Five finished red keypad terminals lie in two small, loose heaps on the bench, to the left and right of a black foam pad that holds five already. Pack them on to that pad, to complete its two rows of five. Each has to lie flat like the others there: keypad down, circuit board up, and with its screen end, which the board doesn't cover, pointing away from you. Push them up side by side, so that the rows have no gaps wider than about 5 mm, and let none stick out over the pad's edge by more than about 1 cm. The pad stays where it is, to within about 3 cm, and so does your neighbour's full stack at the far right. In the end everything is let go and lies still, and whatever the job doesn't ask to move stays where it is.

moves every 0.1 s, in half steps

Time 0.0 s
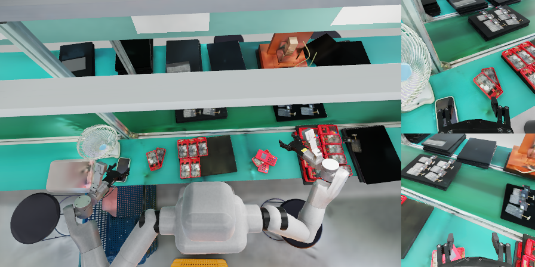C570 R607748334464557573589497546070e616754224 L394757295526560576595500468070e410719174

R498502500498498499500e504494499
R496512501494494493500e518480498
R490526502488490484500e534458498
R486542503480484476500e549436500
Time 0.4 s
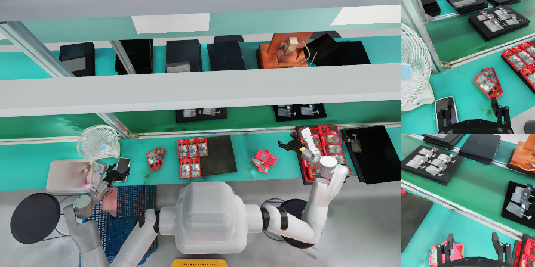C570 R606751335464564568586494551070e620749224 L394757295526560576595500468070e410719174

R481556498472478472500e560416508
R482570494470476468500e562400516
R483582488467474465500e558388527
R484594477462472464500e552382543
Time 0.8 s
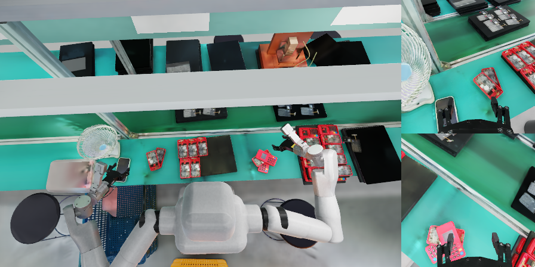C570 R602762334469580551576489564070e631732226 L394757295526560576595500468070e410719174

R488600468458470463500e541380558
R494602458458470465500e528384571
R499596455463472466500e515394577
R504592450463474468500e503410580
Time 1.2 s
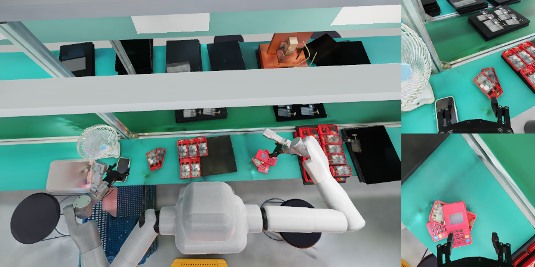C570 R601783327485597519557492582070e637708241 L394757295526560576595500468070e410719174

R508582449467476473500e494428578
R509568452472480478500e488444569
R511540470482486484500e488458552
R507520488491490490500e492476533
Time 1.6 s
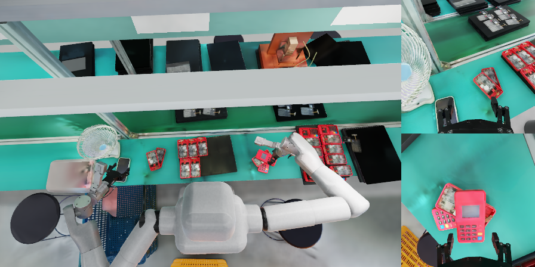C570 R602795319497600502546500589070e635697253 L394757295526560576595500468070e410719174

R506512490495496495500e495492514
R503504497
hold
hold
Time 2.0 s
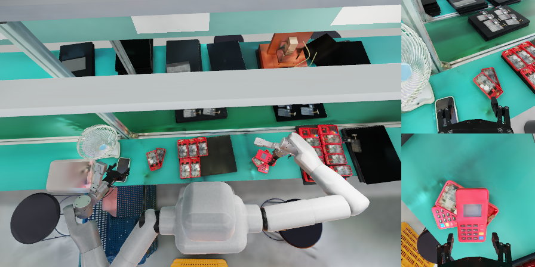C570 R602796318498600500545501589070e635696255 L394757295526560576595500468070e410719174

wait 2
R500516500e498500509
R499544502502502500500e495500522
R498552499e494502526
R500532492e496502516
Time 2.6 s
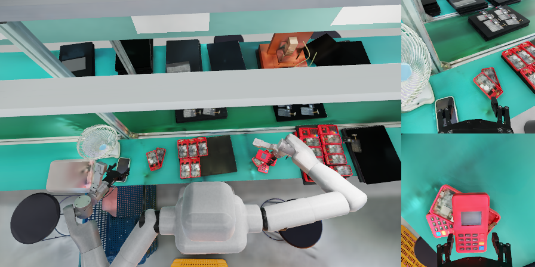C570 R602802319498600501545500589070e634697258 L394757295526560576595500468070e410719174

R501510494
hold
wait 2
R500508500
R500518500
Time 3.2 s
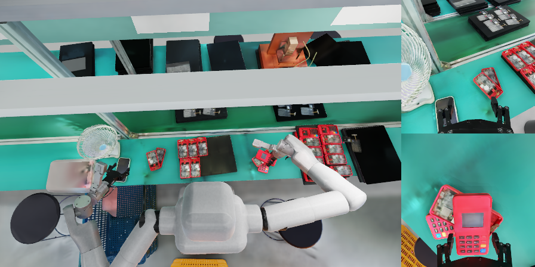C570 R602804319499600501545500589070e634697258 L394757295526560576595500468070e410719174

R501514498500500500478
R501506498498500499478
R500500500500500500485
R500500500500500500487
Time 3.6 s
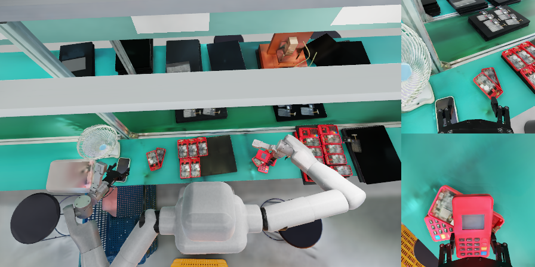C570 R602805319499600501545500589062e634697259 L394757295526560576595500468070e410719174

R500500498500500500487
R500500498500500500487
R500488498
R500476500
R499470504
R499468504
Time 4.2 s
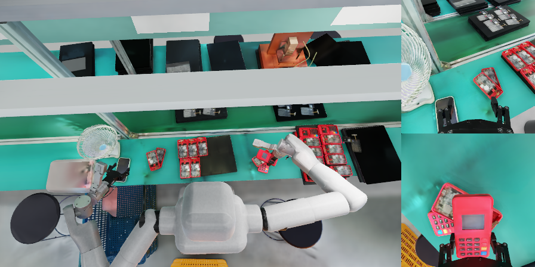C570 R602801318499600500545500589062e634697257 L394757295526560576595500468070e410719174

R499468502
R499468502
R499476502
R499488504
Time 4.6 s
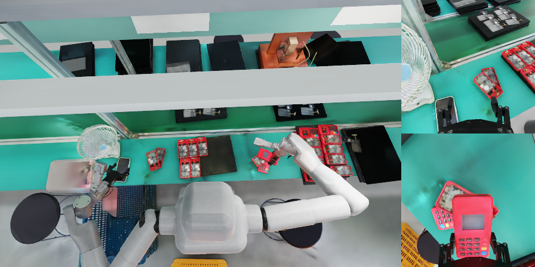C570 R602796318499600501545500589062e635697254 L394757295526560576595500468070e410719174

hold
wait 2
Le500502500
L499502504502500500500e500510502
L500504510506500501500e500520502
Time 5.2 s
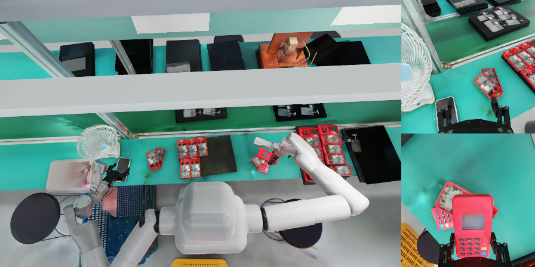C570 R602796319499600501545500589062e635697254 L394757296526560576595500468070e410721174

L502508516510502500500e503530503
L503508522514502499500e502540508
L507510527516504498500e503550512
L511510534518504500500e504558516
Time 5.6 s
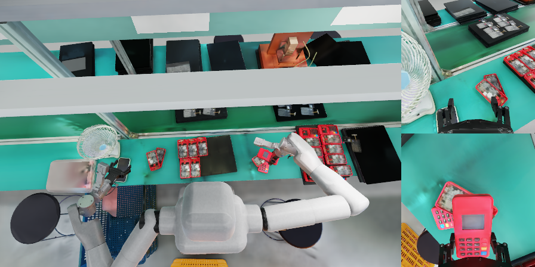C570 R602796319499600501545500589062e635697254 L395759301527552581594504466070e410729176

L519510543522506499500e505564521
L525508551524508498500e505570528
L533506558526508498500e505576536
L543502568529512499500e507578544
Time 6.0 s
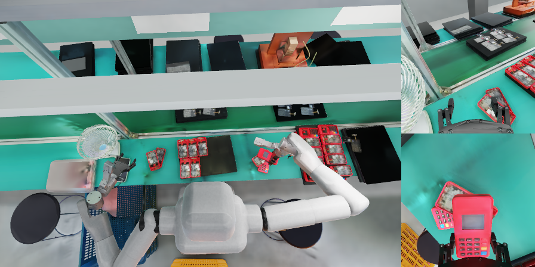C570 R602796319499600501545500589062e635697254 L401762311533538587592510461070e411743182

L558496574531514501500e505580554
L570486582533518500500e508580564
L583476585535520502500e506578575
L598466587536522505500e506572583
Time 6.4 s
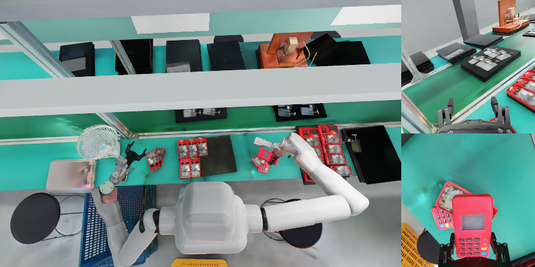C570 R602796319499600501545500589062e635697254 L416759328543518588585523453070e412758196

L612454588539526507500e507568593
L624440585541528508500e506560601
L637430578542530512500e508552609
L648420566545532514500e508542615
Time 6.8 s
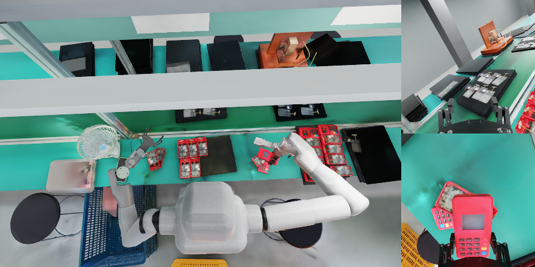C570 R602796319499600501545500589062e635697254 L442748344560498580572545447070e414770216

L656410554547534517500e507530620
L660406539548536521500e507518622
L664404521549536523500e508506624
L666408504550536527500e507494622
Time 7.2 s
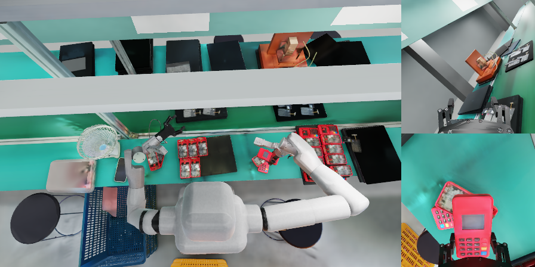C570 R602796319499600501545500589062e635697254 L470733350577487562552569450070e415773237

L664414488552536528500e507482620
L657424476553534530500e508472615
L648440464551534533500e508462609
L637452454550532535500e507454603
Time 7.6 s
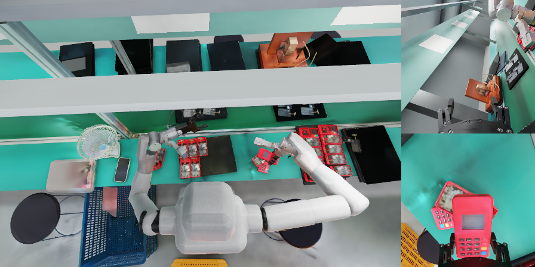C570 R602796319499600501545500589062e635697254 L506718345594490533519595475070e417767262

L624468451550530535500e507448595
L611482448548528536500e507444587
L595496452544526537500e507440579
L582504455544524535500e507438570
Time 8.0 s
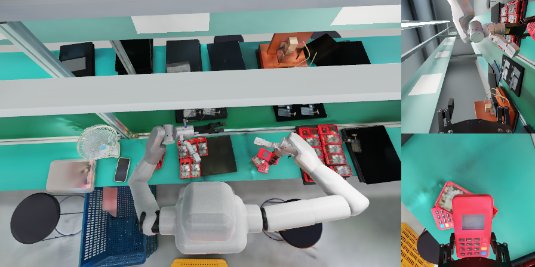C570 R602796319499600501545500589062e635697254 L527716335599508513491599507070e418756278

L567514463541522533500e507438560
L554520468537518532500e506442550
L539522476532514529500e506446542
L530524480527514526500e504450534
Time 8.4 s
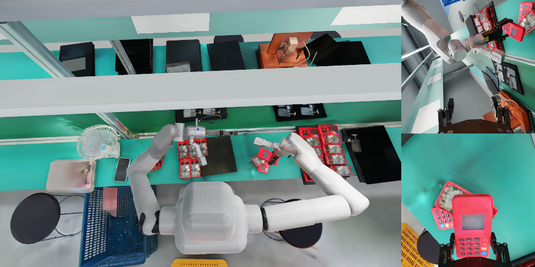C570 R602796319499600501545500589062e635697254 L537720329596527505473590534070e419745288

L522522488524512523500e505456528
L515518492519508518500e503464522
L509512496514504513500e503474514
L506508499508504508500e502484510
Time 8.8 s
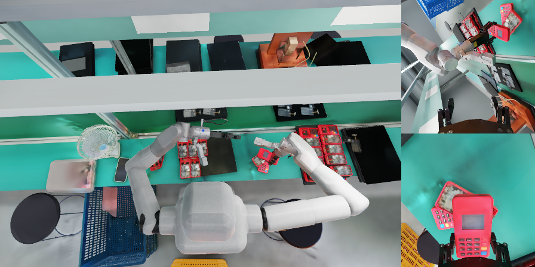C570 R602796319499600501545500589062e635697254 L540724327593537504465582546070e419739292

L504502499e503494503
L502500500
hold
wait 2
R497502495499502502490e501502498
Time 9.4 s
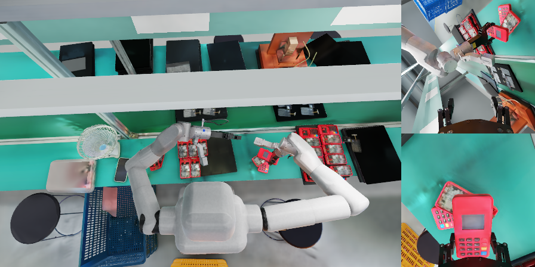C570 R602796319499600501545500589062e635697254 L540724327592538504464581547070e420738292

R488502484497512511490e504510484
R472502472492522525490e508524467
R456500465491532537490e510538450
R437496460488540550490e509554436
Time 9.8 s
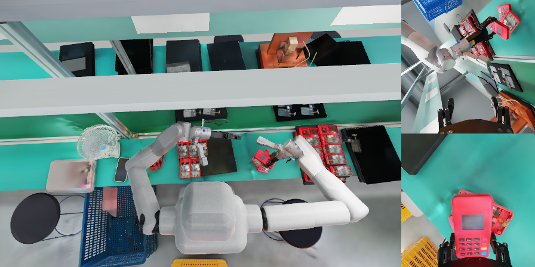C570 R594795313477597497559517579062e636703247 L540724327592538504464581547070e420738292

R413486464487544563490e505568429
R394474471485544572490e496584427
R370440497490542585490e487600431
R366410517493538590490e475608440
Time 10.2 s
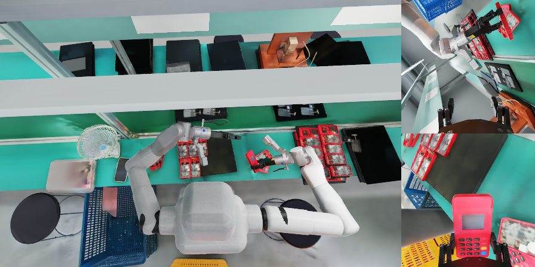C570 R570787307428570501558559556062e635720233 L540724327592538504464581547070e420738292

R371392521492534595490e463614449
R383370529495528598490e454616462
R405356534497522597490e445612477
R430352532498514593490e438606491
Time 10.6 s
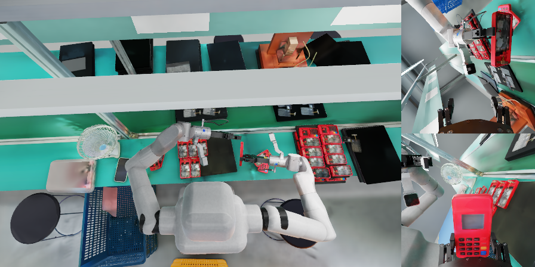C570 R548760313401508515514588545062e626742226 L540724327592538504464581547070e420738292

R451356528501508586490e436594501
R473368523502506576490e438580509
R488392517503502563490e447562509
R496420509503500547490e458546512
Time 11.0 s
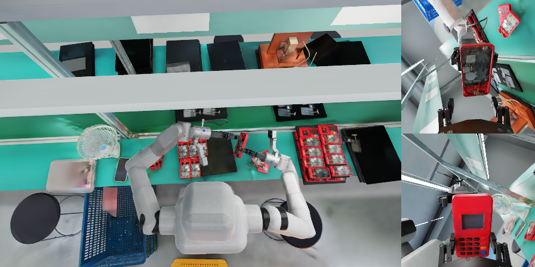C570 R543735317411459518471584546062e615756227 L540724327592538504464581547070e420738292

R499454506502500526490e473526509
R500480502500500510490e488510503
R500494500
hold
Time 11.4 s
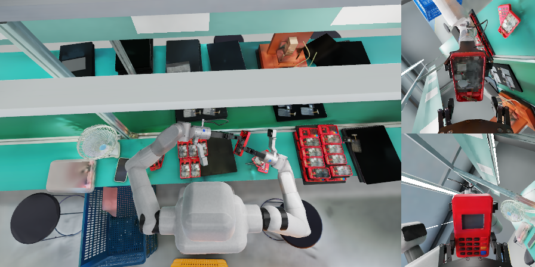C570 R543731317414452518464581546062e612759228 L540724327592538504464581547070e420738292

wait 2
L509504496
L520508491500498498500
L526512487
Re524480506 L527514485
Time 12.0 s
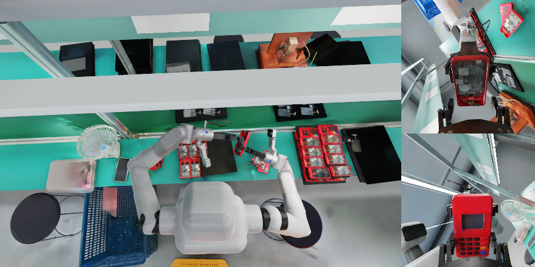C570 R543731317414452518464581546062e612759228 L543725326592538505464581547070e421740292

Re527476508 L520510489500500500500
R497504497 L520512491
L523514494
L517512496
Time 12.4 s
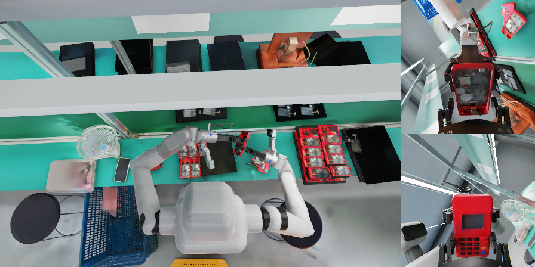C570 R543731317414452518464581546062e615757228 L548727324592538506464580547070e425741293

L510508498
Re518482506 L506508499
Re516484506 L506506499498500499478
L504504499498500499478
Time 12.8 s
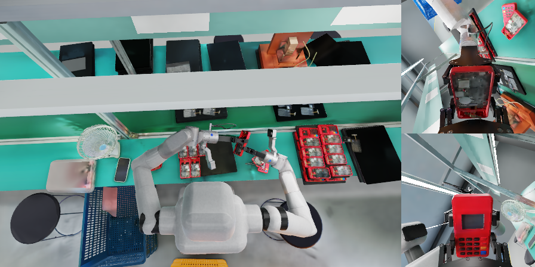C570 R543731317414452518464581546062e617755229 L549727324592538506464581547063e425742293

L502502500500500498486
L502502500500500500487
L501502498498500500487
L501502498498500500487
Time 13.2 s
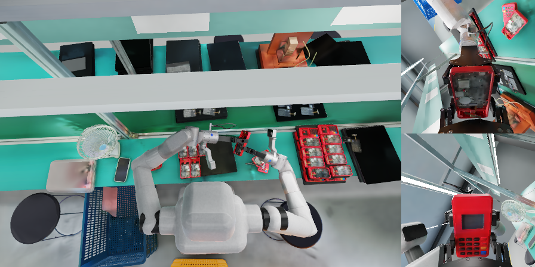C570 R543731317414451518464581546062e617755229 L549728324592538506464581547062e425742293

R500500500502500500514
R500500500502500500509
R500500502500500500507
hold
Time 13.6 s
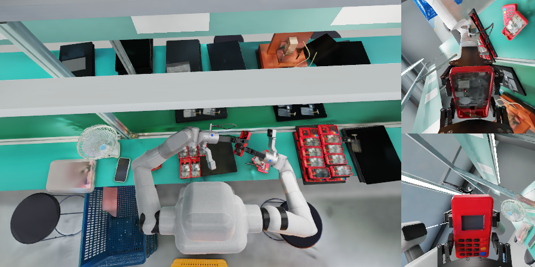C570 R543731317414452518464581546069e617755229 L549728324592538505464581547062e425742293

hold
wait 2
R510504498
R516508496
R518512498
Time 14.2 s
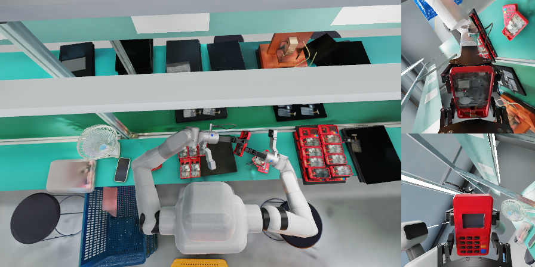C570 R545732317414451518464581546069e618754229 L549728324592538505464581547062e425742293

R518512498
R516510498
R514510499
R514508497
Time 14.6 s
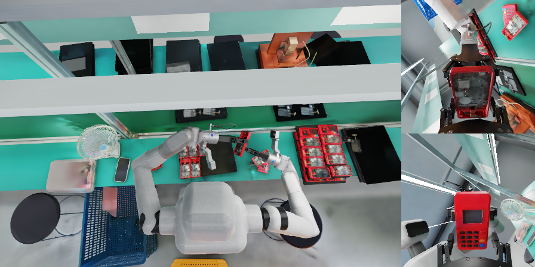C570 R548733316414451518464581546069e618753228 L549728324592538505464581547062e425742293

R512508497
R510508498
R510506498
R510506498
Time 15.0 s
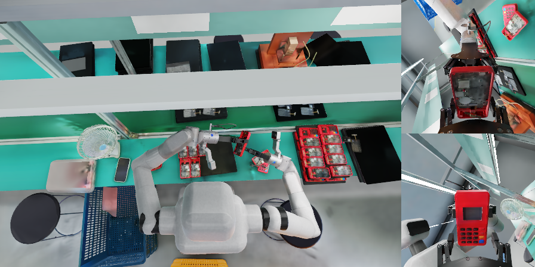C570 R550735316414451518464581546069e619752228 L549728324592538505464581547062e425742293

R508506500
R506506501
R506504499
R508504498
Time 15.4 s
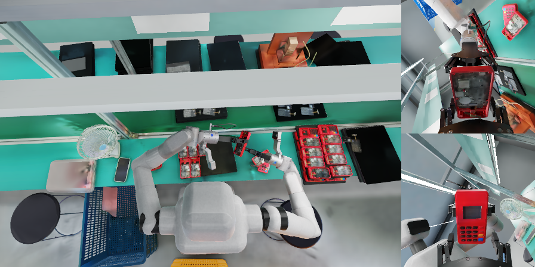C570 R551735316414451518464581546069e619752228 L549728324592538505464581547062e425742293

R508506498
R508506498
R508504498
R508504498
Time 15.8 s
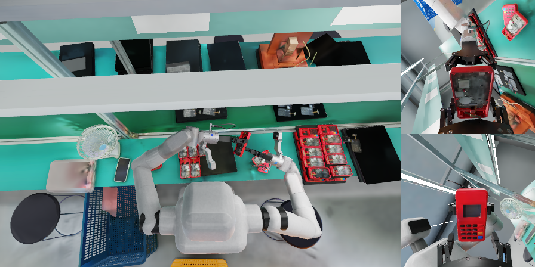C570 R553736315414451518464581546069e620751228 L549728324592538505464581547062e425742293

R506504499
R506504499
R506504499
R504504499
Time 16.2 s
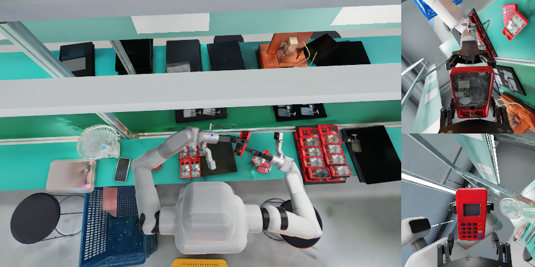C570 R554737315414451518464581546069e620751227 L549728324592538505464581547062e425742293

hold
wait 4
R523482502e504496499
R572444507e512486497
R607410509e517478496
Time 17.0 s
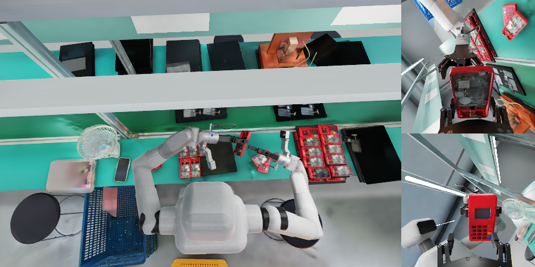C570 R563729316414451517463581546069e621750227 L549728324592538505464581547062e425742293

R590420505e514480497
R539462501e508490498
R508494500
hold
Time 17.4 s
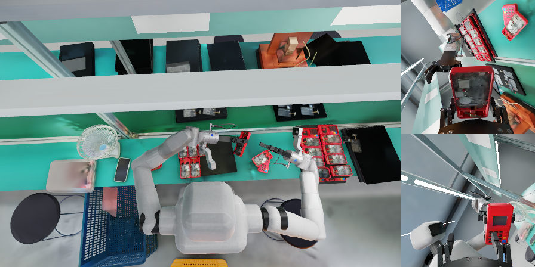C570 R571722316414452518464581547069e623747227 L549728324592538505464581547062e426742293

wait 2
L502506501e502498501
L513526501496500507490e508492508
L525556502488496517490e516480517
L534582498484494527490e525470525
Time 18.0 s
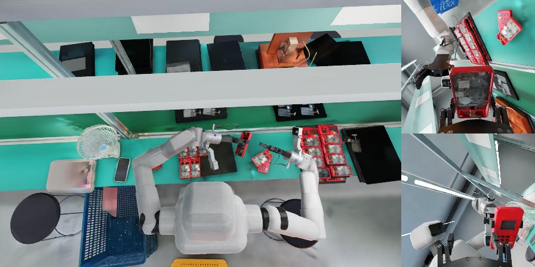C570 R571722316414451518464581546069e623747227 L552733325590543505459581542062e427740295

L533608498482492537490e531460527
L521630503482488546490e536452530
L501646512486484551490e538446530
L474654521490480558490e540440527
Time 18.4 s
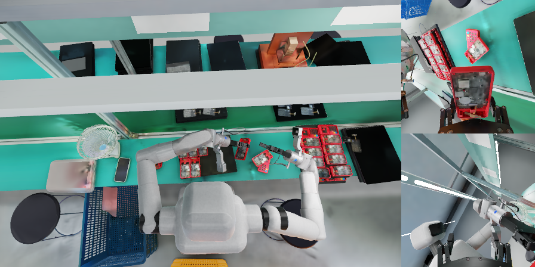C570 R571722316414451518464581546069e623747227 L554763326569573506428565525062e435729301

L446652532493474562490e543436524
L420640544497472563490e542434520
L397620556503470563490e541436517
L384592564509468560490e538440511
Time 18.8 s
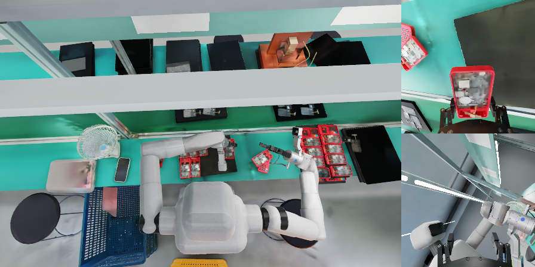C570 R571722316414451518464581546069e623747227 L537790336528595515404528504062e442717305

L383562562509468551490e534446506
L395538557511472543490e528456503
L417520547510480533490e521466501
L449510527507490519490e513480501
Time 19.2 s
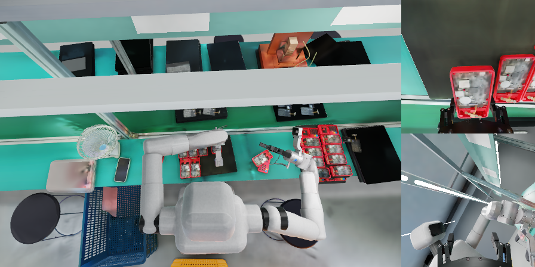C570 R571722316414451518464581546069e623747227 L518797345499597523401502488062e447709305

L479502514504496507490e504492501
L495502503
hold
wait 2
L502512500
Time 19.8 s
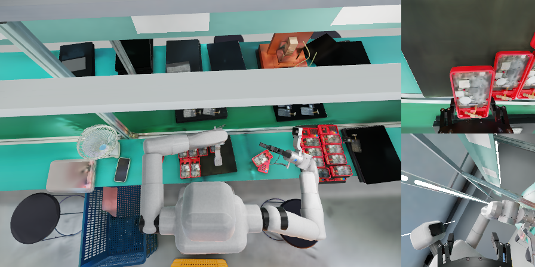C570 R571722316414451518464581546069e623747227 L516797346497597524401500486062e448708305

L504524499
L506532499
L504526499500502500490e516492500
L502526500e516490500
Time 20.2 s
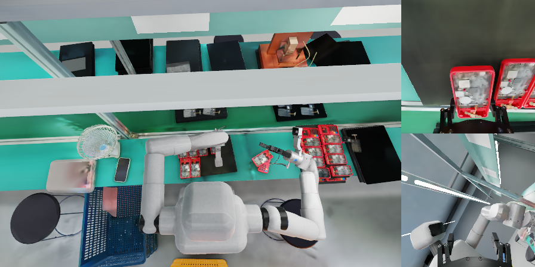C570 R571722316414451518464581546069e623747227 L518803346497597524401500487062e450709306

L497524505
L498520500
L500514498
L500510500
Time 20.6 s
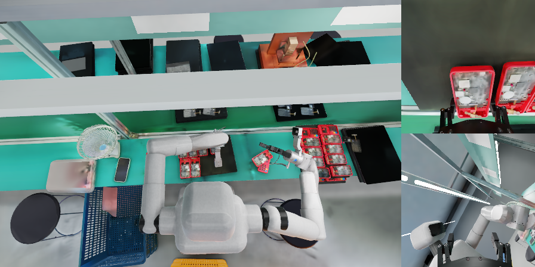C570 R571722316414451518464581546069e623747227 L517806346497597524401500487062e451710306

L500508500500500500514
L500504500500500500507
L500502502500500500505
hold
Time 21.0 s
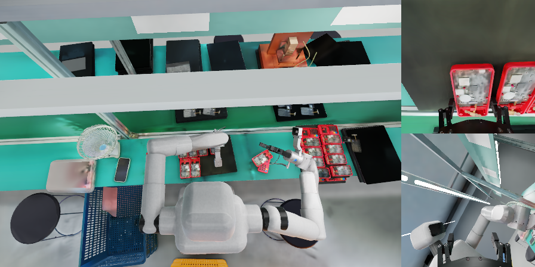C570 R571722316414451518464581546069e623747227 L517806347497597524401500487068e452710306

hold
hold
L501496498499502513500
L501492498498502525500
L508488498497500530500
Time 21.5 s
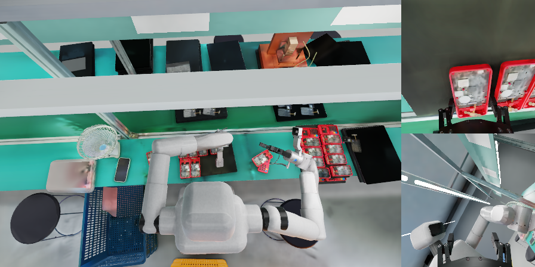C570 R571722316414451518464581546069e623747227 L517806346485596523402488487068e458711305

L506488501497500530500e562532491
L508494492498500515500e530528495
L511504477
L497500486
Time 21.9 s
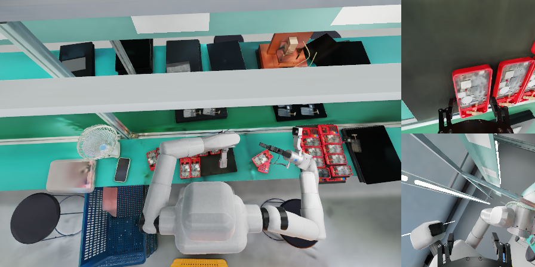C570 R571722316414451518464581546069e623747227 L518805344476595522403478488068e464713304

L486498495
L477498499
L475498498e490464502
L482498500e500460500
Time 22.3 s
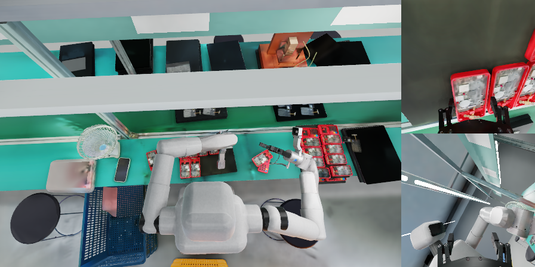C570 R571722316414451518464581546069e623747227 L515805343477595521403479488068e462711305

L483492508
L492496502
L496498501
L499486502
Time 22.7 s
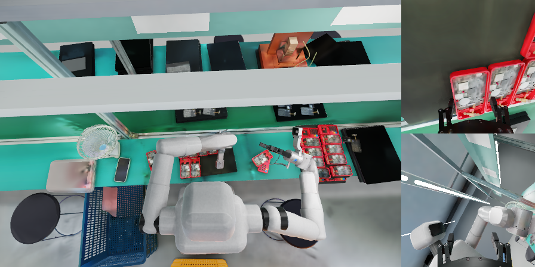C570 R571722316414451518464581546069e623747227 L513804343476595522403478488068e462707305

L502474501
L502478501e509470496
L502478500e509464496
L497470505
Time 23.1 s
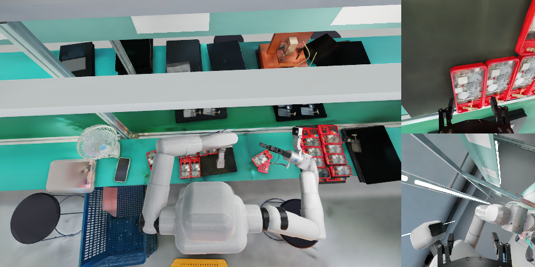C570 R571722316414451518464581546069e623747227 L514800343476595521403478488068e463703304

L499466504
L500468500
L500478500
L500488500e507478496
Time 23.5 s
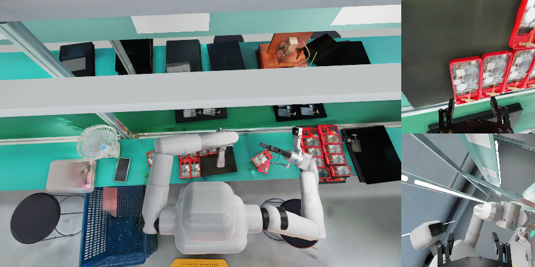C570 R571722316414451518464581546069e623747227 L514796343476595521403478488068e463700304

L500496500e509482496
L499496504
hold
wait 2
L486498503e494496499
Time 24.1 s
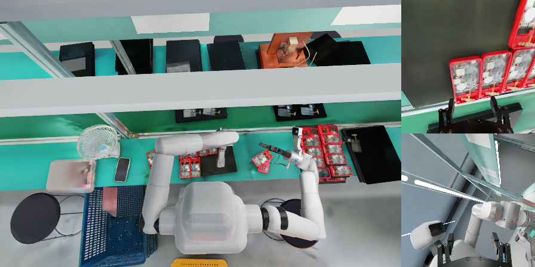C570 R571722316414451518464581546069e623747227 L514795343476595522403478488068e462698303

L451500512494496501500e472494503
L402504522485492506500e446494505
L358506525479486505500e418492504
L325506518474482502500e395490499
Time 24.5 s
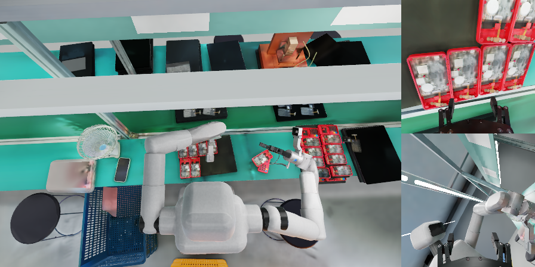C570 R571722316414451518464581546069e623747227 L492796346473596508404474485068e450696304

L303508501467482498500e378490489
L295508479463480491500e369492477
L297506455463476484500e365494463
L312504433464476480500e368496450
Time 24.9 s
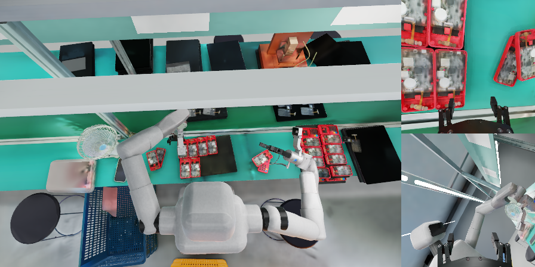C570 R571722316414451518464581546069e623747227 L452797340482596478405478480068e425695298

L335504415467478473500e376502440
L362504406470478470500e389506433
L391504408476480471500e408508434
L418502419483484473500e427510440
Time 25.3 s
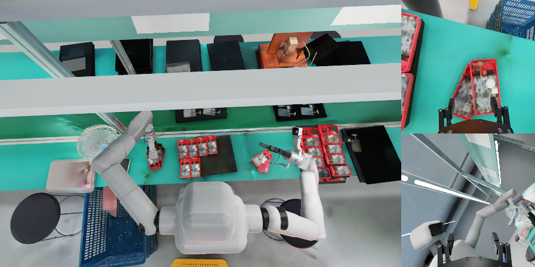C570 R571722316414451518464581546069e623747227 L426798321506591459405493471068e404696286

L447500435488486476500e447508451
L471500460492492485500e470506470
L490500484497496495500e489504490
hold
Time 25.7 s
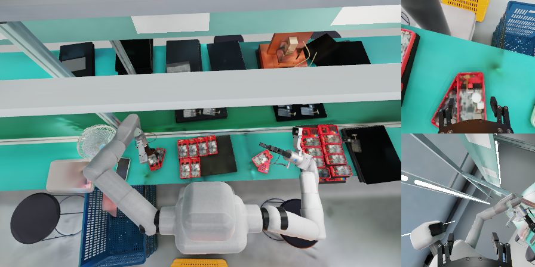C570 R571722316414451518464581546069e623747227 L421798315516588455406500466068e398697280

hold
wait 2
R496502499e500500502
R482508500502498493500e502500508
R463520501507494486500e504500517
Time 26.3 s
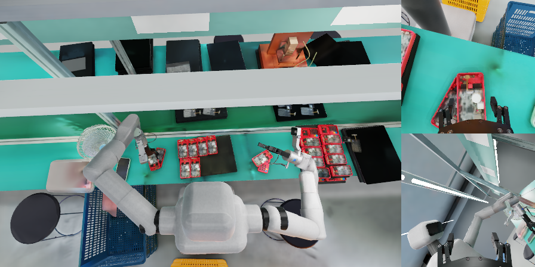C570 R569724316413454517466582547069e623747228 L421798315516588455406500466068e398697280

R449528500511492479500e507498527
R436536499516490473500e508496533
R427546497521488468500e510494539
R424554494524484465500e509490545
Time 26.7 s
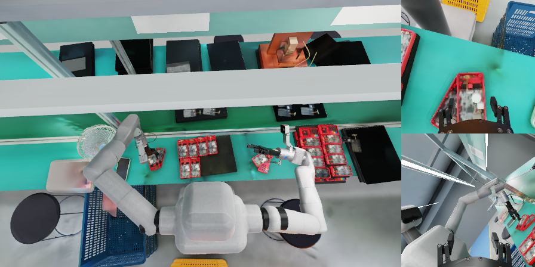C570 R555734316404473505480582554069e624746234 L421798315516588455406500466068e398697280

R423564490529482460500e512486549
R428570485534480455500e512482550
R440580484539478451500e512478550
R455588484543474450500e512472550
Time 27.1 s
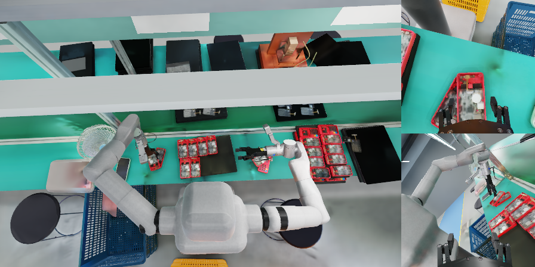C570 R542753312401509488498569572069e627742244 L421798315516588455406500466068e398697280

R474592486545472450500e512468550
R493592489547470449500e513462546
R513592495547468449500e512458542
R533588500549466449500e513456538
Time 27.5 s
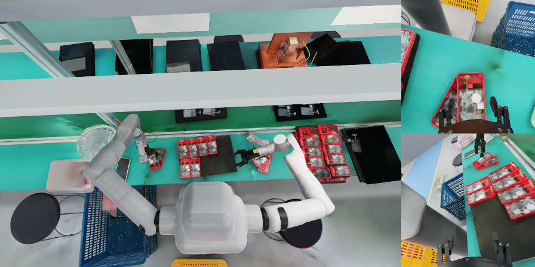C570 R543775310417551478501541591069e629735252 L421798315516588455406500466068e398697280

R551582508549464449500e512454530
R567574514545464450500e511454526
R579562522542464453500e511454520
R587550526538462455500e510456514
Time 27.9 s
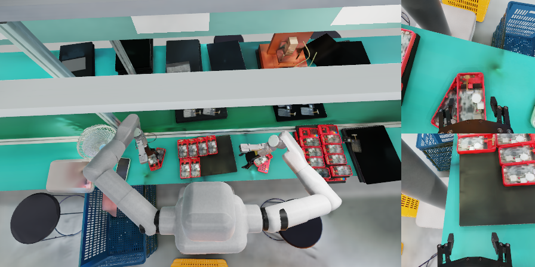C570 R558791312448583480484513598069e632726257 L421798315516588455406500466068e398697280

R591538527535464456500e509458510
R593528526531466459500e509460504
R591518527528468462500e508464500
R584510524522472466500e508468498
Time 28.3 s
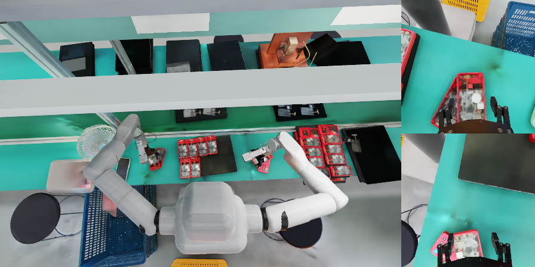C570 R576798317476596489465502594069e633719258 L421798315516588455406500466068e398697280

R573504521518476471500e505472497
R564498519515478476500e505478495
R551496516512482481500e503484495
R535496510507488486500e503488497
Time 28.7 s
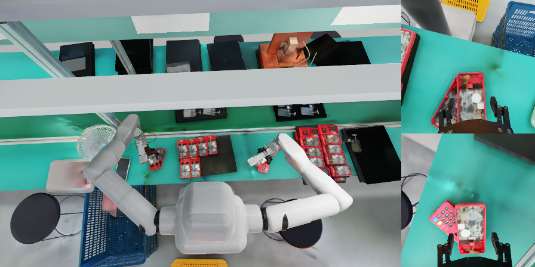C570 R591799320497600498450501586069e634715257 L421798315516588455406500466068e398697280

R518498506504494493500e502492500
R505496505e500496500
hold
hold
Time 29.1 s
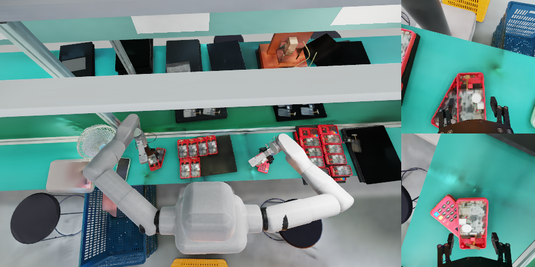C570 R593799321499600499448501586069e634714257 L421798315516588455406500466068e398697280

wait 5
R500516500e499508502
R498548500501500498500e496524507
R497560495e494532508
R493538489e495520505
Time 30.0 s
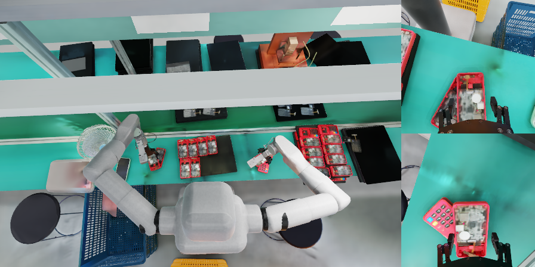C570 R592805322501600500448500585069e634717257 L421798315516588455406500466068e398697280

R498516492
R500504498
R500504498
R500504498
R499504496
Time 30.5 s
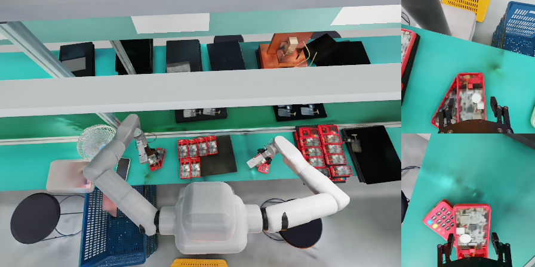C570 R592806321500600500448500586069e633718257 L421798315516588455406500466068e398697280

R499502496
hold
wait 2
R500506500
R500512500
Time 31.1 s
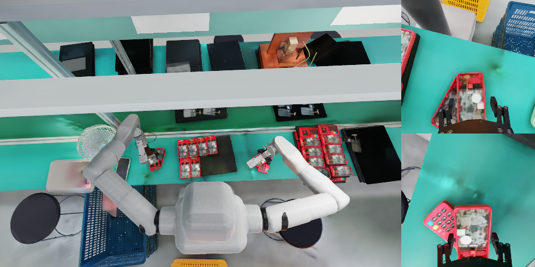C570 R592807321500600500448500586069e633718257 L421798315516588455406500466068e398697280

R500510500500500500479
R500504500500500500479
R500500502500500500486
R500500502500500500487
R500500502500500500487
R500500502500500500487
R500488502
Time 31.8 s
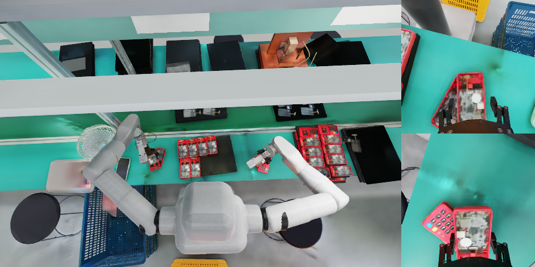C570 R592808321500600499448501586062e633718258 L421798315516588455406500466068e398697280

R500476502
R500468502
R502466501
R502466501
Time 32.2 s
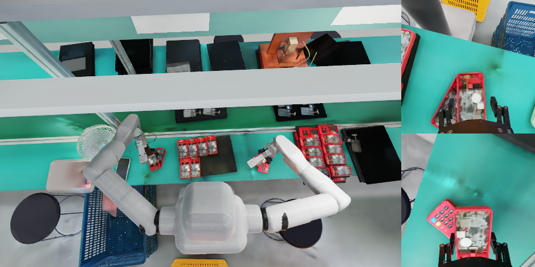C570 R592803321500600499448501586062e634717257 L421798315516588455406500466068e398697280

R501464504
R501472504e502478501
R501484504e502482501
R504488507
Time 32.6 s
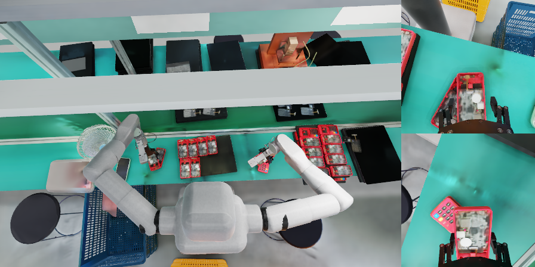C570 R592799321500600499448501586062e634714257 L421798315516588455406500466068e398697280

R501494504
hold
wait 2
R491500506502496500490e498502507
R462506520501484506490e490512527
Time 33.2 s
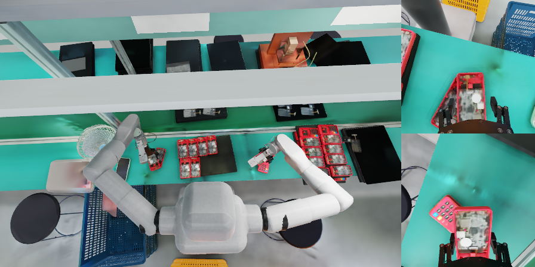C570 R592799321500600500448501585062e634714257 L421798315516588455406500466068e398697280

R421512538501468512490e478522555
R389514552503454514490e465526583
R364510560505442513490e449520601
R350504562505432511490e434510615
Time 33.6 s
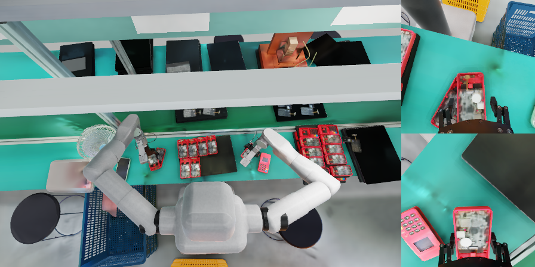C570 R568802331491600499420493560062e626718274 L421798315516588455406500466068e398697280

R348494558506426507490e419494621
R358484551508426500490e407476616
R378478547509430494490e402462603
R401476541507436488490e402454586
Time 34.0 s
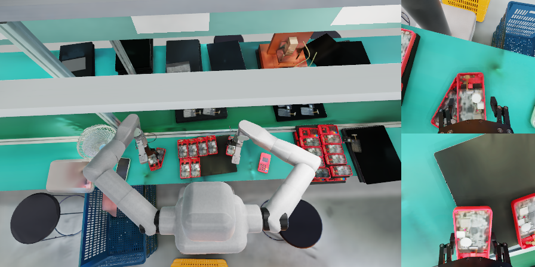C570 R542801339492600497401493513062e609714295 L421798315516588455406500466068e398697280

R424474535509446485490e412452567
R447476527507458488490e431458544
R471484517504476491490e457472525
R488492511503490495490e480488511
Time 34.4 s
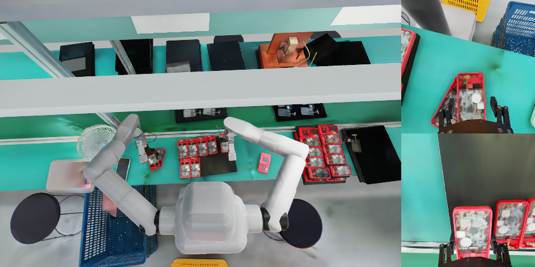C570 R534798343500600499401500488062e597707303 L421798315516588455406500466068e398697280

R497498503
hold
hold
hold
R497512503
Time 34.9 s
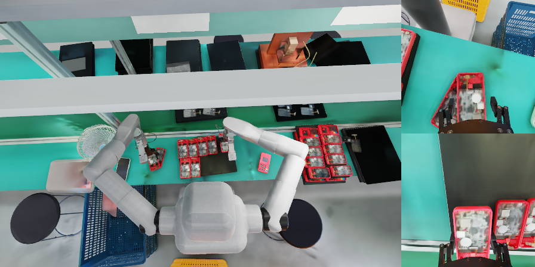C570 R533797343500600500401500487062e596707304 L421798315516588455406500466068e398697280

R495522505
R494530501
R494532501e482494509
R496532499e482492509
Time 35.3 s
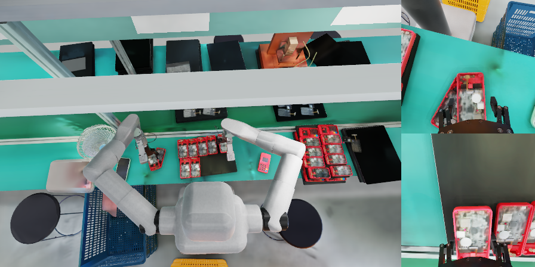C570 R532803344500600500401500487062e594708305 L421798315516588455406500466068e398697280

R501526504
R501520504
R500516498
R500510498
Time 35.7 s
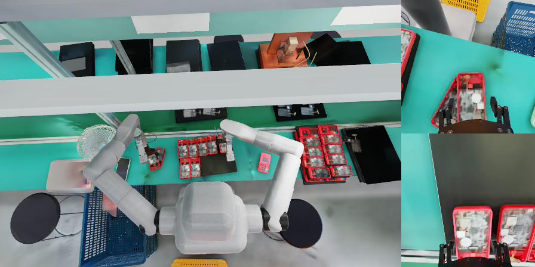C570 R532807345500600500401500486062e592709305 L421798315516588455406500466068e398697280

R500506498500500500514
R500504500500500500507
R500502498500500500505
hold
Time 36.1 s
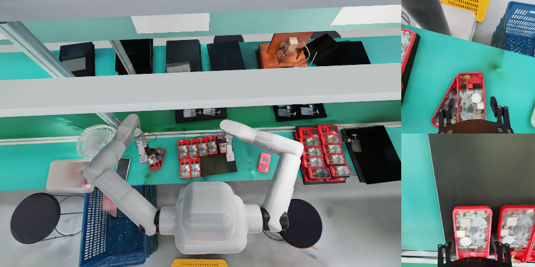C570 R532807345500600500401500486068e593709305 L421798315516588455406500466068e398697280

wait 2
R500500500499500513500
R500496502496500526500
R509494502495502528500
R509492502495502528500
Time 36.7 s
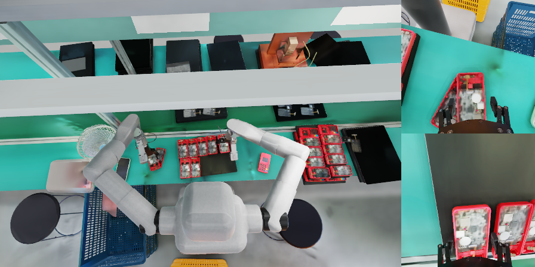C570 R531806345483599498402483486068e599710302 L421798315516588455406500466068e398697280

R500496498498502517500
R494500499
R481500497
R476498496
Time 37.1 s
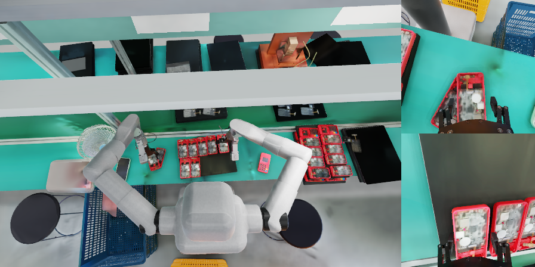C570 R530806345479598498403479487068e601711301 L421798315516588455406500466068e398697280

R479498497
R485498498
R491498498
R496498499
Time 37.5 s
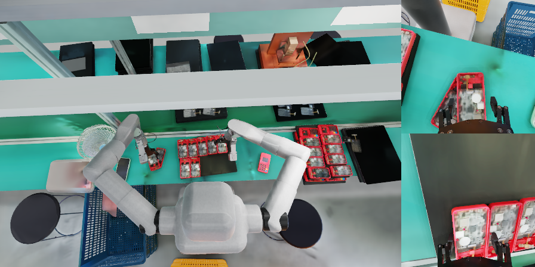C570 R528806344479598498403479487068e600711302 L421798315516588455406500466068e398697280

R498488500
R500476500
R500476502
R501474504
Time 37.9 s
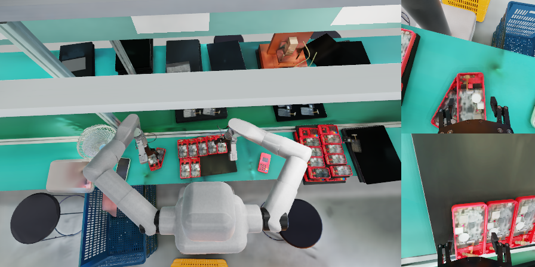C570 R528803344479598497403479487068e600709301 L421798315516588455406500466068e398697280

R502470501
R501466504
R501466504
R501476504
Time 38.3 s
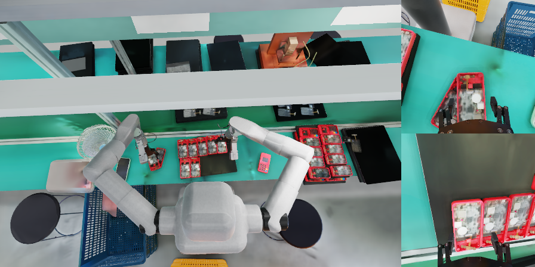C570 R528798344479598497403479487068e601707301 L421798315516588455406500466068e398697280

R501486504
R500494502
R500496502
hold
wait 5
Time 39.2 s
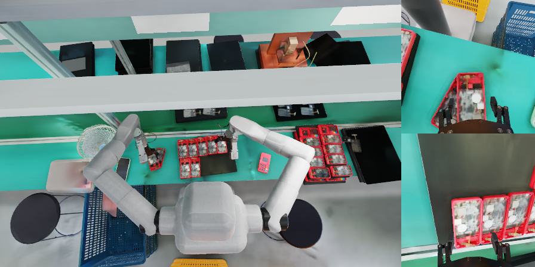C570 R528796344479598497403479487068e602706301 L421798315516588455406500466068e398697280

L500516500e501510506
L502546501e505530513
L505554497e506536515
L505530495e504522507
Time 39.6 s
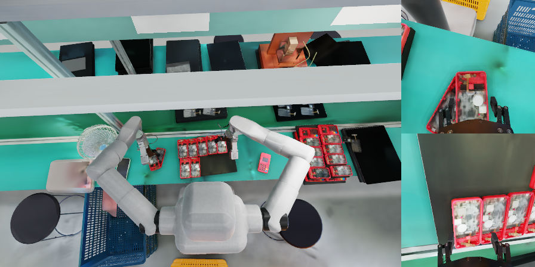C570 R528796344479598497403479487068e602706301 L421805315516588455406500466068e398701282

L503508497
hold
hold
hold
L500510500
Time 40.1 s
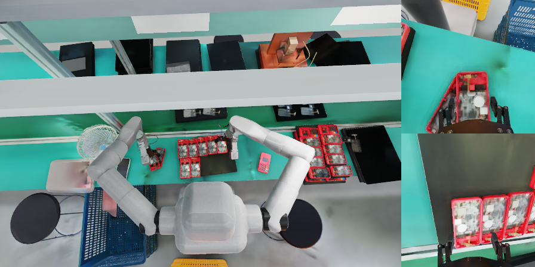C570 R528796344479598497403479487068e602706301 L421806315516588455406500466068e398702282

L500518500
L500512500500500500480
L502504500500500500480e495512497
L500500502500500500487e495510497
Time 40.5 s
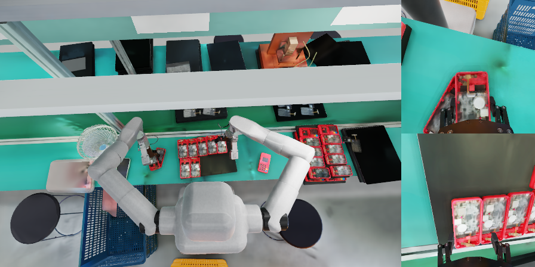C570 R528796344479598497403479487068e602706301 L421808315516588455406499466062e398704282

L502500500500500498488
L502500500500500498488
L502488500
L500476500
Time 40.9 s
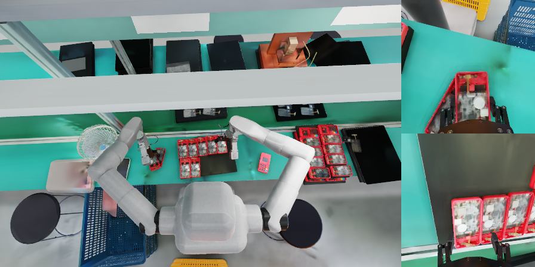C570 R528796344479598497403479487068e602706301 L422806314517588455406500466062e398704282

L499470502
L499468502
L500468500
L500470500
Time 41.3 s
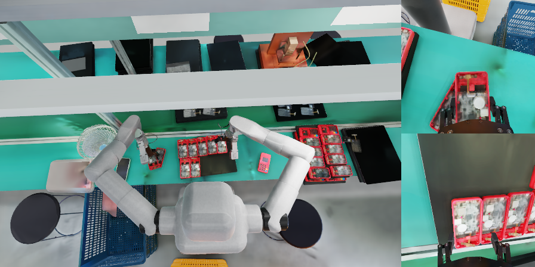C570 R528796344479598497403479487068e602706301 L422800314517588455406500466062e397700281

L499478502
L499488502
L498496500
hold
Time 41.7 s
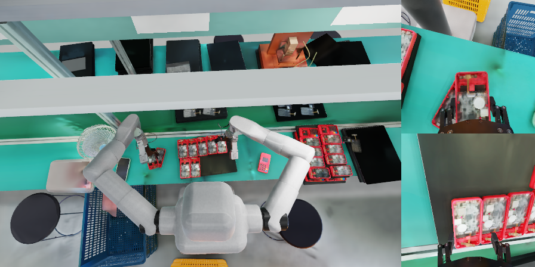C570 R528796344479598497403479487068e602706300 L422798315517588455406500466062e397699280

hold
R513502501500502498500e505500497
R551506500501508494500e527496483
R600510496501514489500e553492464
R645516487501520485500e576490442
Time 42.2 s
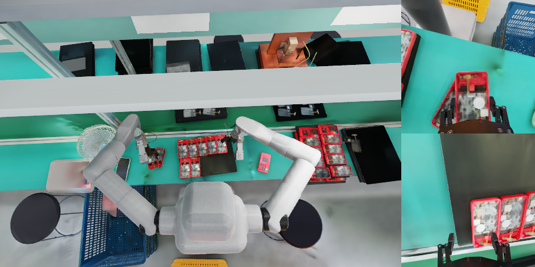C570 R542798344484599499402484493068e609705295 L421798314516588455406500466062e397699280

R670516472501526485500e588490423
R680516453500530484500e592492405
R675516434498530484500e585494393
R656514422497528488500e575496387
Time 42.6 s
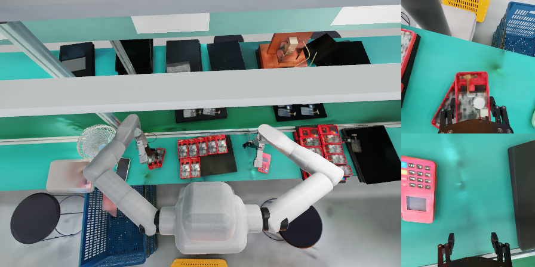C570 R577801334495600501401495513068e625704277 L421798314516588455406500466062e397699280

R632512416498528490500e561498388
R602510419498524492500e545500400
R570508433497518497500e530502421
R539504459500512498500e517502451
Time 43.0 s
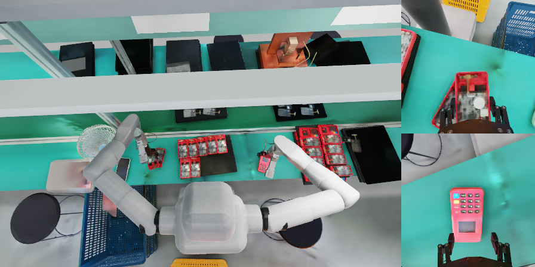C570 R596803320500600500404500528068e634704260 L421798314516588455406500466062e397699280

R514502482e507502478
R501500494
hold
hold
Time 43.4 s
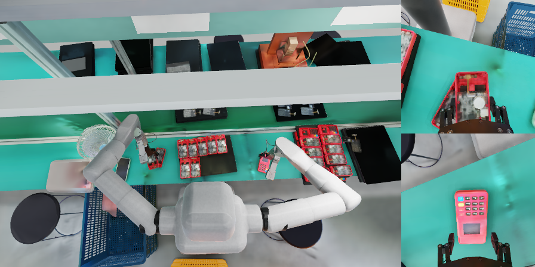C570 R597803319500600500404500529068e634704257 L421798315516588455406500466062e397699280

hold
L513500501500498498490e502500501
L547496505501496489490e505500505
L593490510500492475490e509500510
L639480513499486463490e512502516
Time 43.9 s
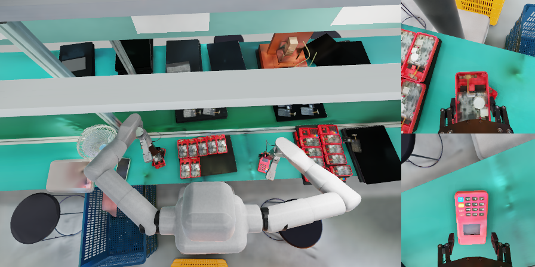C570 R597803318501600500404501529068e634704257 L431797316527586456408509462062e398699281

L670468514500482457490e515504517
L695448514498480449490e517504518
L712424518494476442490e522506523
L717402519490472436490e525506525
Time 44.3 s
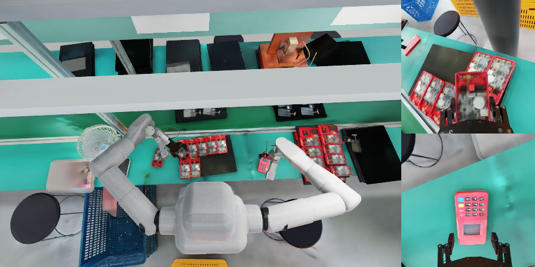C570 R597803318501600500404501529068e634704257 L477782321569563465430545444062e402699285

L713382520486468435490e527508526
L697368523480466437490e529510526
L677360526474466438490e531510527
L652360532472464443490e531512525
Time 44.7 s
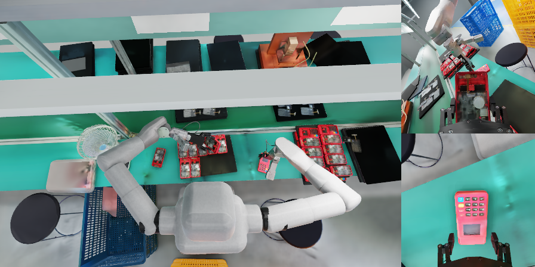C570 R597803318501600500404501529068e634704257 L516753329597519483475558422062e407701290

L628370536469464448490e530512523
L603384541466466453490e530512523
L582406541463468460490e530512521
L563426540463470466490e527512518
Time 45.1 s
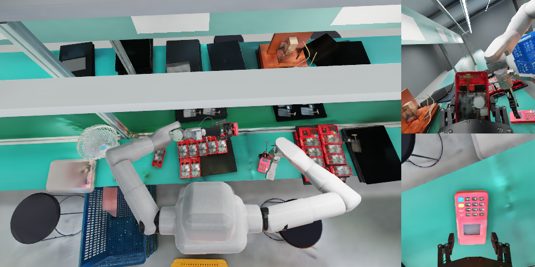C570 R597803318501600500404501529068e634704257 L536729340598484510516538409062e413703294

L549448533465474474490e524510515
L538466528469478481490e522510513
L530480519474482486490e517508510
L520490514479486491490e515506509
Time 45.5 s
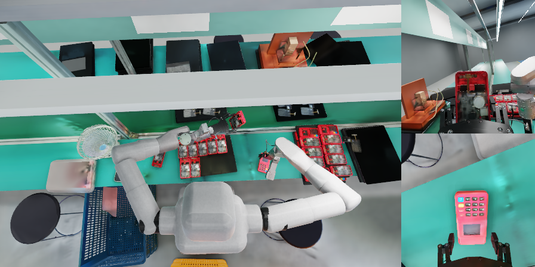C570 R597803318501600500404501529068e634704257 L542722347592476531535515407062e417704297

L514498505488494495490e510504506
L508500498e505504503
L503502497
hold
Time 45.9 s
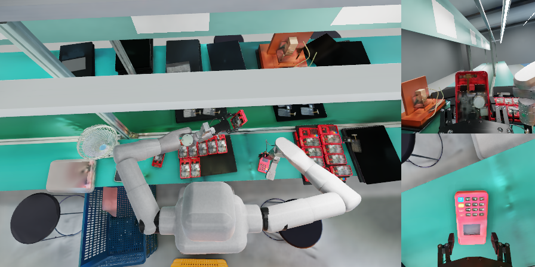C570 R597803318501600500404501529068e634704257 L543722347591475533537511408062e418705297

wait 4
L500502502496498499490e500500500
L500504510489492497490e502502501
L500508518480486493490e507502504
L498516525469480491490e510504506
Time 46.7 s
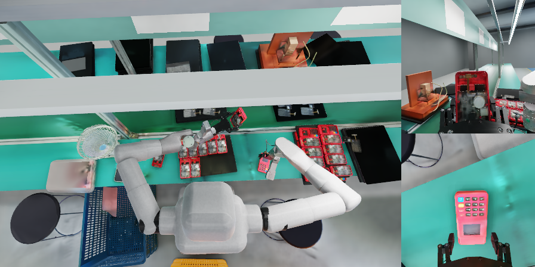C570 R597803318501600500404501529068e634704257 L543723351587476543545499410062e419705298

L495532528461474491490e512506507
L492554525453470493490e516506508
L487578515446468497490e518506508
L482604502439466503490e519508510
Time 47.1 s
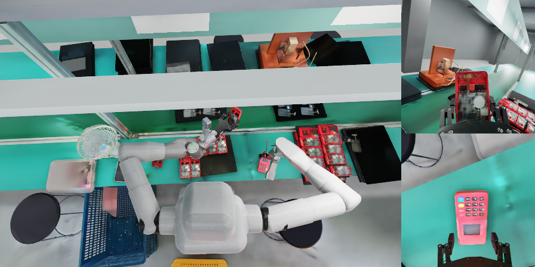C570 R597803318501600500404501529068e634704257 L539736357572494569564467431062e422706299

L473626484436466510490e521510509
L467642457436468516490e521508509
L456650431436468524490e521508509
L448650406437472530490e521510509
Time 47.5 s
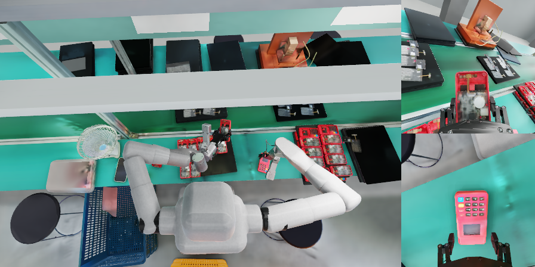C570 R597803318501600500404501529068e634704257 L529766348549539578584454471062e426708301

L441638387440478533490e518508508
L432620377445482536490e518508506
L430596375451486535490e516506504
L431574381459490533490e514506505
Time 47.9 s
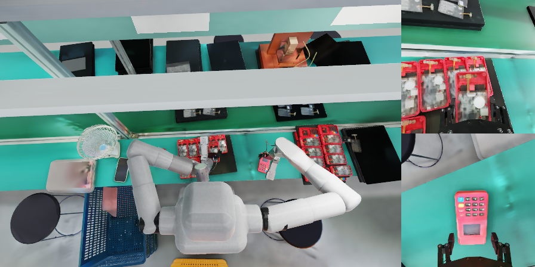C570 R597803318501600500404501529068e634704257 L514790323523576560596472499062e429710302

L440552399468492529490e514506505
L454534423477496522490e511504503
L474518455487498514490e507502502
L489508482493500506490e502502500
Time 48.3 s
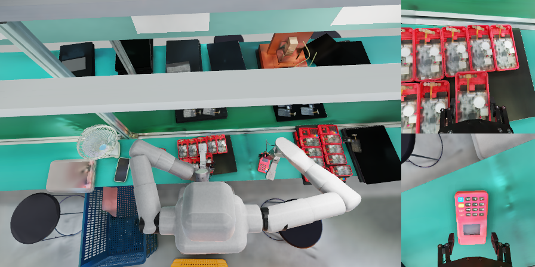C570 R597803318501600500404501529068e634704257 L506796310510586549599486505062e431710303

L497502495
hold
hold
hold
L501512496
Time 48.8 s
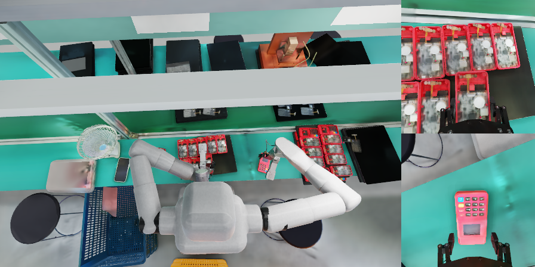C570 R597803318501600500404501529068e634704257 L506797309510587549599486505062e431711303

L504524493
L506530490
L502522491
L499522496
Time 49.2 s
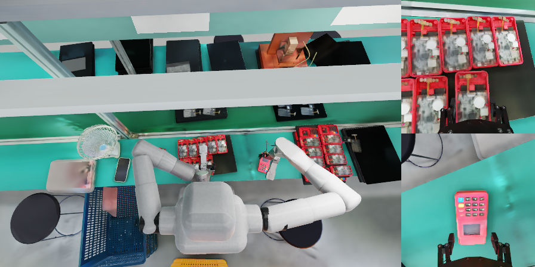C570 R597803318501600500404501529068e634704257 L507801308510587548599486505062e433714303

L500526500
L498524500
L498516499e500520498
L498510500e498516499
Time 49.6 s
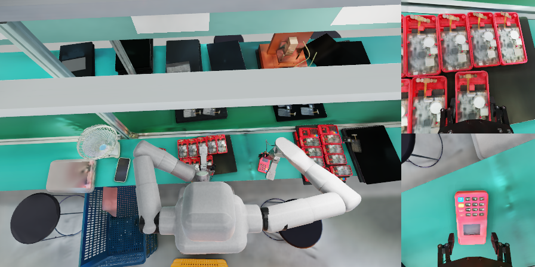C570 R597803318501600500404501529068e634704257 L507804308510587549599486504062e434716303

L498506499500498500514
L499502502502500500507
L498502500500500500505
hold
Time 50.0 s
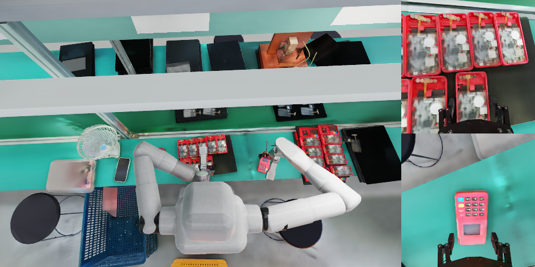C570 R597803318501600500404501529068e634704257 L507805308510587549599486505068e433717303

hold
hold
L500490500
L500478500
L500478502
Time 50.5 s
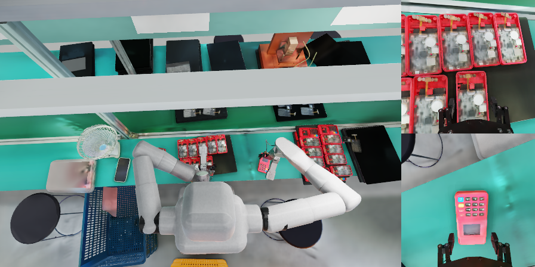C570 R597803318501600500404501529068e634704257 L507803308510587548599486505068e433716303

L509480502
L515480502
L526486504503500495461
L529494507504500491461
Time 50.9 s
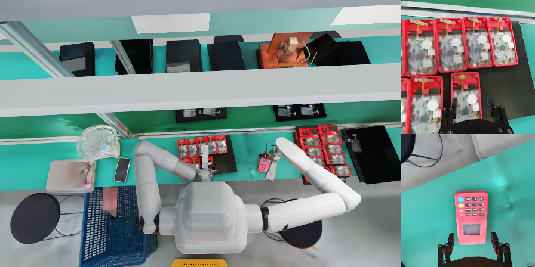C570 R597803318501600500404501529068e634704257 L509800308511587549599485505056e435715304

L532500504501500487473
L526500504500500490491
L526500506501500489500
L529500507501500487500
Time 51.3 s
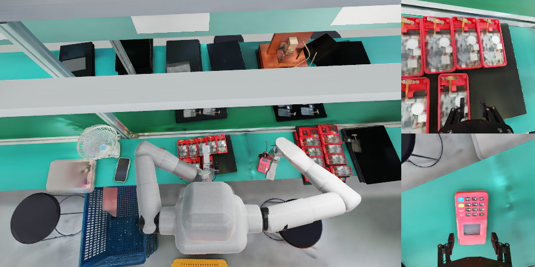C570 R597803318501600500404501529068e634704257 L515800309518585549597477504029e435717303

L530500505501500487500
L524500504501498489500
L521508503e503530497
L521518501e512532497
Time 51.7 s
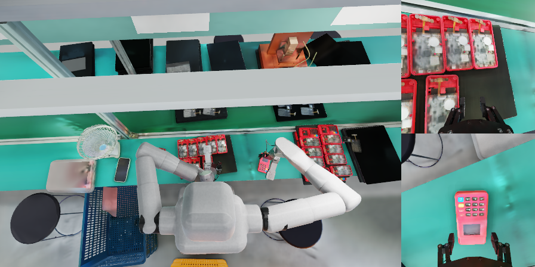C570 R597803318501600500404501529068e634704257 L521801310524583550595470505029e435722303

L510522498
L502520500
L490512500
L484506500
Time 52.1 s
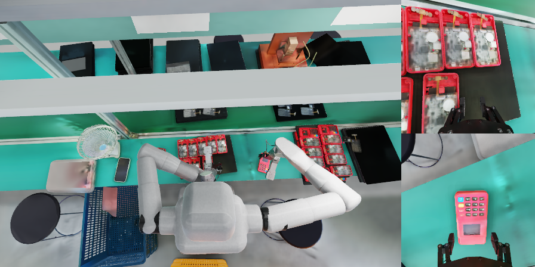C570 R597803318501600500404501529068e634704257 L521804309524583550595470505029e436724303

L480500501
L475500500
L480500501
L486500501
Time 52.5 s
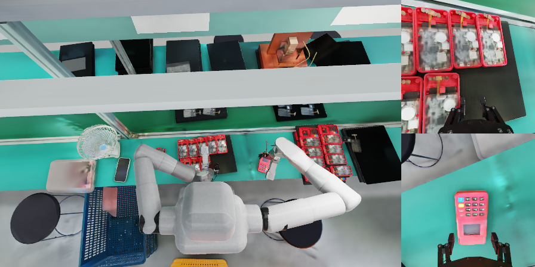C570 R597803318501600500404501529068e634704257 L517804309524584550595470505028e432724302

L490500502
L494500501
L496500501
L499488502
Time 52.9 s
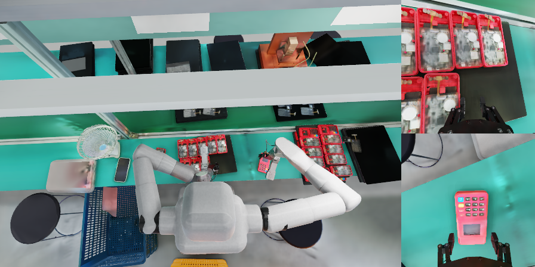C570 R597803318501600500404501529068e634704257 L516804309524583550595470505028e431723302

L500476502
L503478503
L503478503500502500540
L498474500500500502540
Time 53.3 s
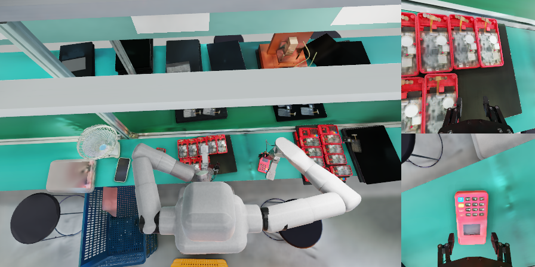C570 R597803318501600500404501529068e634704257 L516800309523584549595471505050e431721302

L499466504502500500530
L502466501500500500511
L500478502
L503490503
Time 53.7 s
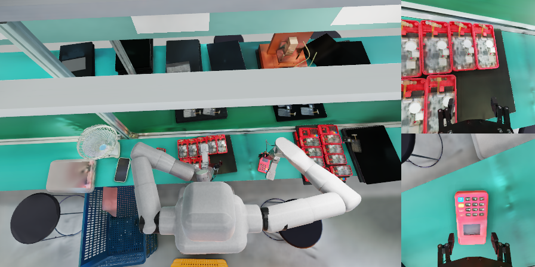C570 R597803318501600500404501529068e634704257 L516795309523584549595471505070e430718302

hold
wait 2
L497498505e494496499
L488498517504504501500e484492496
L474498535507506504500e471488491
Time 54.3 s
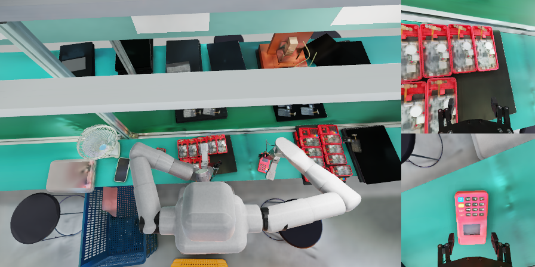C570 R597803318501600500404501529068e634704257 L515795311524583550596471502070e428717301

L455500550509506510500e460482487
L442500564511506512500e448478482
L428500574512508514500e438474474
L413502573508508517500e432470465
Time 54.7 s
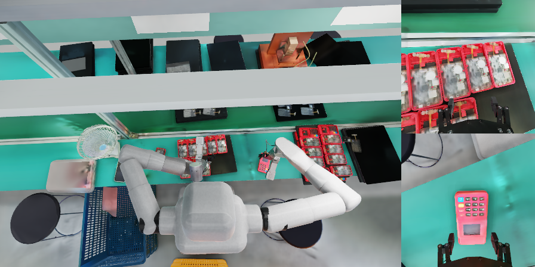C570 R597803318501600500404501529068e634704257 L503795323520582554598480494070e417713297

L398500572506508517500e426468459
L386500565504508517500e424468449
L374502556501508520500e424470441
L368504543497506519500e426474434
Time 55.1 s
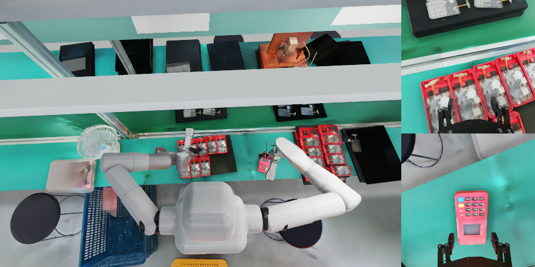C570 R597803318501600500404501529068e634704257 L484796334514583554599492486070e404707288

L365504529492504516500e430478427
L365506513489504515500e435482421
L368508498486502512500e441488420
L374510482482500511500e449492420
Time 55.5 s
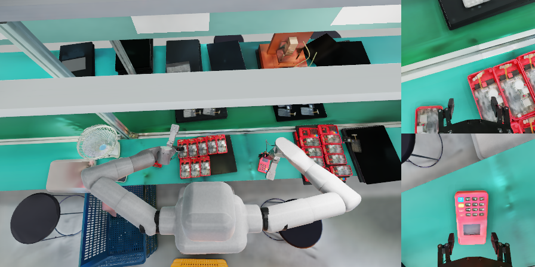C570 R597803318501600500404501529068e634704257 L455798335507590543598502480070e390704271

L384510471481498507500e456498422
L400508463483498504500e463502425
L413510458482496502500e471506431
L432510457484496500500e477508442
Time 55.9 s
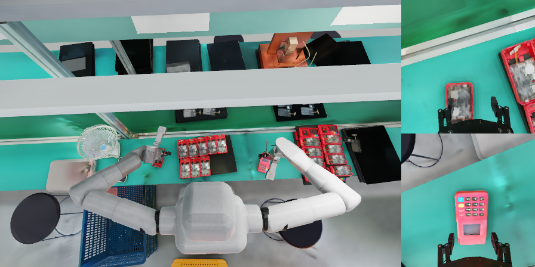C570 R597803318501600500404501529068e634704257 L436800326504595530598502480070e383704257

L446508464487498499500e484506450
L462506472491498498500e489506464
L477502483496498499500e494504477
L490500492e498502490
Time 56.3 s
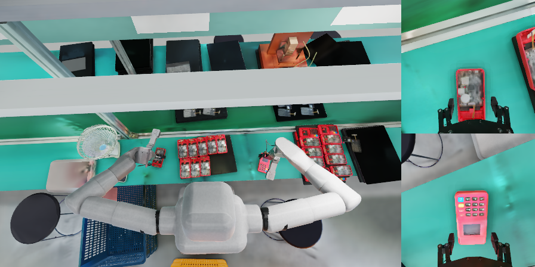C570 R597803318501600500404501529068e634704257 L429801321504597525598500481070e381705251

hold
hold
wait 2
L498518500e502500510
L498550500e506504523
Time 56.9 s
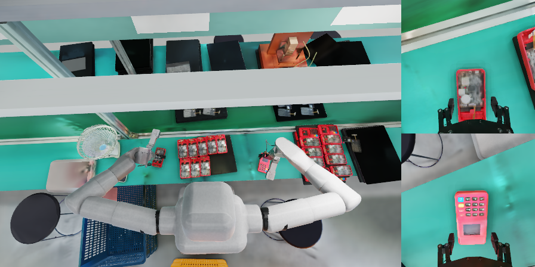C570 R597803318501600500404501529068e634704257 L429803322505596526598500481070e381705251

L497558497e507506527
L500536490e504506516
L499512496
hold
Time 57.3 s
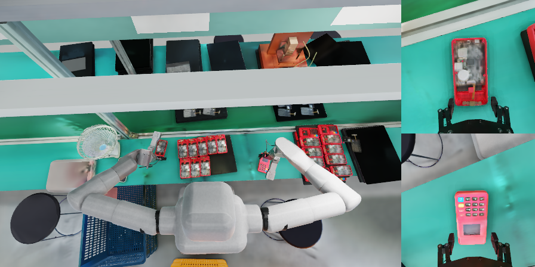C570 R597803318501600500404501529068e634704257 L429809321505597525598500481070e382706254

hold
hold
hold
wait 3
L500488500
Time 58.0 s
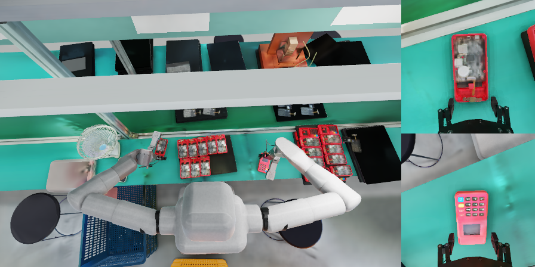C570 R597803318501600500404501529068e634704257 L429809321504597525598500481070e382706254

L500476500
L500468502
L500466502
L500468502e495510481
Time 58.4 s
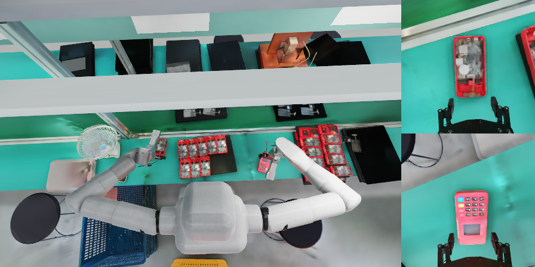C570 R597803318501600500404501529068e634704257 L428803321504597525598501481070e381706251

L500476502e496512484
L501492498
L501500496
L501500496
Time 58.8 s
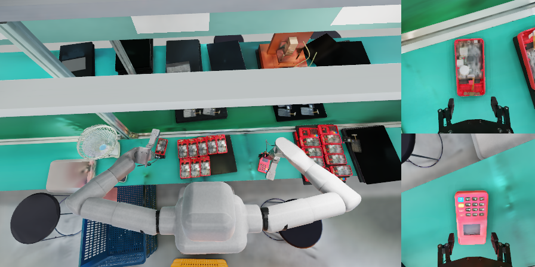C570 R597803318501600500404501529068e634704257 L429801322504597525598500481070e380707250

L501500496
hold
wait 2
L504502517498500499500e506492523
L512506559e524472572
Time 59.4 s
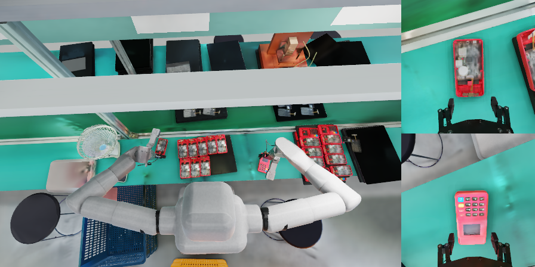C570 R597803318501600500404501529068e634704257 L430802324506597524598499481070e382706253

L514502599e542454605
L506496591e542458588
L497494548e523478542
L497498513
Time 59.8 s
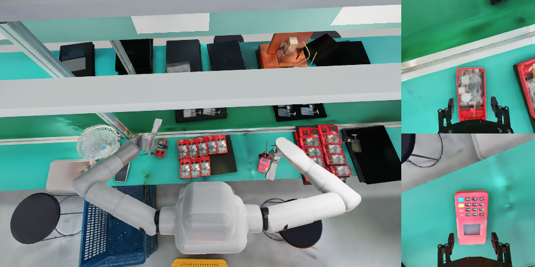C570 R597803318501600500404501529068e634704257 L431802337505597524598500481070e388699267

hold
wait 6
L500516500500498502500e504502507
L498546500e511508520
L497556497e512510524
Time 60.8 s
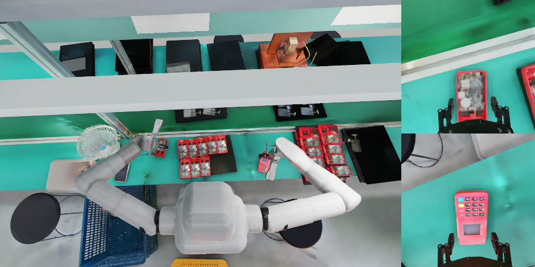C570 R597803318501600500404501529068e634704257 L432805338505597525598500482070e389700269

L496534493e507506513
L499510496
hold
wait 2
L500510500
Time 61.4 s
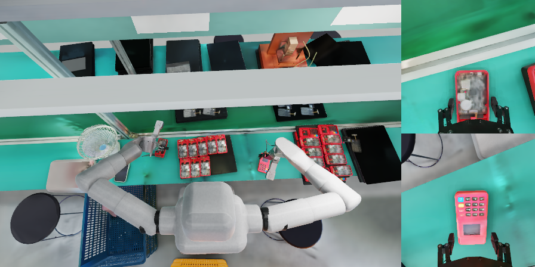C570 R597803318501600500404501529068e634704257 L431809337504597524598500482070e389701270

L500518500
L500514498500500500479e495520495
L497506497500500500479e492516492
L500502498500500498486
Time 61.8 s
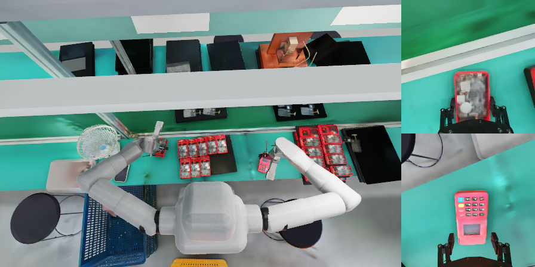C570 R597803318501600500404501529068e634704257 L431811338504597525598500482062e389703270

L500502498500500500488
L500502498500500500488
L500502498500500500488
L500490498
L500478498
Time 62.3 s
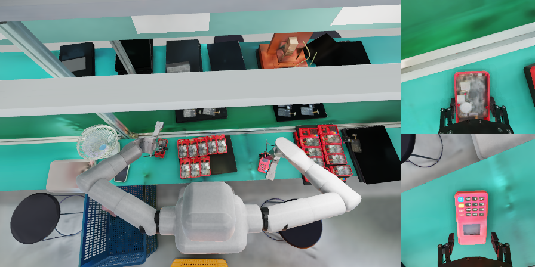C570 R597803318501600500404501529068e634704257 L431810337504597524598500482062e389703269

L500468502
L501464506e489508480
L501464506e489512480
L503468503
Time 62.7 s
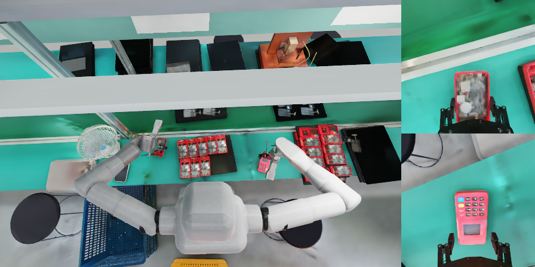C570 R597803318501600500404501529068e634704257 L431804337504597524598500482062e387703266

L503476503
L501484506
L501492504
L500494502
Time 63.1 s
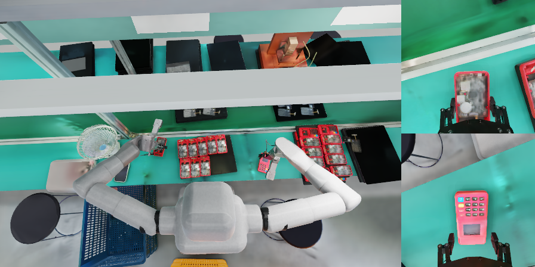C570 R597803318501600500404501529068e634704257 L431802337504597524598500482062e386703265

L501496504
L501496504
L501496504
L500496502
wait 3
L505498503500502500490e500498502
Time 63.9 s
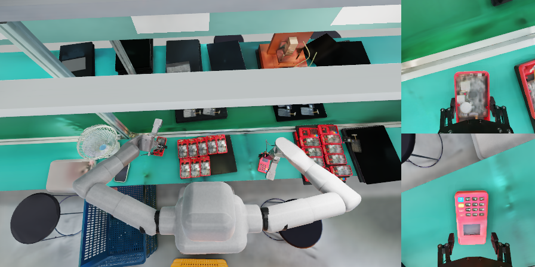C570 R597803318501600500404501529068e634704257 L431802337504597525598500482062e386703265

L514492515505508497490e503496505
L528484530511516495490e504494507
L539478540517522494490e507490511
L554470544518530491490e509488512
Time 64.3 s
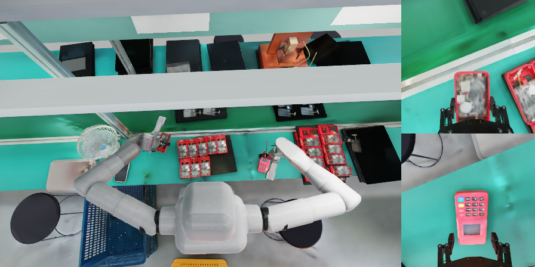C570 R597803318501600500404501529068e634704257 L438798344513594532595498468062e387701267

L561464540518538491490e510486514
L568462535519542493490e512484516
L567462523517546494490e512482516
L566466508514548497490e512480514
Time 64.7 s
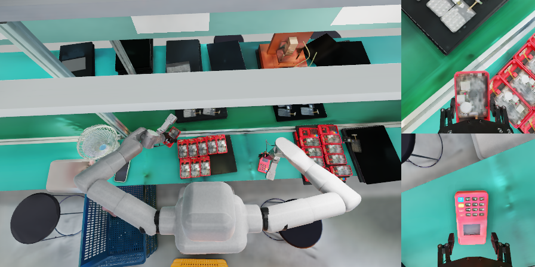C570 R597803318501600500404501529068e634704257 L452790350529588537579499439062e390698270

L557470498510548500490e512482514
L549476488507546502490e512482514
L535482483503540505490e511484512
L526488481501534506490e511486510
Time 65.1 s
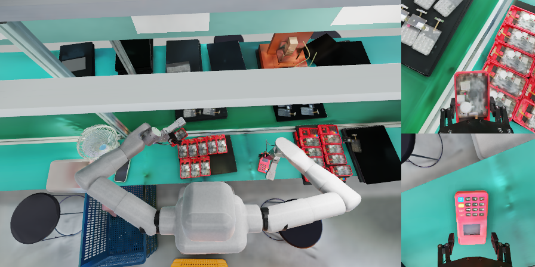C570 R597803318501600500404501529068e634704257 L462786347538588529556503417062e392695272

L517492485501526504490e508490506
L506496490501516504490e505494503
Le502498501
hold
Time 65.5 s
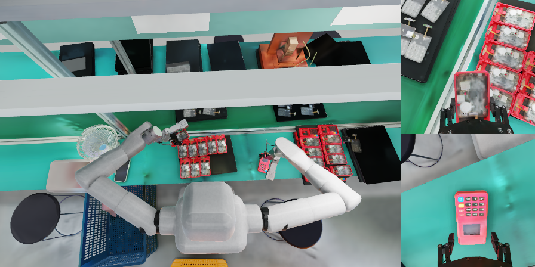C570 R597803318501600500404501529068e634704257 L463784345539588526548505412062e392694273

hold
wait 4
L511500501502504500490e504500507
L537496507504518499490e516496523
L574494508508538500490e535494543
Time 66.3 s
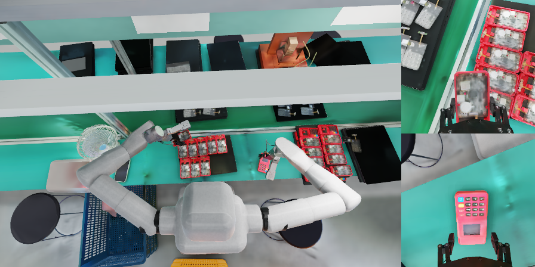C570 R597803318501600500404501529068e634704257 L469784346542587524538507408062e396693276

L608494502513556501490e552494561
L633500481513572501490e569498572
L648510457511588503490e587502577
L650520430508598508490e604510579
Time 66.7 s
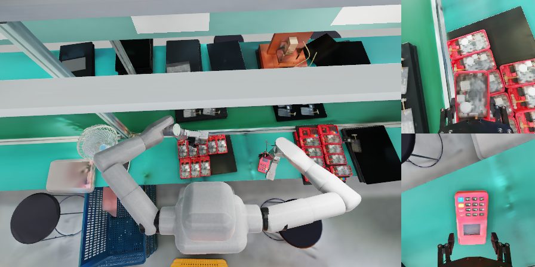C570 R597803318501600500404501529068e634704257 L496785340549587505481516403062e410693290

L638530406505604513490e615516575
L614538396504608516490e621524565
L588542398503604520490e622530552
L564540410506596523490e619532539
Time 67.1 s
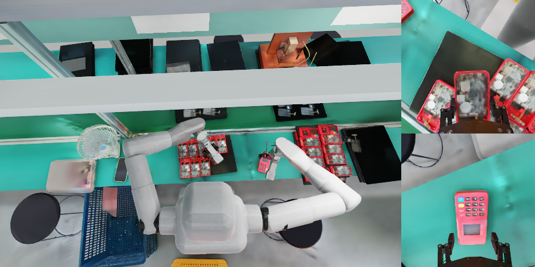C570 R597803318501600500404501529068e634704257 L516792320527593477417511446062e434697302

L548534426507586521490e607530525
L536526446507572519490e590528515
L525518467506552515490e568522508
L518508481504530507490e540514503
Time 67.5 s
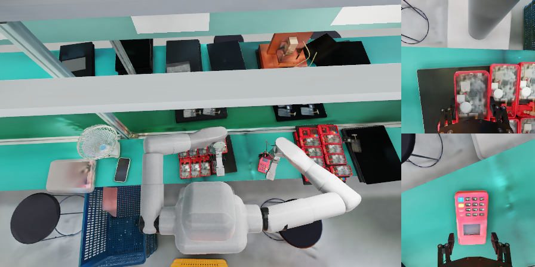C570 R597803318501600500404501529068e634704257 L521797310502597475400500491062e450701305

L509504494500510502490e515506501
L506500499
hold
hold
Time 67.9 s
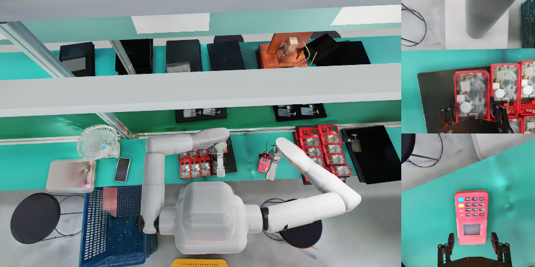C570 R597803318501600500404501529068e634704257 L522797310501597475400500493062e452702305

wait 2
L501512498
L501524498
L500532498
L500530500
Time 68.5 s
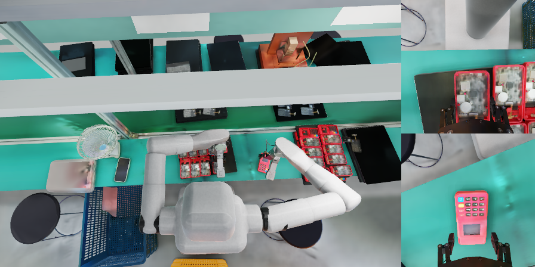C570 R597803318501600500404501529068e634704257 L522801310501597474400500493062e453704305

L500528500e515502501
L500528500e515502501
L499520502
L499514502
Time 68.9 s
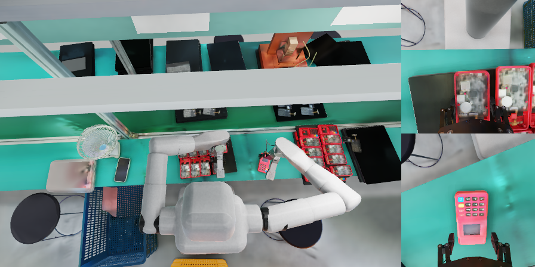C570 R597803318501600500404501529068e634704257 L522806310501597474400500493062e455705305

L500510500
L500506500500500500514
L500504502500500500507
L500502502500500500505
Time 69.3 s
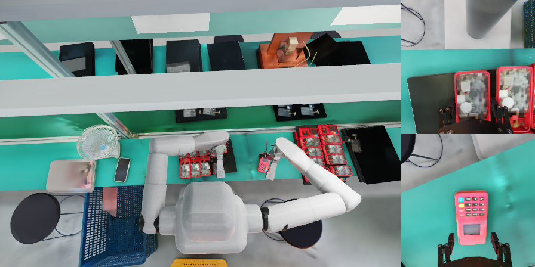C570 R597803318501600500404501529068e634704257 L522807310501597474400500493068e455706305

hold
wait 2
L500498498500500508500
L501492496500500516500
L506490492498500519500
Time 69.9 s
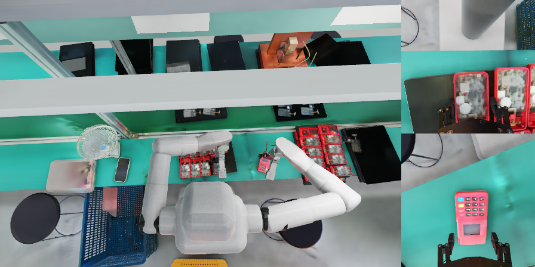C570 R597803318501600500404501529068e634704257 L522806309494596474401492493068e459706305

L505488497498500519500
L498494499500500510500
L489498499
L480498501
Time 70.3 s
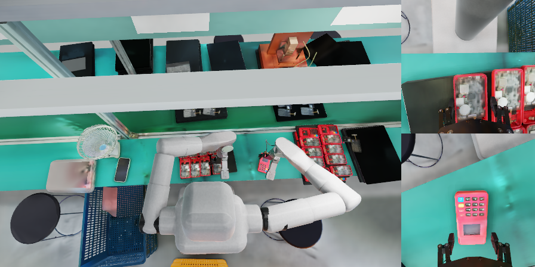C570 R597803318501600500404501529068e634704257 L521805308488596473401486494068e463705304

L476498502e490480500
L482500502e496480499
L486498503
L492498502
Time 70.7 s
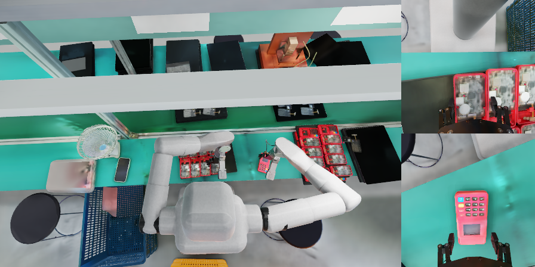C570 R597803318501600500404501529068e634704257 L518805308488596474401485493068e461702304

L496498501
L500486500
L502474501
L502478501
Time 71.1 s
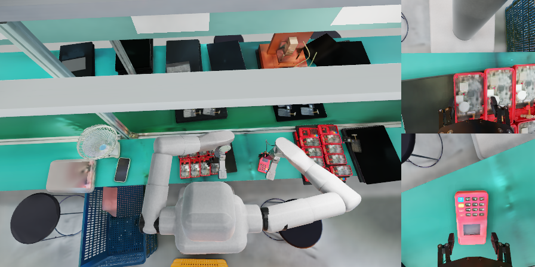C570 R597803318501600500404501529068e634704257 L518803308487596474401485494068e461701304

L500478502
L500472500
L502466501e503470495
L502466501e504466493
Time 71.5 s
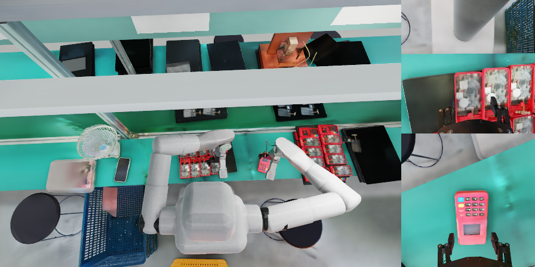C570 R597803318501600500404501529068e634704257 L519797308488596473401485493068e460697304

L499478504
L499492502
hold
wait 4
R500516500e498500509
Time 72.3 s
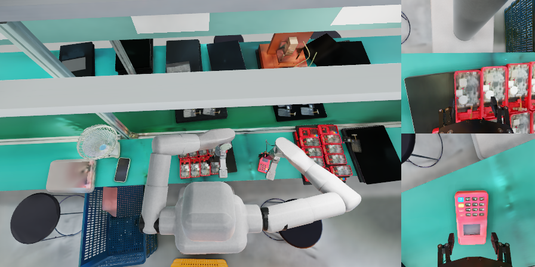C570 R597804318500600500404500529068e634704258 L518796308488596474401485493068e461695303

R500542500e493502522
R500546502e492504527
R501526498e494502518
R500508498
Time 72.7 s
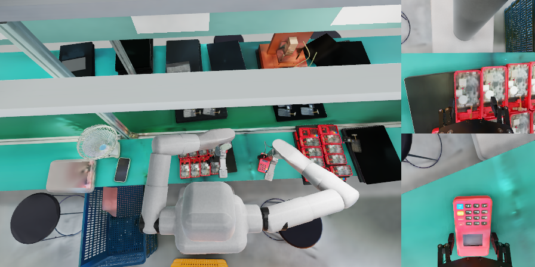C570 R597810318501600500404501529068e634704261 L518796308488596474401485493068e461695303

hold
R499498504
hold
hold
R500508502
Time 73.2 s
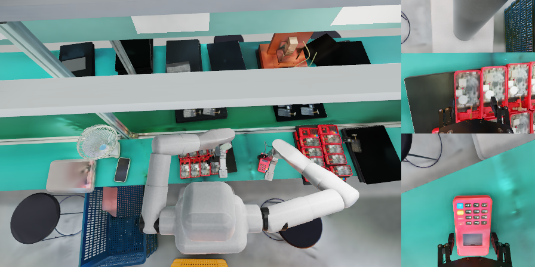C570 R597810318501600500404500529068e633704261 L518796308488596474401485493068e461695303

R500518502
R500514498498500499480
R501506496498498499480
R500502498498498500487
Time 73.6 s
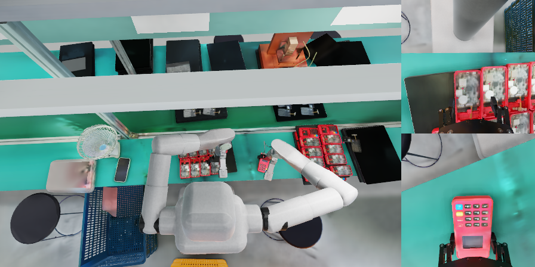C570 R597812319501600500404501528062e633705262 L518796308488596474401485493068e461695303

R501502498498500500487
R501502498500502500487
R501490498
R501478496
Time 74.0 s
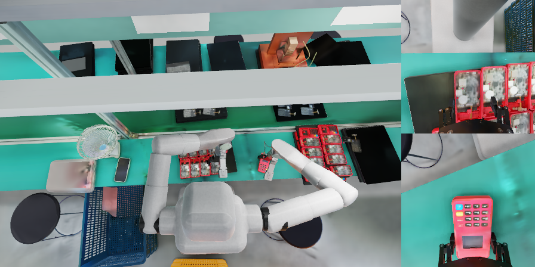C570 R597811318501600499404501529062e633704262 L518796308488596474401485493068e461695303

R498468500
R497466505
R499468504
R499468502
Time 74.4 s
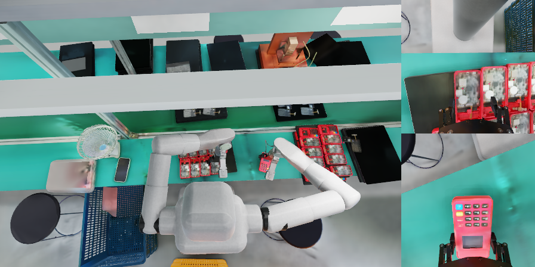C570 R597805318501600499404501529062e634704259 L518796308488596474401485493068e461695303

R499474502
R499486504
R500496502
hold
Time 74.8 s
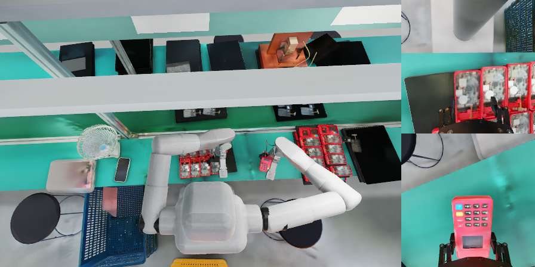C570 R597803318501600499404501529062e634703258 L518796308488596474401485493068e460695303

hold
L500500500498500499500e496502501
L501498498493496489500e478504503
L501496496486492479500e452506506
L501490489482488467500e429510505
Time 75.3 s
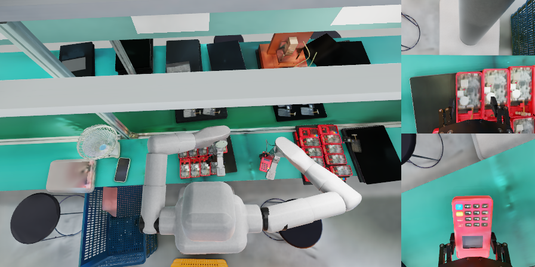C570 R597803318501600499404501529062e634703258 L519795307499594467401496490068e453696304

L505482488477482458500e408516502
L505468486473478451500e394520495
L504452491473474443500e381524484
L501432496474470436500e373526471
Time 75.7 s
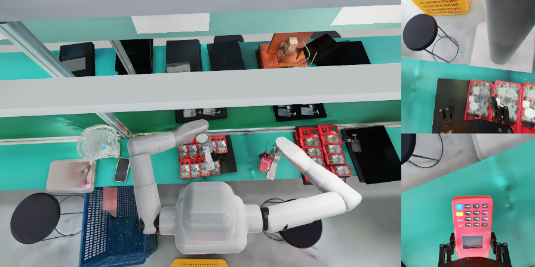C570 R597803318501600499404501529062e634703258 L520787305540580454409530473068e432699302

L496414501474468434500e373528459
L488398509475464434500e375530446
L476386520479462433500e380530433
L461380526482462434500e391528424
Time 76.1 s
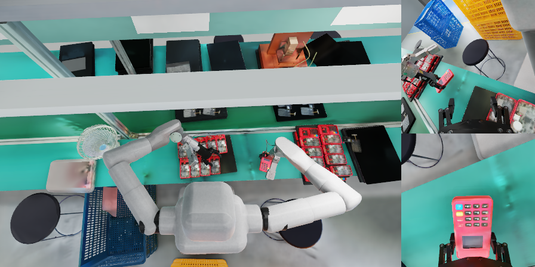C570 R597803318501600499404501529062e634703258 L517764308582542460442561446068e407705290

L449378529485462438500e404524419
L441386529488464443500e420520419
L439398527490468451500e436518423
L442416523492474461500e451514434
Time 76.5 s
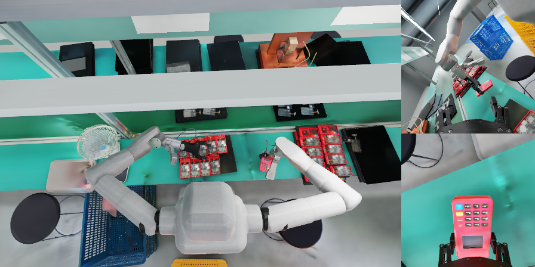C570 R597803318501600499404501529062e634703258 L506742313598503480483570431068e392708275

L452436516497480470500e467508448
L469462508498488482500e480504468
L488488501499496494500e493502487
hold
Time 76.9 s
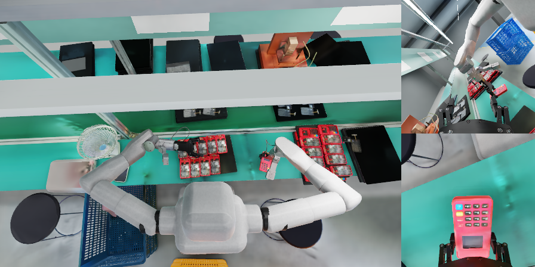C570 R597803318501600499404501529062e634703258 L501735315599492487496570429068e388709269

hold
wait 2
R487500499499498504490e499500504
R451502494494498518490e497502511
R404500485490498535490e495504520
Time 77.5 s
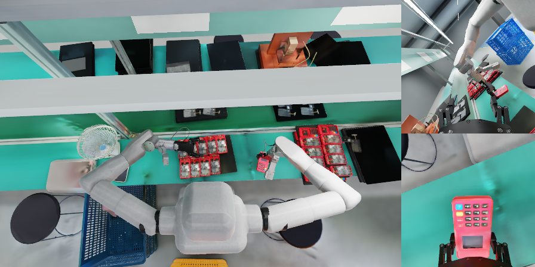C570 R589802317491600497404492528062e634704259 L501735315599492487496570429068e388709269

R363494478485500549490e491506529
R331478474480502561490e488512536
R310454473477504572490e485516541
R300426473475506580490e483520541
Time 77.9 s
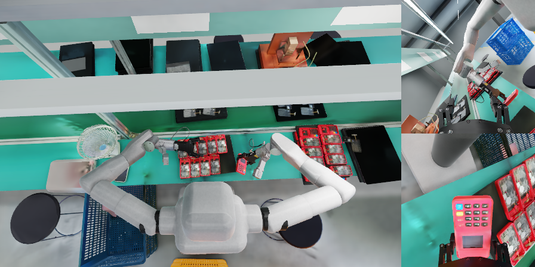C570 R552793313444582485420452535062e632706266 L501735315599492487496570429068e388709269

R307398484473510583490e481524542
R324376496469516584490e479530540
R353364512468520580490e480532536
R385362526469520574490e479534532
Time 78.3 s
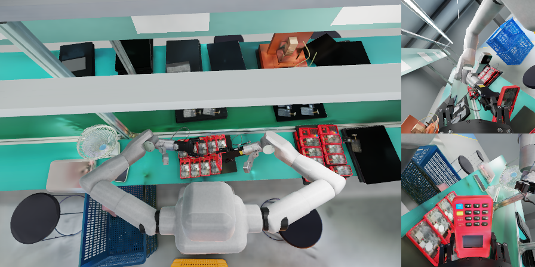C570 R518765314406530483466424556062e628711273 L501735315599492487496570429068e388709269

R418372537471520567490e480532528
R446396540473520556490e483528523
R470426536479516540490e485522516
R485460522487508524490e490516511
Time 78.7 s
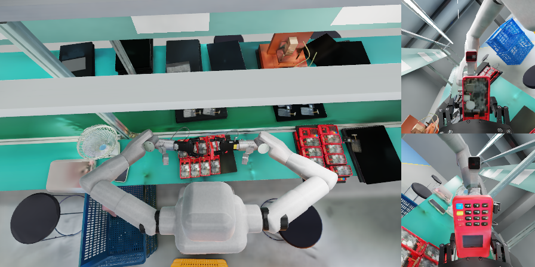C570 R508744322400493494501429570062e625716277 L501735315599492487496570429068e388709269

R494486510494502510490e495508505
R497500503
hold
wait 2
L512498497
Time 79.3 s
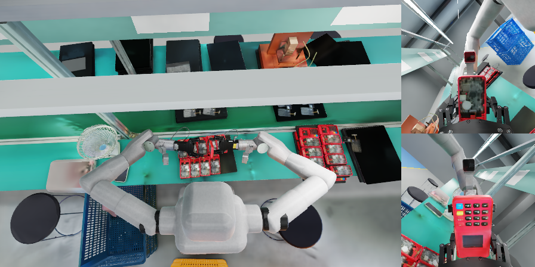C570 R507743323401490495503430571062e625717277 L501735315599492487496570429068e388710269

L524498496
L529498493502500500500
L527498493
L521500495
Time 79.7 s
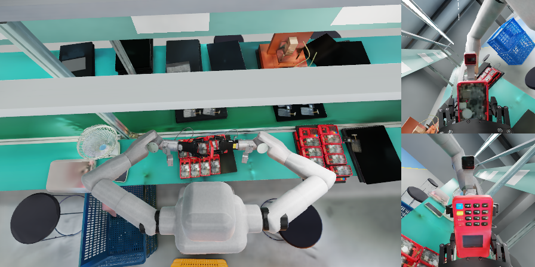C570 R507743323401490495503430571062e625717278 L506734314599492487497571430068e389710271

L522502499e504516507
L523504501e506518509
L520504499
L515502501
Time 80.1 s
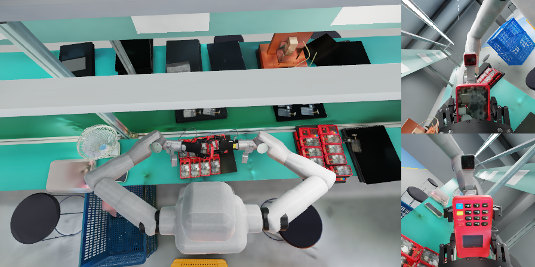C570 R507743323401490495503430571062e625717277 L510734314599492487497571430068e390712273

L510502500
Re502508493 L504502501502500501480
Re502508493 L500502500502500501480
L500500502500500500487
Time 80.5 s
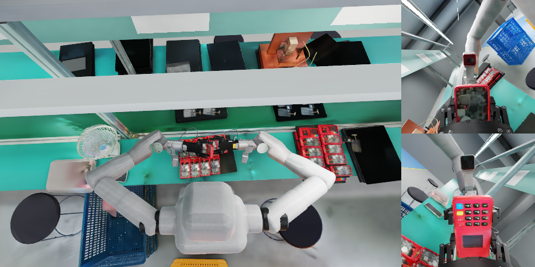C570 R507743323401490494503430571062e625718277 L511735314599492487497571430062e391713274

L500500502500500500487
L500500502500500500487
R500500500500502500514
R500500500500500500509
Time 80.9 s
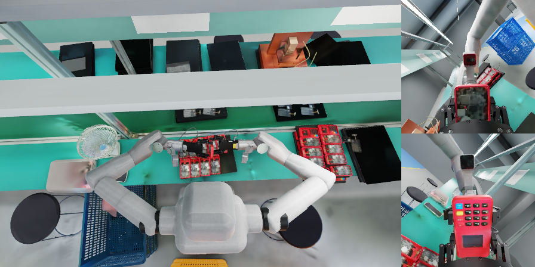C570 R507743323401490495504430571065e625718277 L511735314599492487497571430062e391713274

R501500498500500500507
hold
hold
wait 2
R506500501
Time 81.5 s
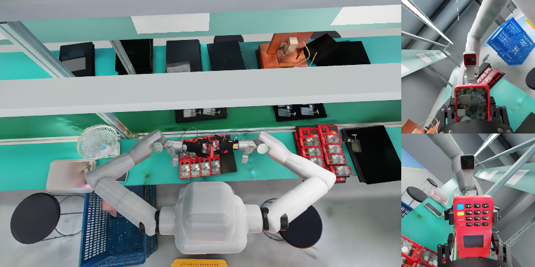C570 R508743323401490495504430571069e625718277 L511735314599492487497571430062e391713274

R513502501
R515502501
R513504503
R513504503
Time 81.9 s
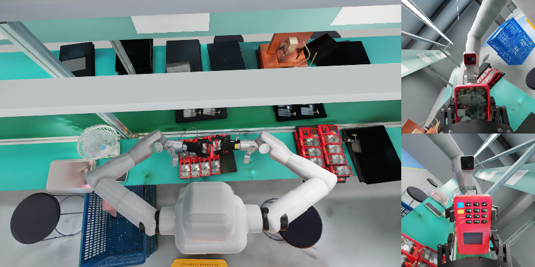C570 R510743323401489495504430571069e626718276 L511735314599492487497571430062e391713274

R513504501 Le497512495
R511504501 Le497512495
R509502502
R509502502
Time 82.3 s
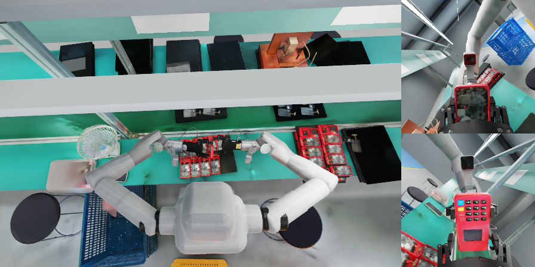C570 R511743323401489495504430571069e626717275 L511735314599492487497571430062e391714273

R511502501
R511502501e504510491
R509502502e504510491
R509504504
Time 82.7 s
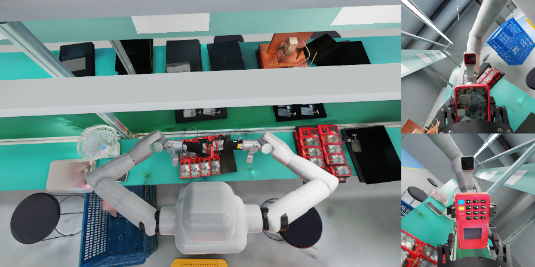C570 R513743323401489495504430571069e627718273 L511735314599492487497571430062e391714273

R509504502
R509502502
R509502502
R509502502 Le497512495
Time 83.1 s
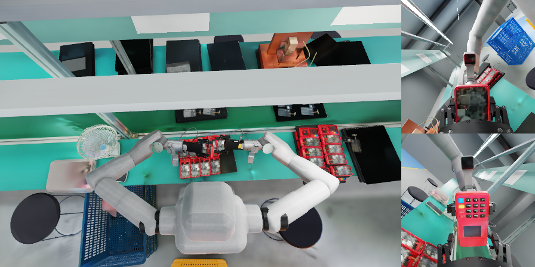C570 R514744323401489495504430571069e627718273 L511735314599492487496571430062e391714273

R507502502 Le497512495
R504502501
hold
hold
hold
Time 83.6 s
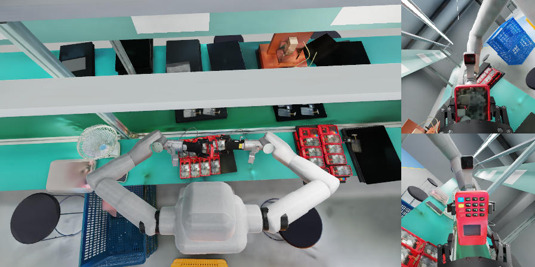C570 R515744323401490495504430571069e627718273 L511735314599492487497571430062e390715273

hold
hold
hold
hold
R502500508500502498500e500496500
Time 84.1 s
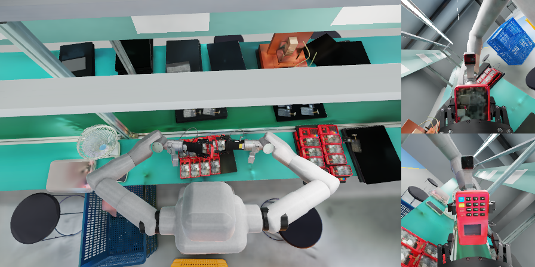C570 R515744323401490495504430572069e627717272 L511735314599492487497571430062e390716273

R504500524498508492500e503486497
R508498548497518486500e507476494
R514490565493526481500e512466489
R525486578491532480500e512458483
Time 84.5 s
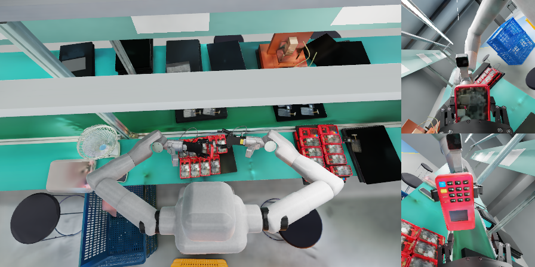C570 R518745334401501511508434575069e629713271 L511735314599492487497571430062e390716273

R537484582490536478500e513456478
R547482581490538478500e514456474
R555480573489538480500e513460470
R559482564487536483500e513468468
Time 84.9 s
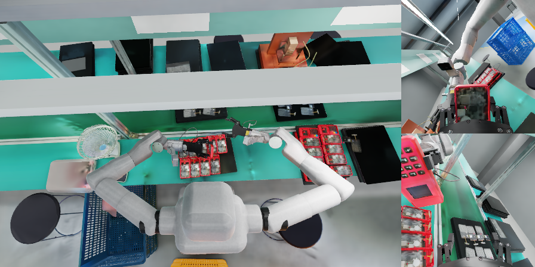C570 R528744351409519537519440578069e632705266 L511735314599492487497571430062e390716273

R556482550486532485500e511474469
R548484536489528488500e509480471
R536486522492520494500e507486478
R522488513495512497500e505492486
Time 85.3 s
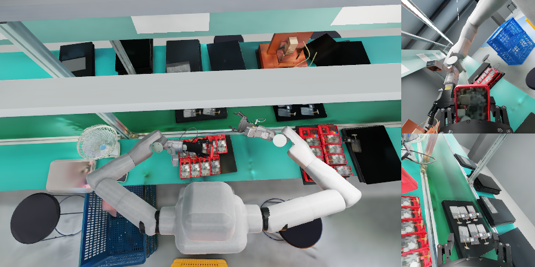C570 R538742358419530551529445578069e633701261 L511735314599492487497571430062e390716273

R507492504e502498493
R500496498
hold
hold
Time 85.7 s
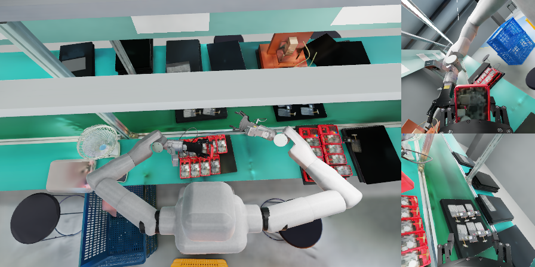C570 R538741358420530552530445578069e634701260 L511735314599492487497571430062e391716273

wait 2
L505510497501502504490e503500505
L522534490503508514490e515502521
L545568483509518529490e533504543
L560598477514528542490e553504565
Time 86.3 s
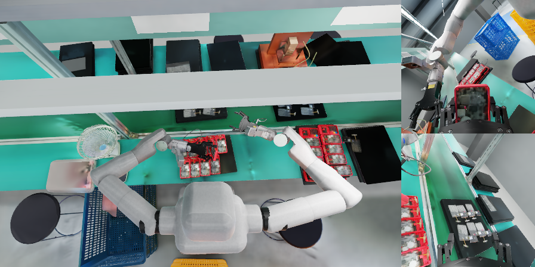C570 R538741358420530552530445578069e634701260 L517746311597508478479572434062e395716279

L568618473516532550490e571502577
L568630473520536557490e589502583
L559636473524538564490e605500583
L553628483528536565490e618498576
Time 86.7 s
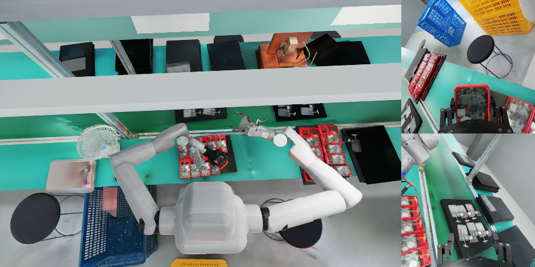C570 R538741358420530552530445578069e634701260 L529774306575553460434561456062e414717294

L545614491530534563490e629496565
L538596497530532563490e635494553
L531576501529528559490e635492539
L530552503529522551490e626492525
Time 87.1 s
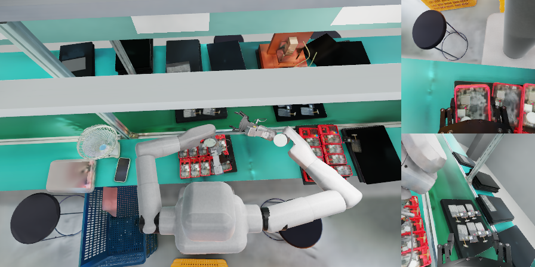C570 R538741358420530552530445578069e634701260 L534793305534586463406530482062e439716304

L526534504528516545490e612492511
L523518501521512536490e596494503
L521508501517510527490e574494498
L513502503512506516490e545496497
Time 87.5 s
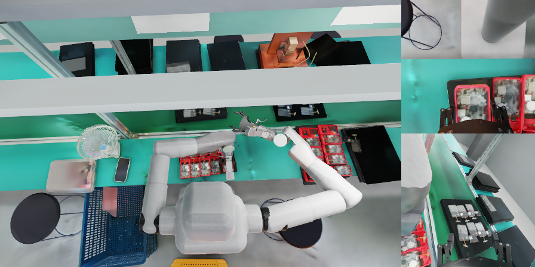C570 R538741358420530552530445578069e634701260 L538797305509596474401508493062e456715305

L507498502505502505490e516498498
L501500506
L499500506
hold
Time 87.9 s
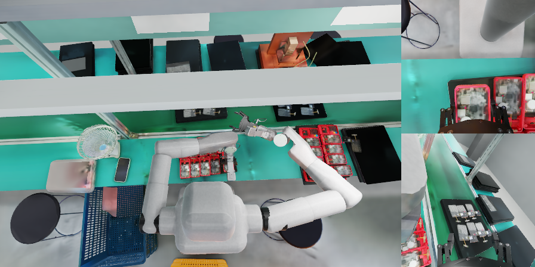C570 R538741358420530552530445578069e634701260 L538797306508597475400507493062e458715305

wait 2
L500512500
L500524500
L499532496e510488500
L499530494502500500490e512482499
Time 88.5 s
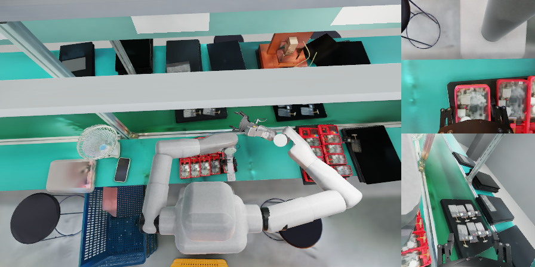C570 R538741358420530552530445578069e634701260 L539802305509597476401507493062e459715305

L494528501
L498530499
L500524498
L500516498
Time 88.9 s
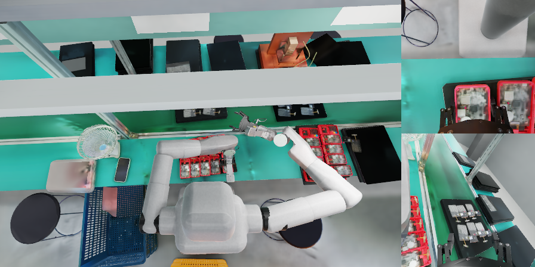C570 R538741358420530552530445578069e634701260 L538806306508597477400507493062e460715305

L500510498e508492500
L501506498498502500514e508490500
L498502500500502502507
L498502500500500500505
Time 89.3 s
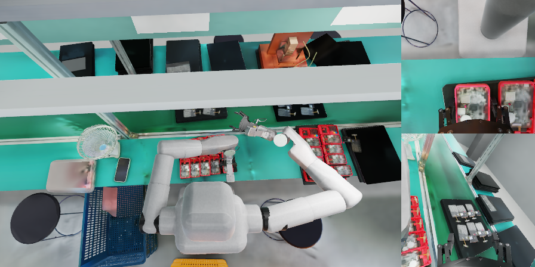C570 R538741358420530552530445578069e634701260 L539807305508597477400507494068e461714305

hold
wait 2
L500488498
L500476498
L502478501
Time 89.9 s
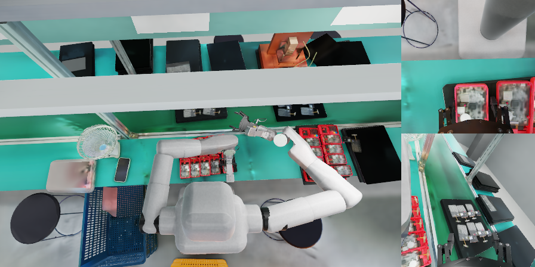C570 R538741358420530552530445578069e634701260 L538805305508597476400507494068e461713305

L509482504
L517482502
L524486506501500494461e510486500
L528492512501500487461e500492500
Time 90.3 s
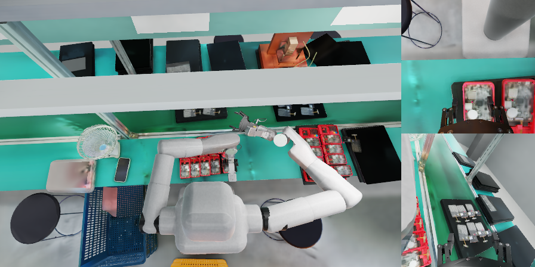C570 R538741358420530552530445578069e634701260 L542802306511596476401510494047e462711305

L525496519502498485473
L525498517502498485491
L524498515500500484500
L526498514500500484500
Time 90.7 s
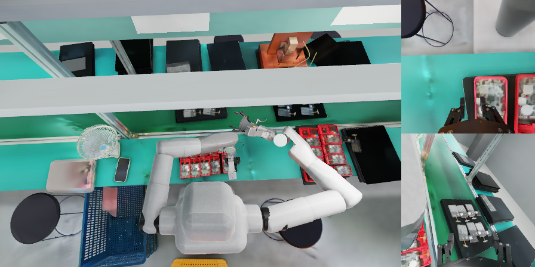C570 R538741358420530552530445578069e634701260 L547801309522595477403522494029e461712305

L525498517500498484500
L526496512501500485500
L521508509500500492500
L519518503e509534496
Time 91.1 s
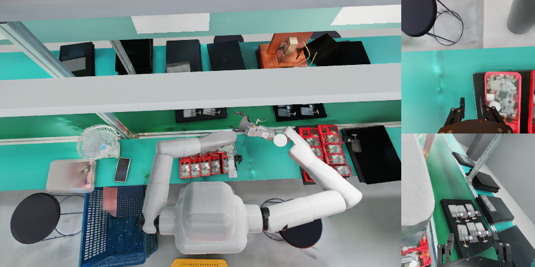C570 R538741358420530552530445578069e634701260 L552802312530593478404529494029e460715305

L510522500e505536497
L505520495
L493510498
L487504499
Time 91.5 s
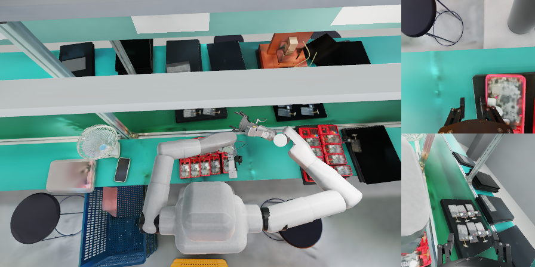C570 R538741358420530552530445578069e634701260 L552805311530593477405530494029e460719304

L477502499
L473502500e467510502
L478500503e473514500
L489500499
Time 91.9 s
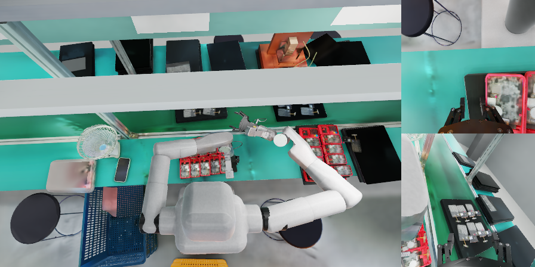C570 R538741358420530552530445578069e634701260 L548805311530593478405530494028e456720305

L496500499
hold
L498490500
L500478500
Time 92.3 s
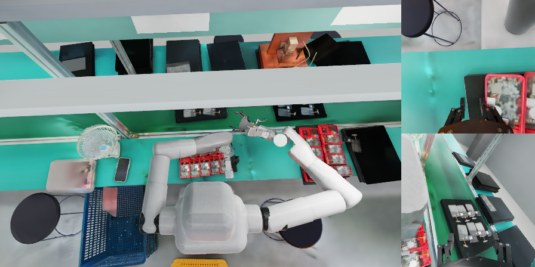C570 R538741358420530552530445578069e634701260 L548805310530593477405530494028e455720305

L502480501
L503478503502498500540
L500472502500498500540
L500466502500500500530
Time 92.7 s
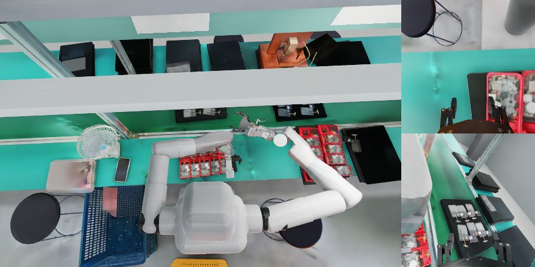C570 R538741358420530552530445578069e634701260 L548799311530593478405529494063e454717305

L500468502502500500511
L500468502
L500474502
L500474502
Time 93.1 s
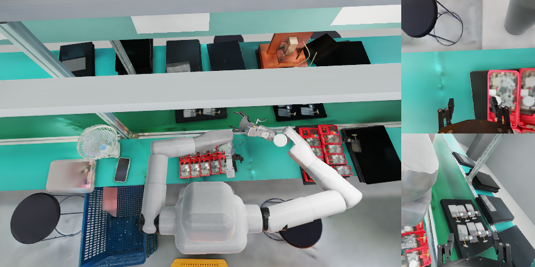C570 R538741358420530552530445578069e634701260 L548794311530593478405529494070e453714305

L500470500
L500466502e500468500
L501468504e502466500
L499470506
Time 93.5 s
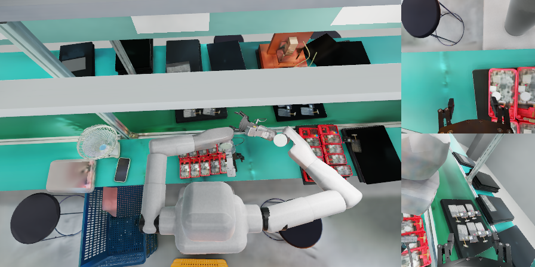C570 R538741358420530552530445578069e634701260 L548788311530593478405529494070e453710306

L500476500
L502486500
L500494500
hold
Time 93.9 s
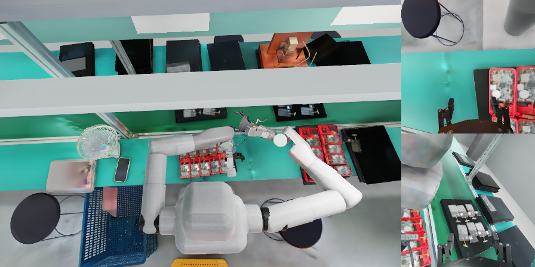C570 R538741358420530552530445578069e634701260 L548786311530593478405529494070e453708306

hold
hold
hold
hold
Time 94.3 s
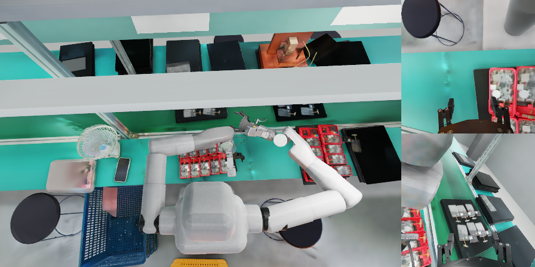C570 R538741358420530552530445578069e634701260 L548785311530593478405529494070e453708306

hold
hold
hold
hold
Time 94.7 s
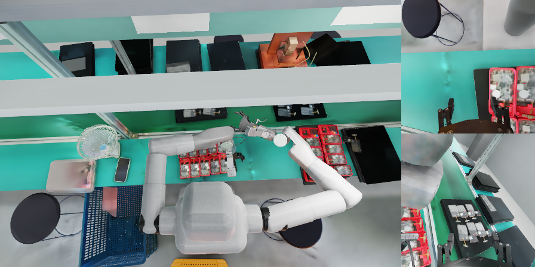C570 R538741358420530552530445578069e634701260 L548785311530593478405529494070e453708306

hold
hold
hold
hold
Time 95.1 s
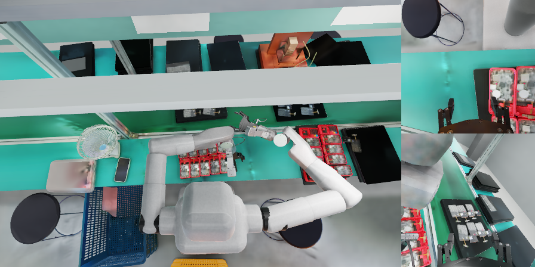C570 R538741358420530552530445578069e634701260 L548785311530593478405529494070e453708306

done
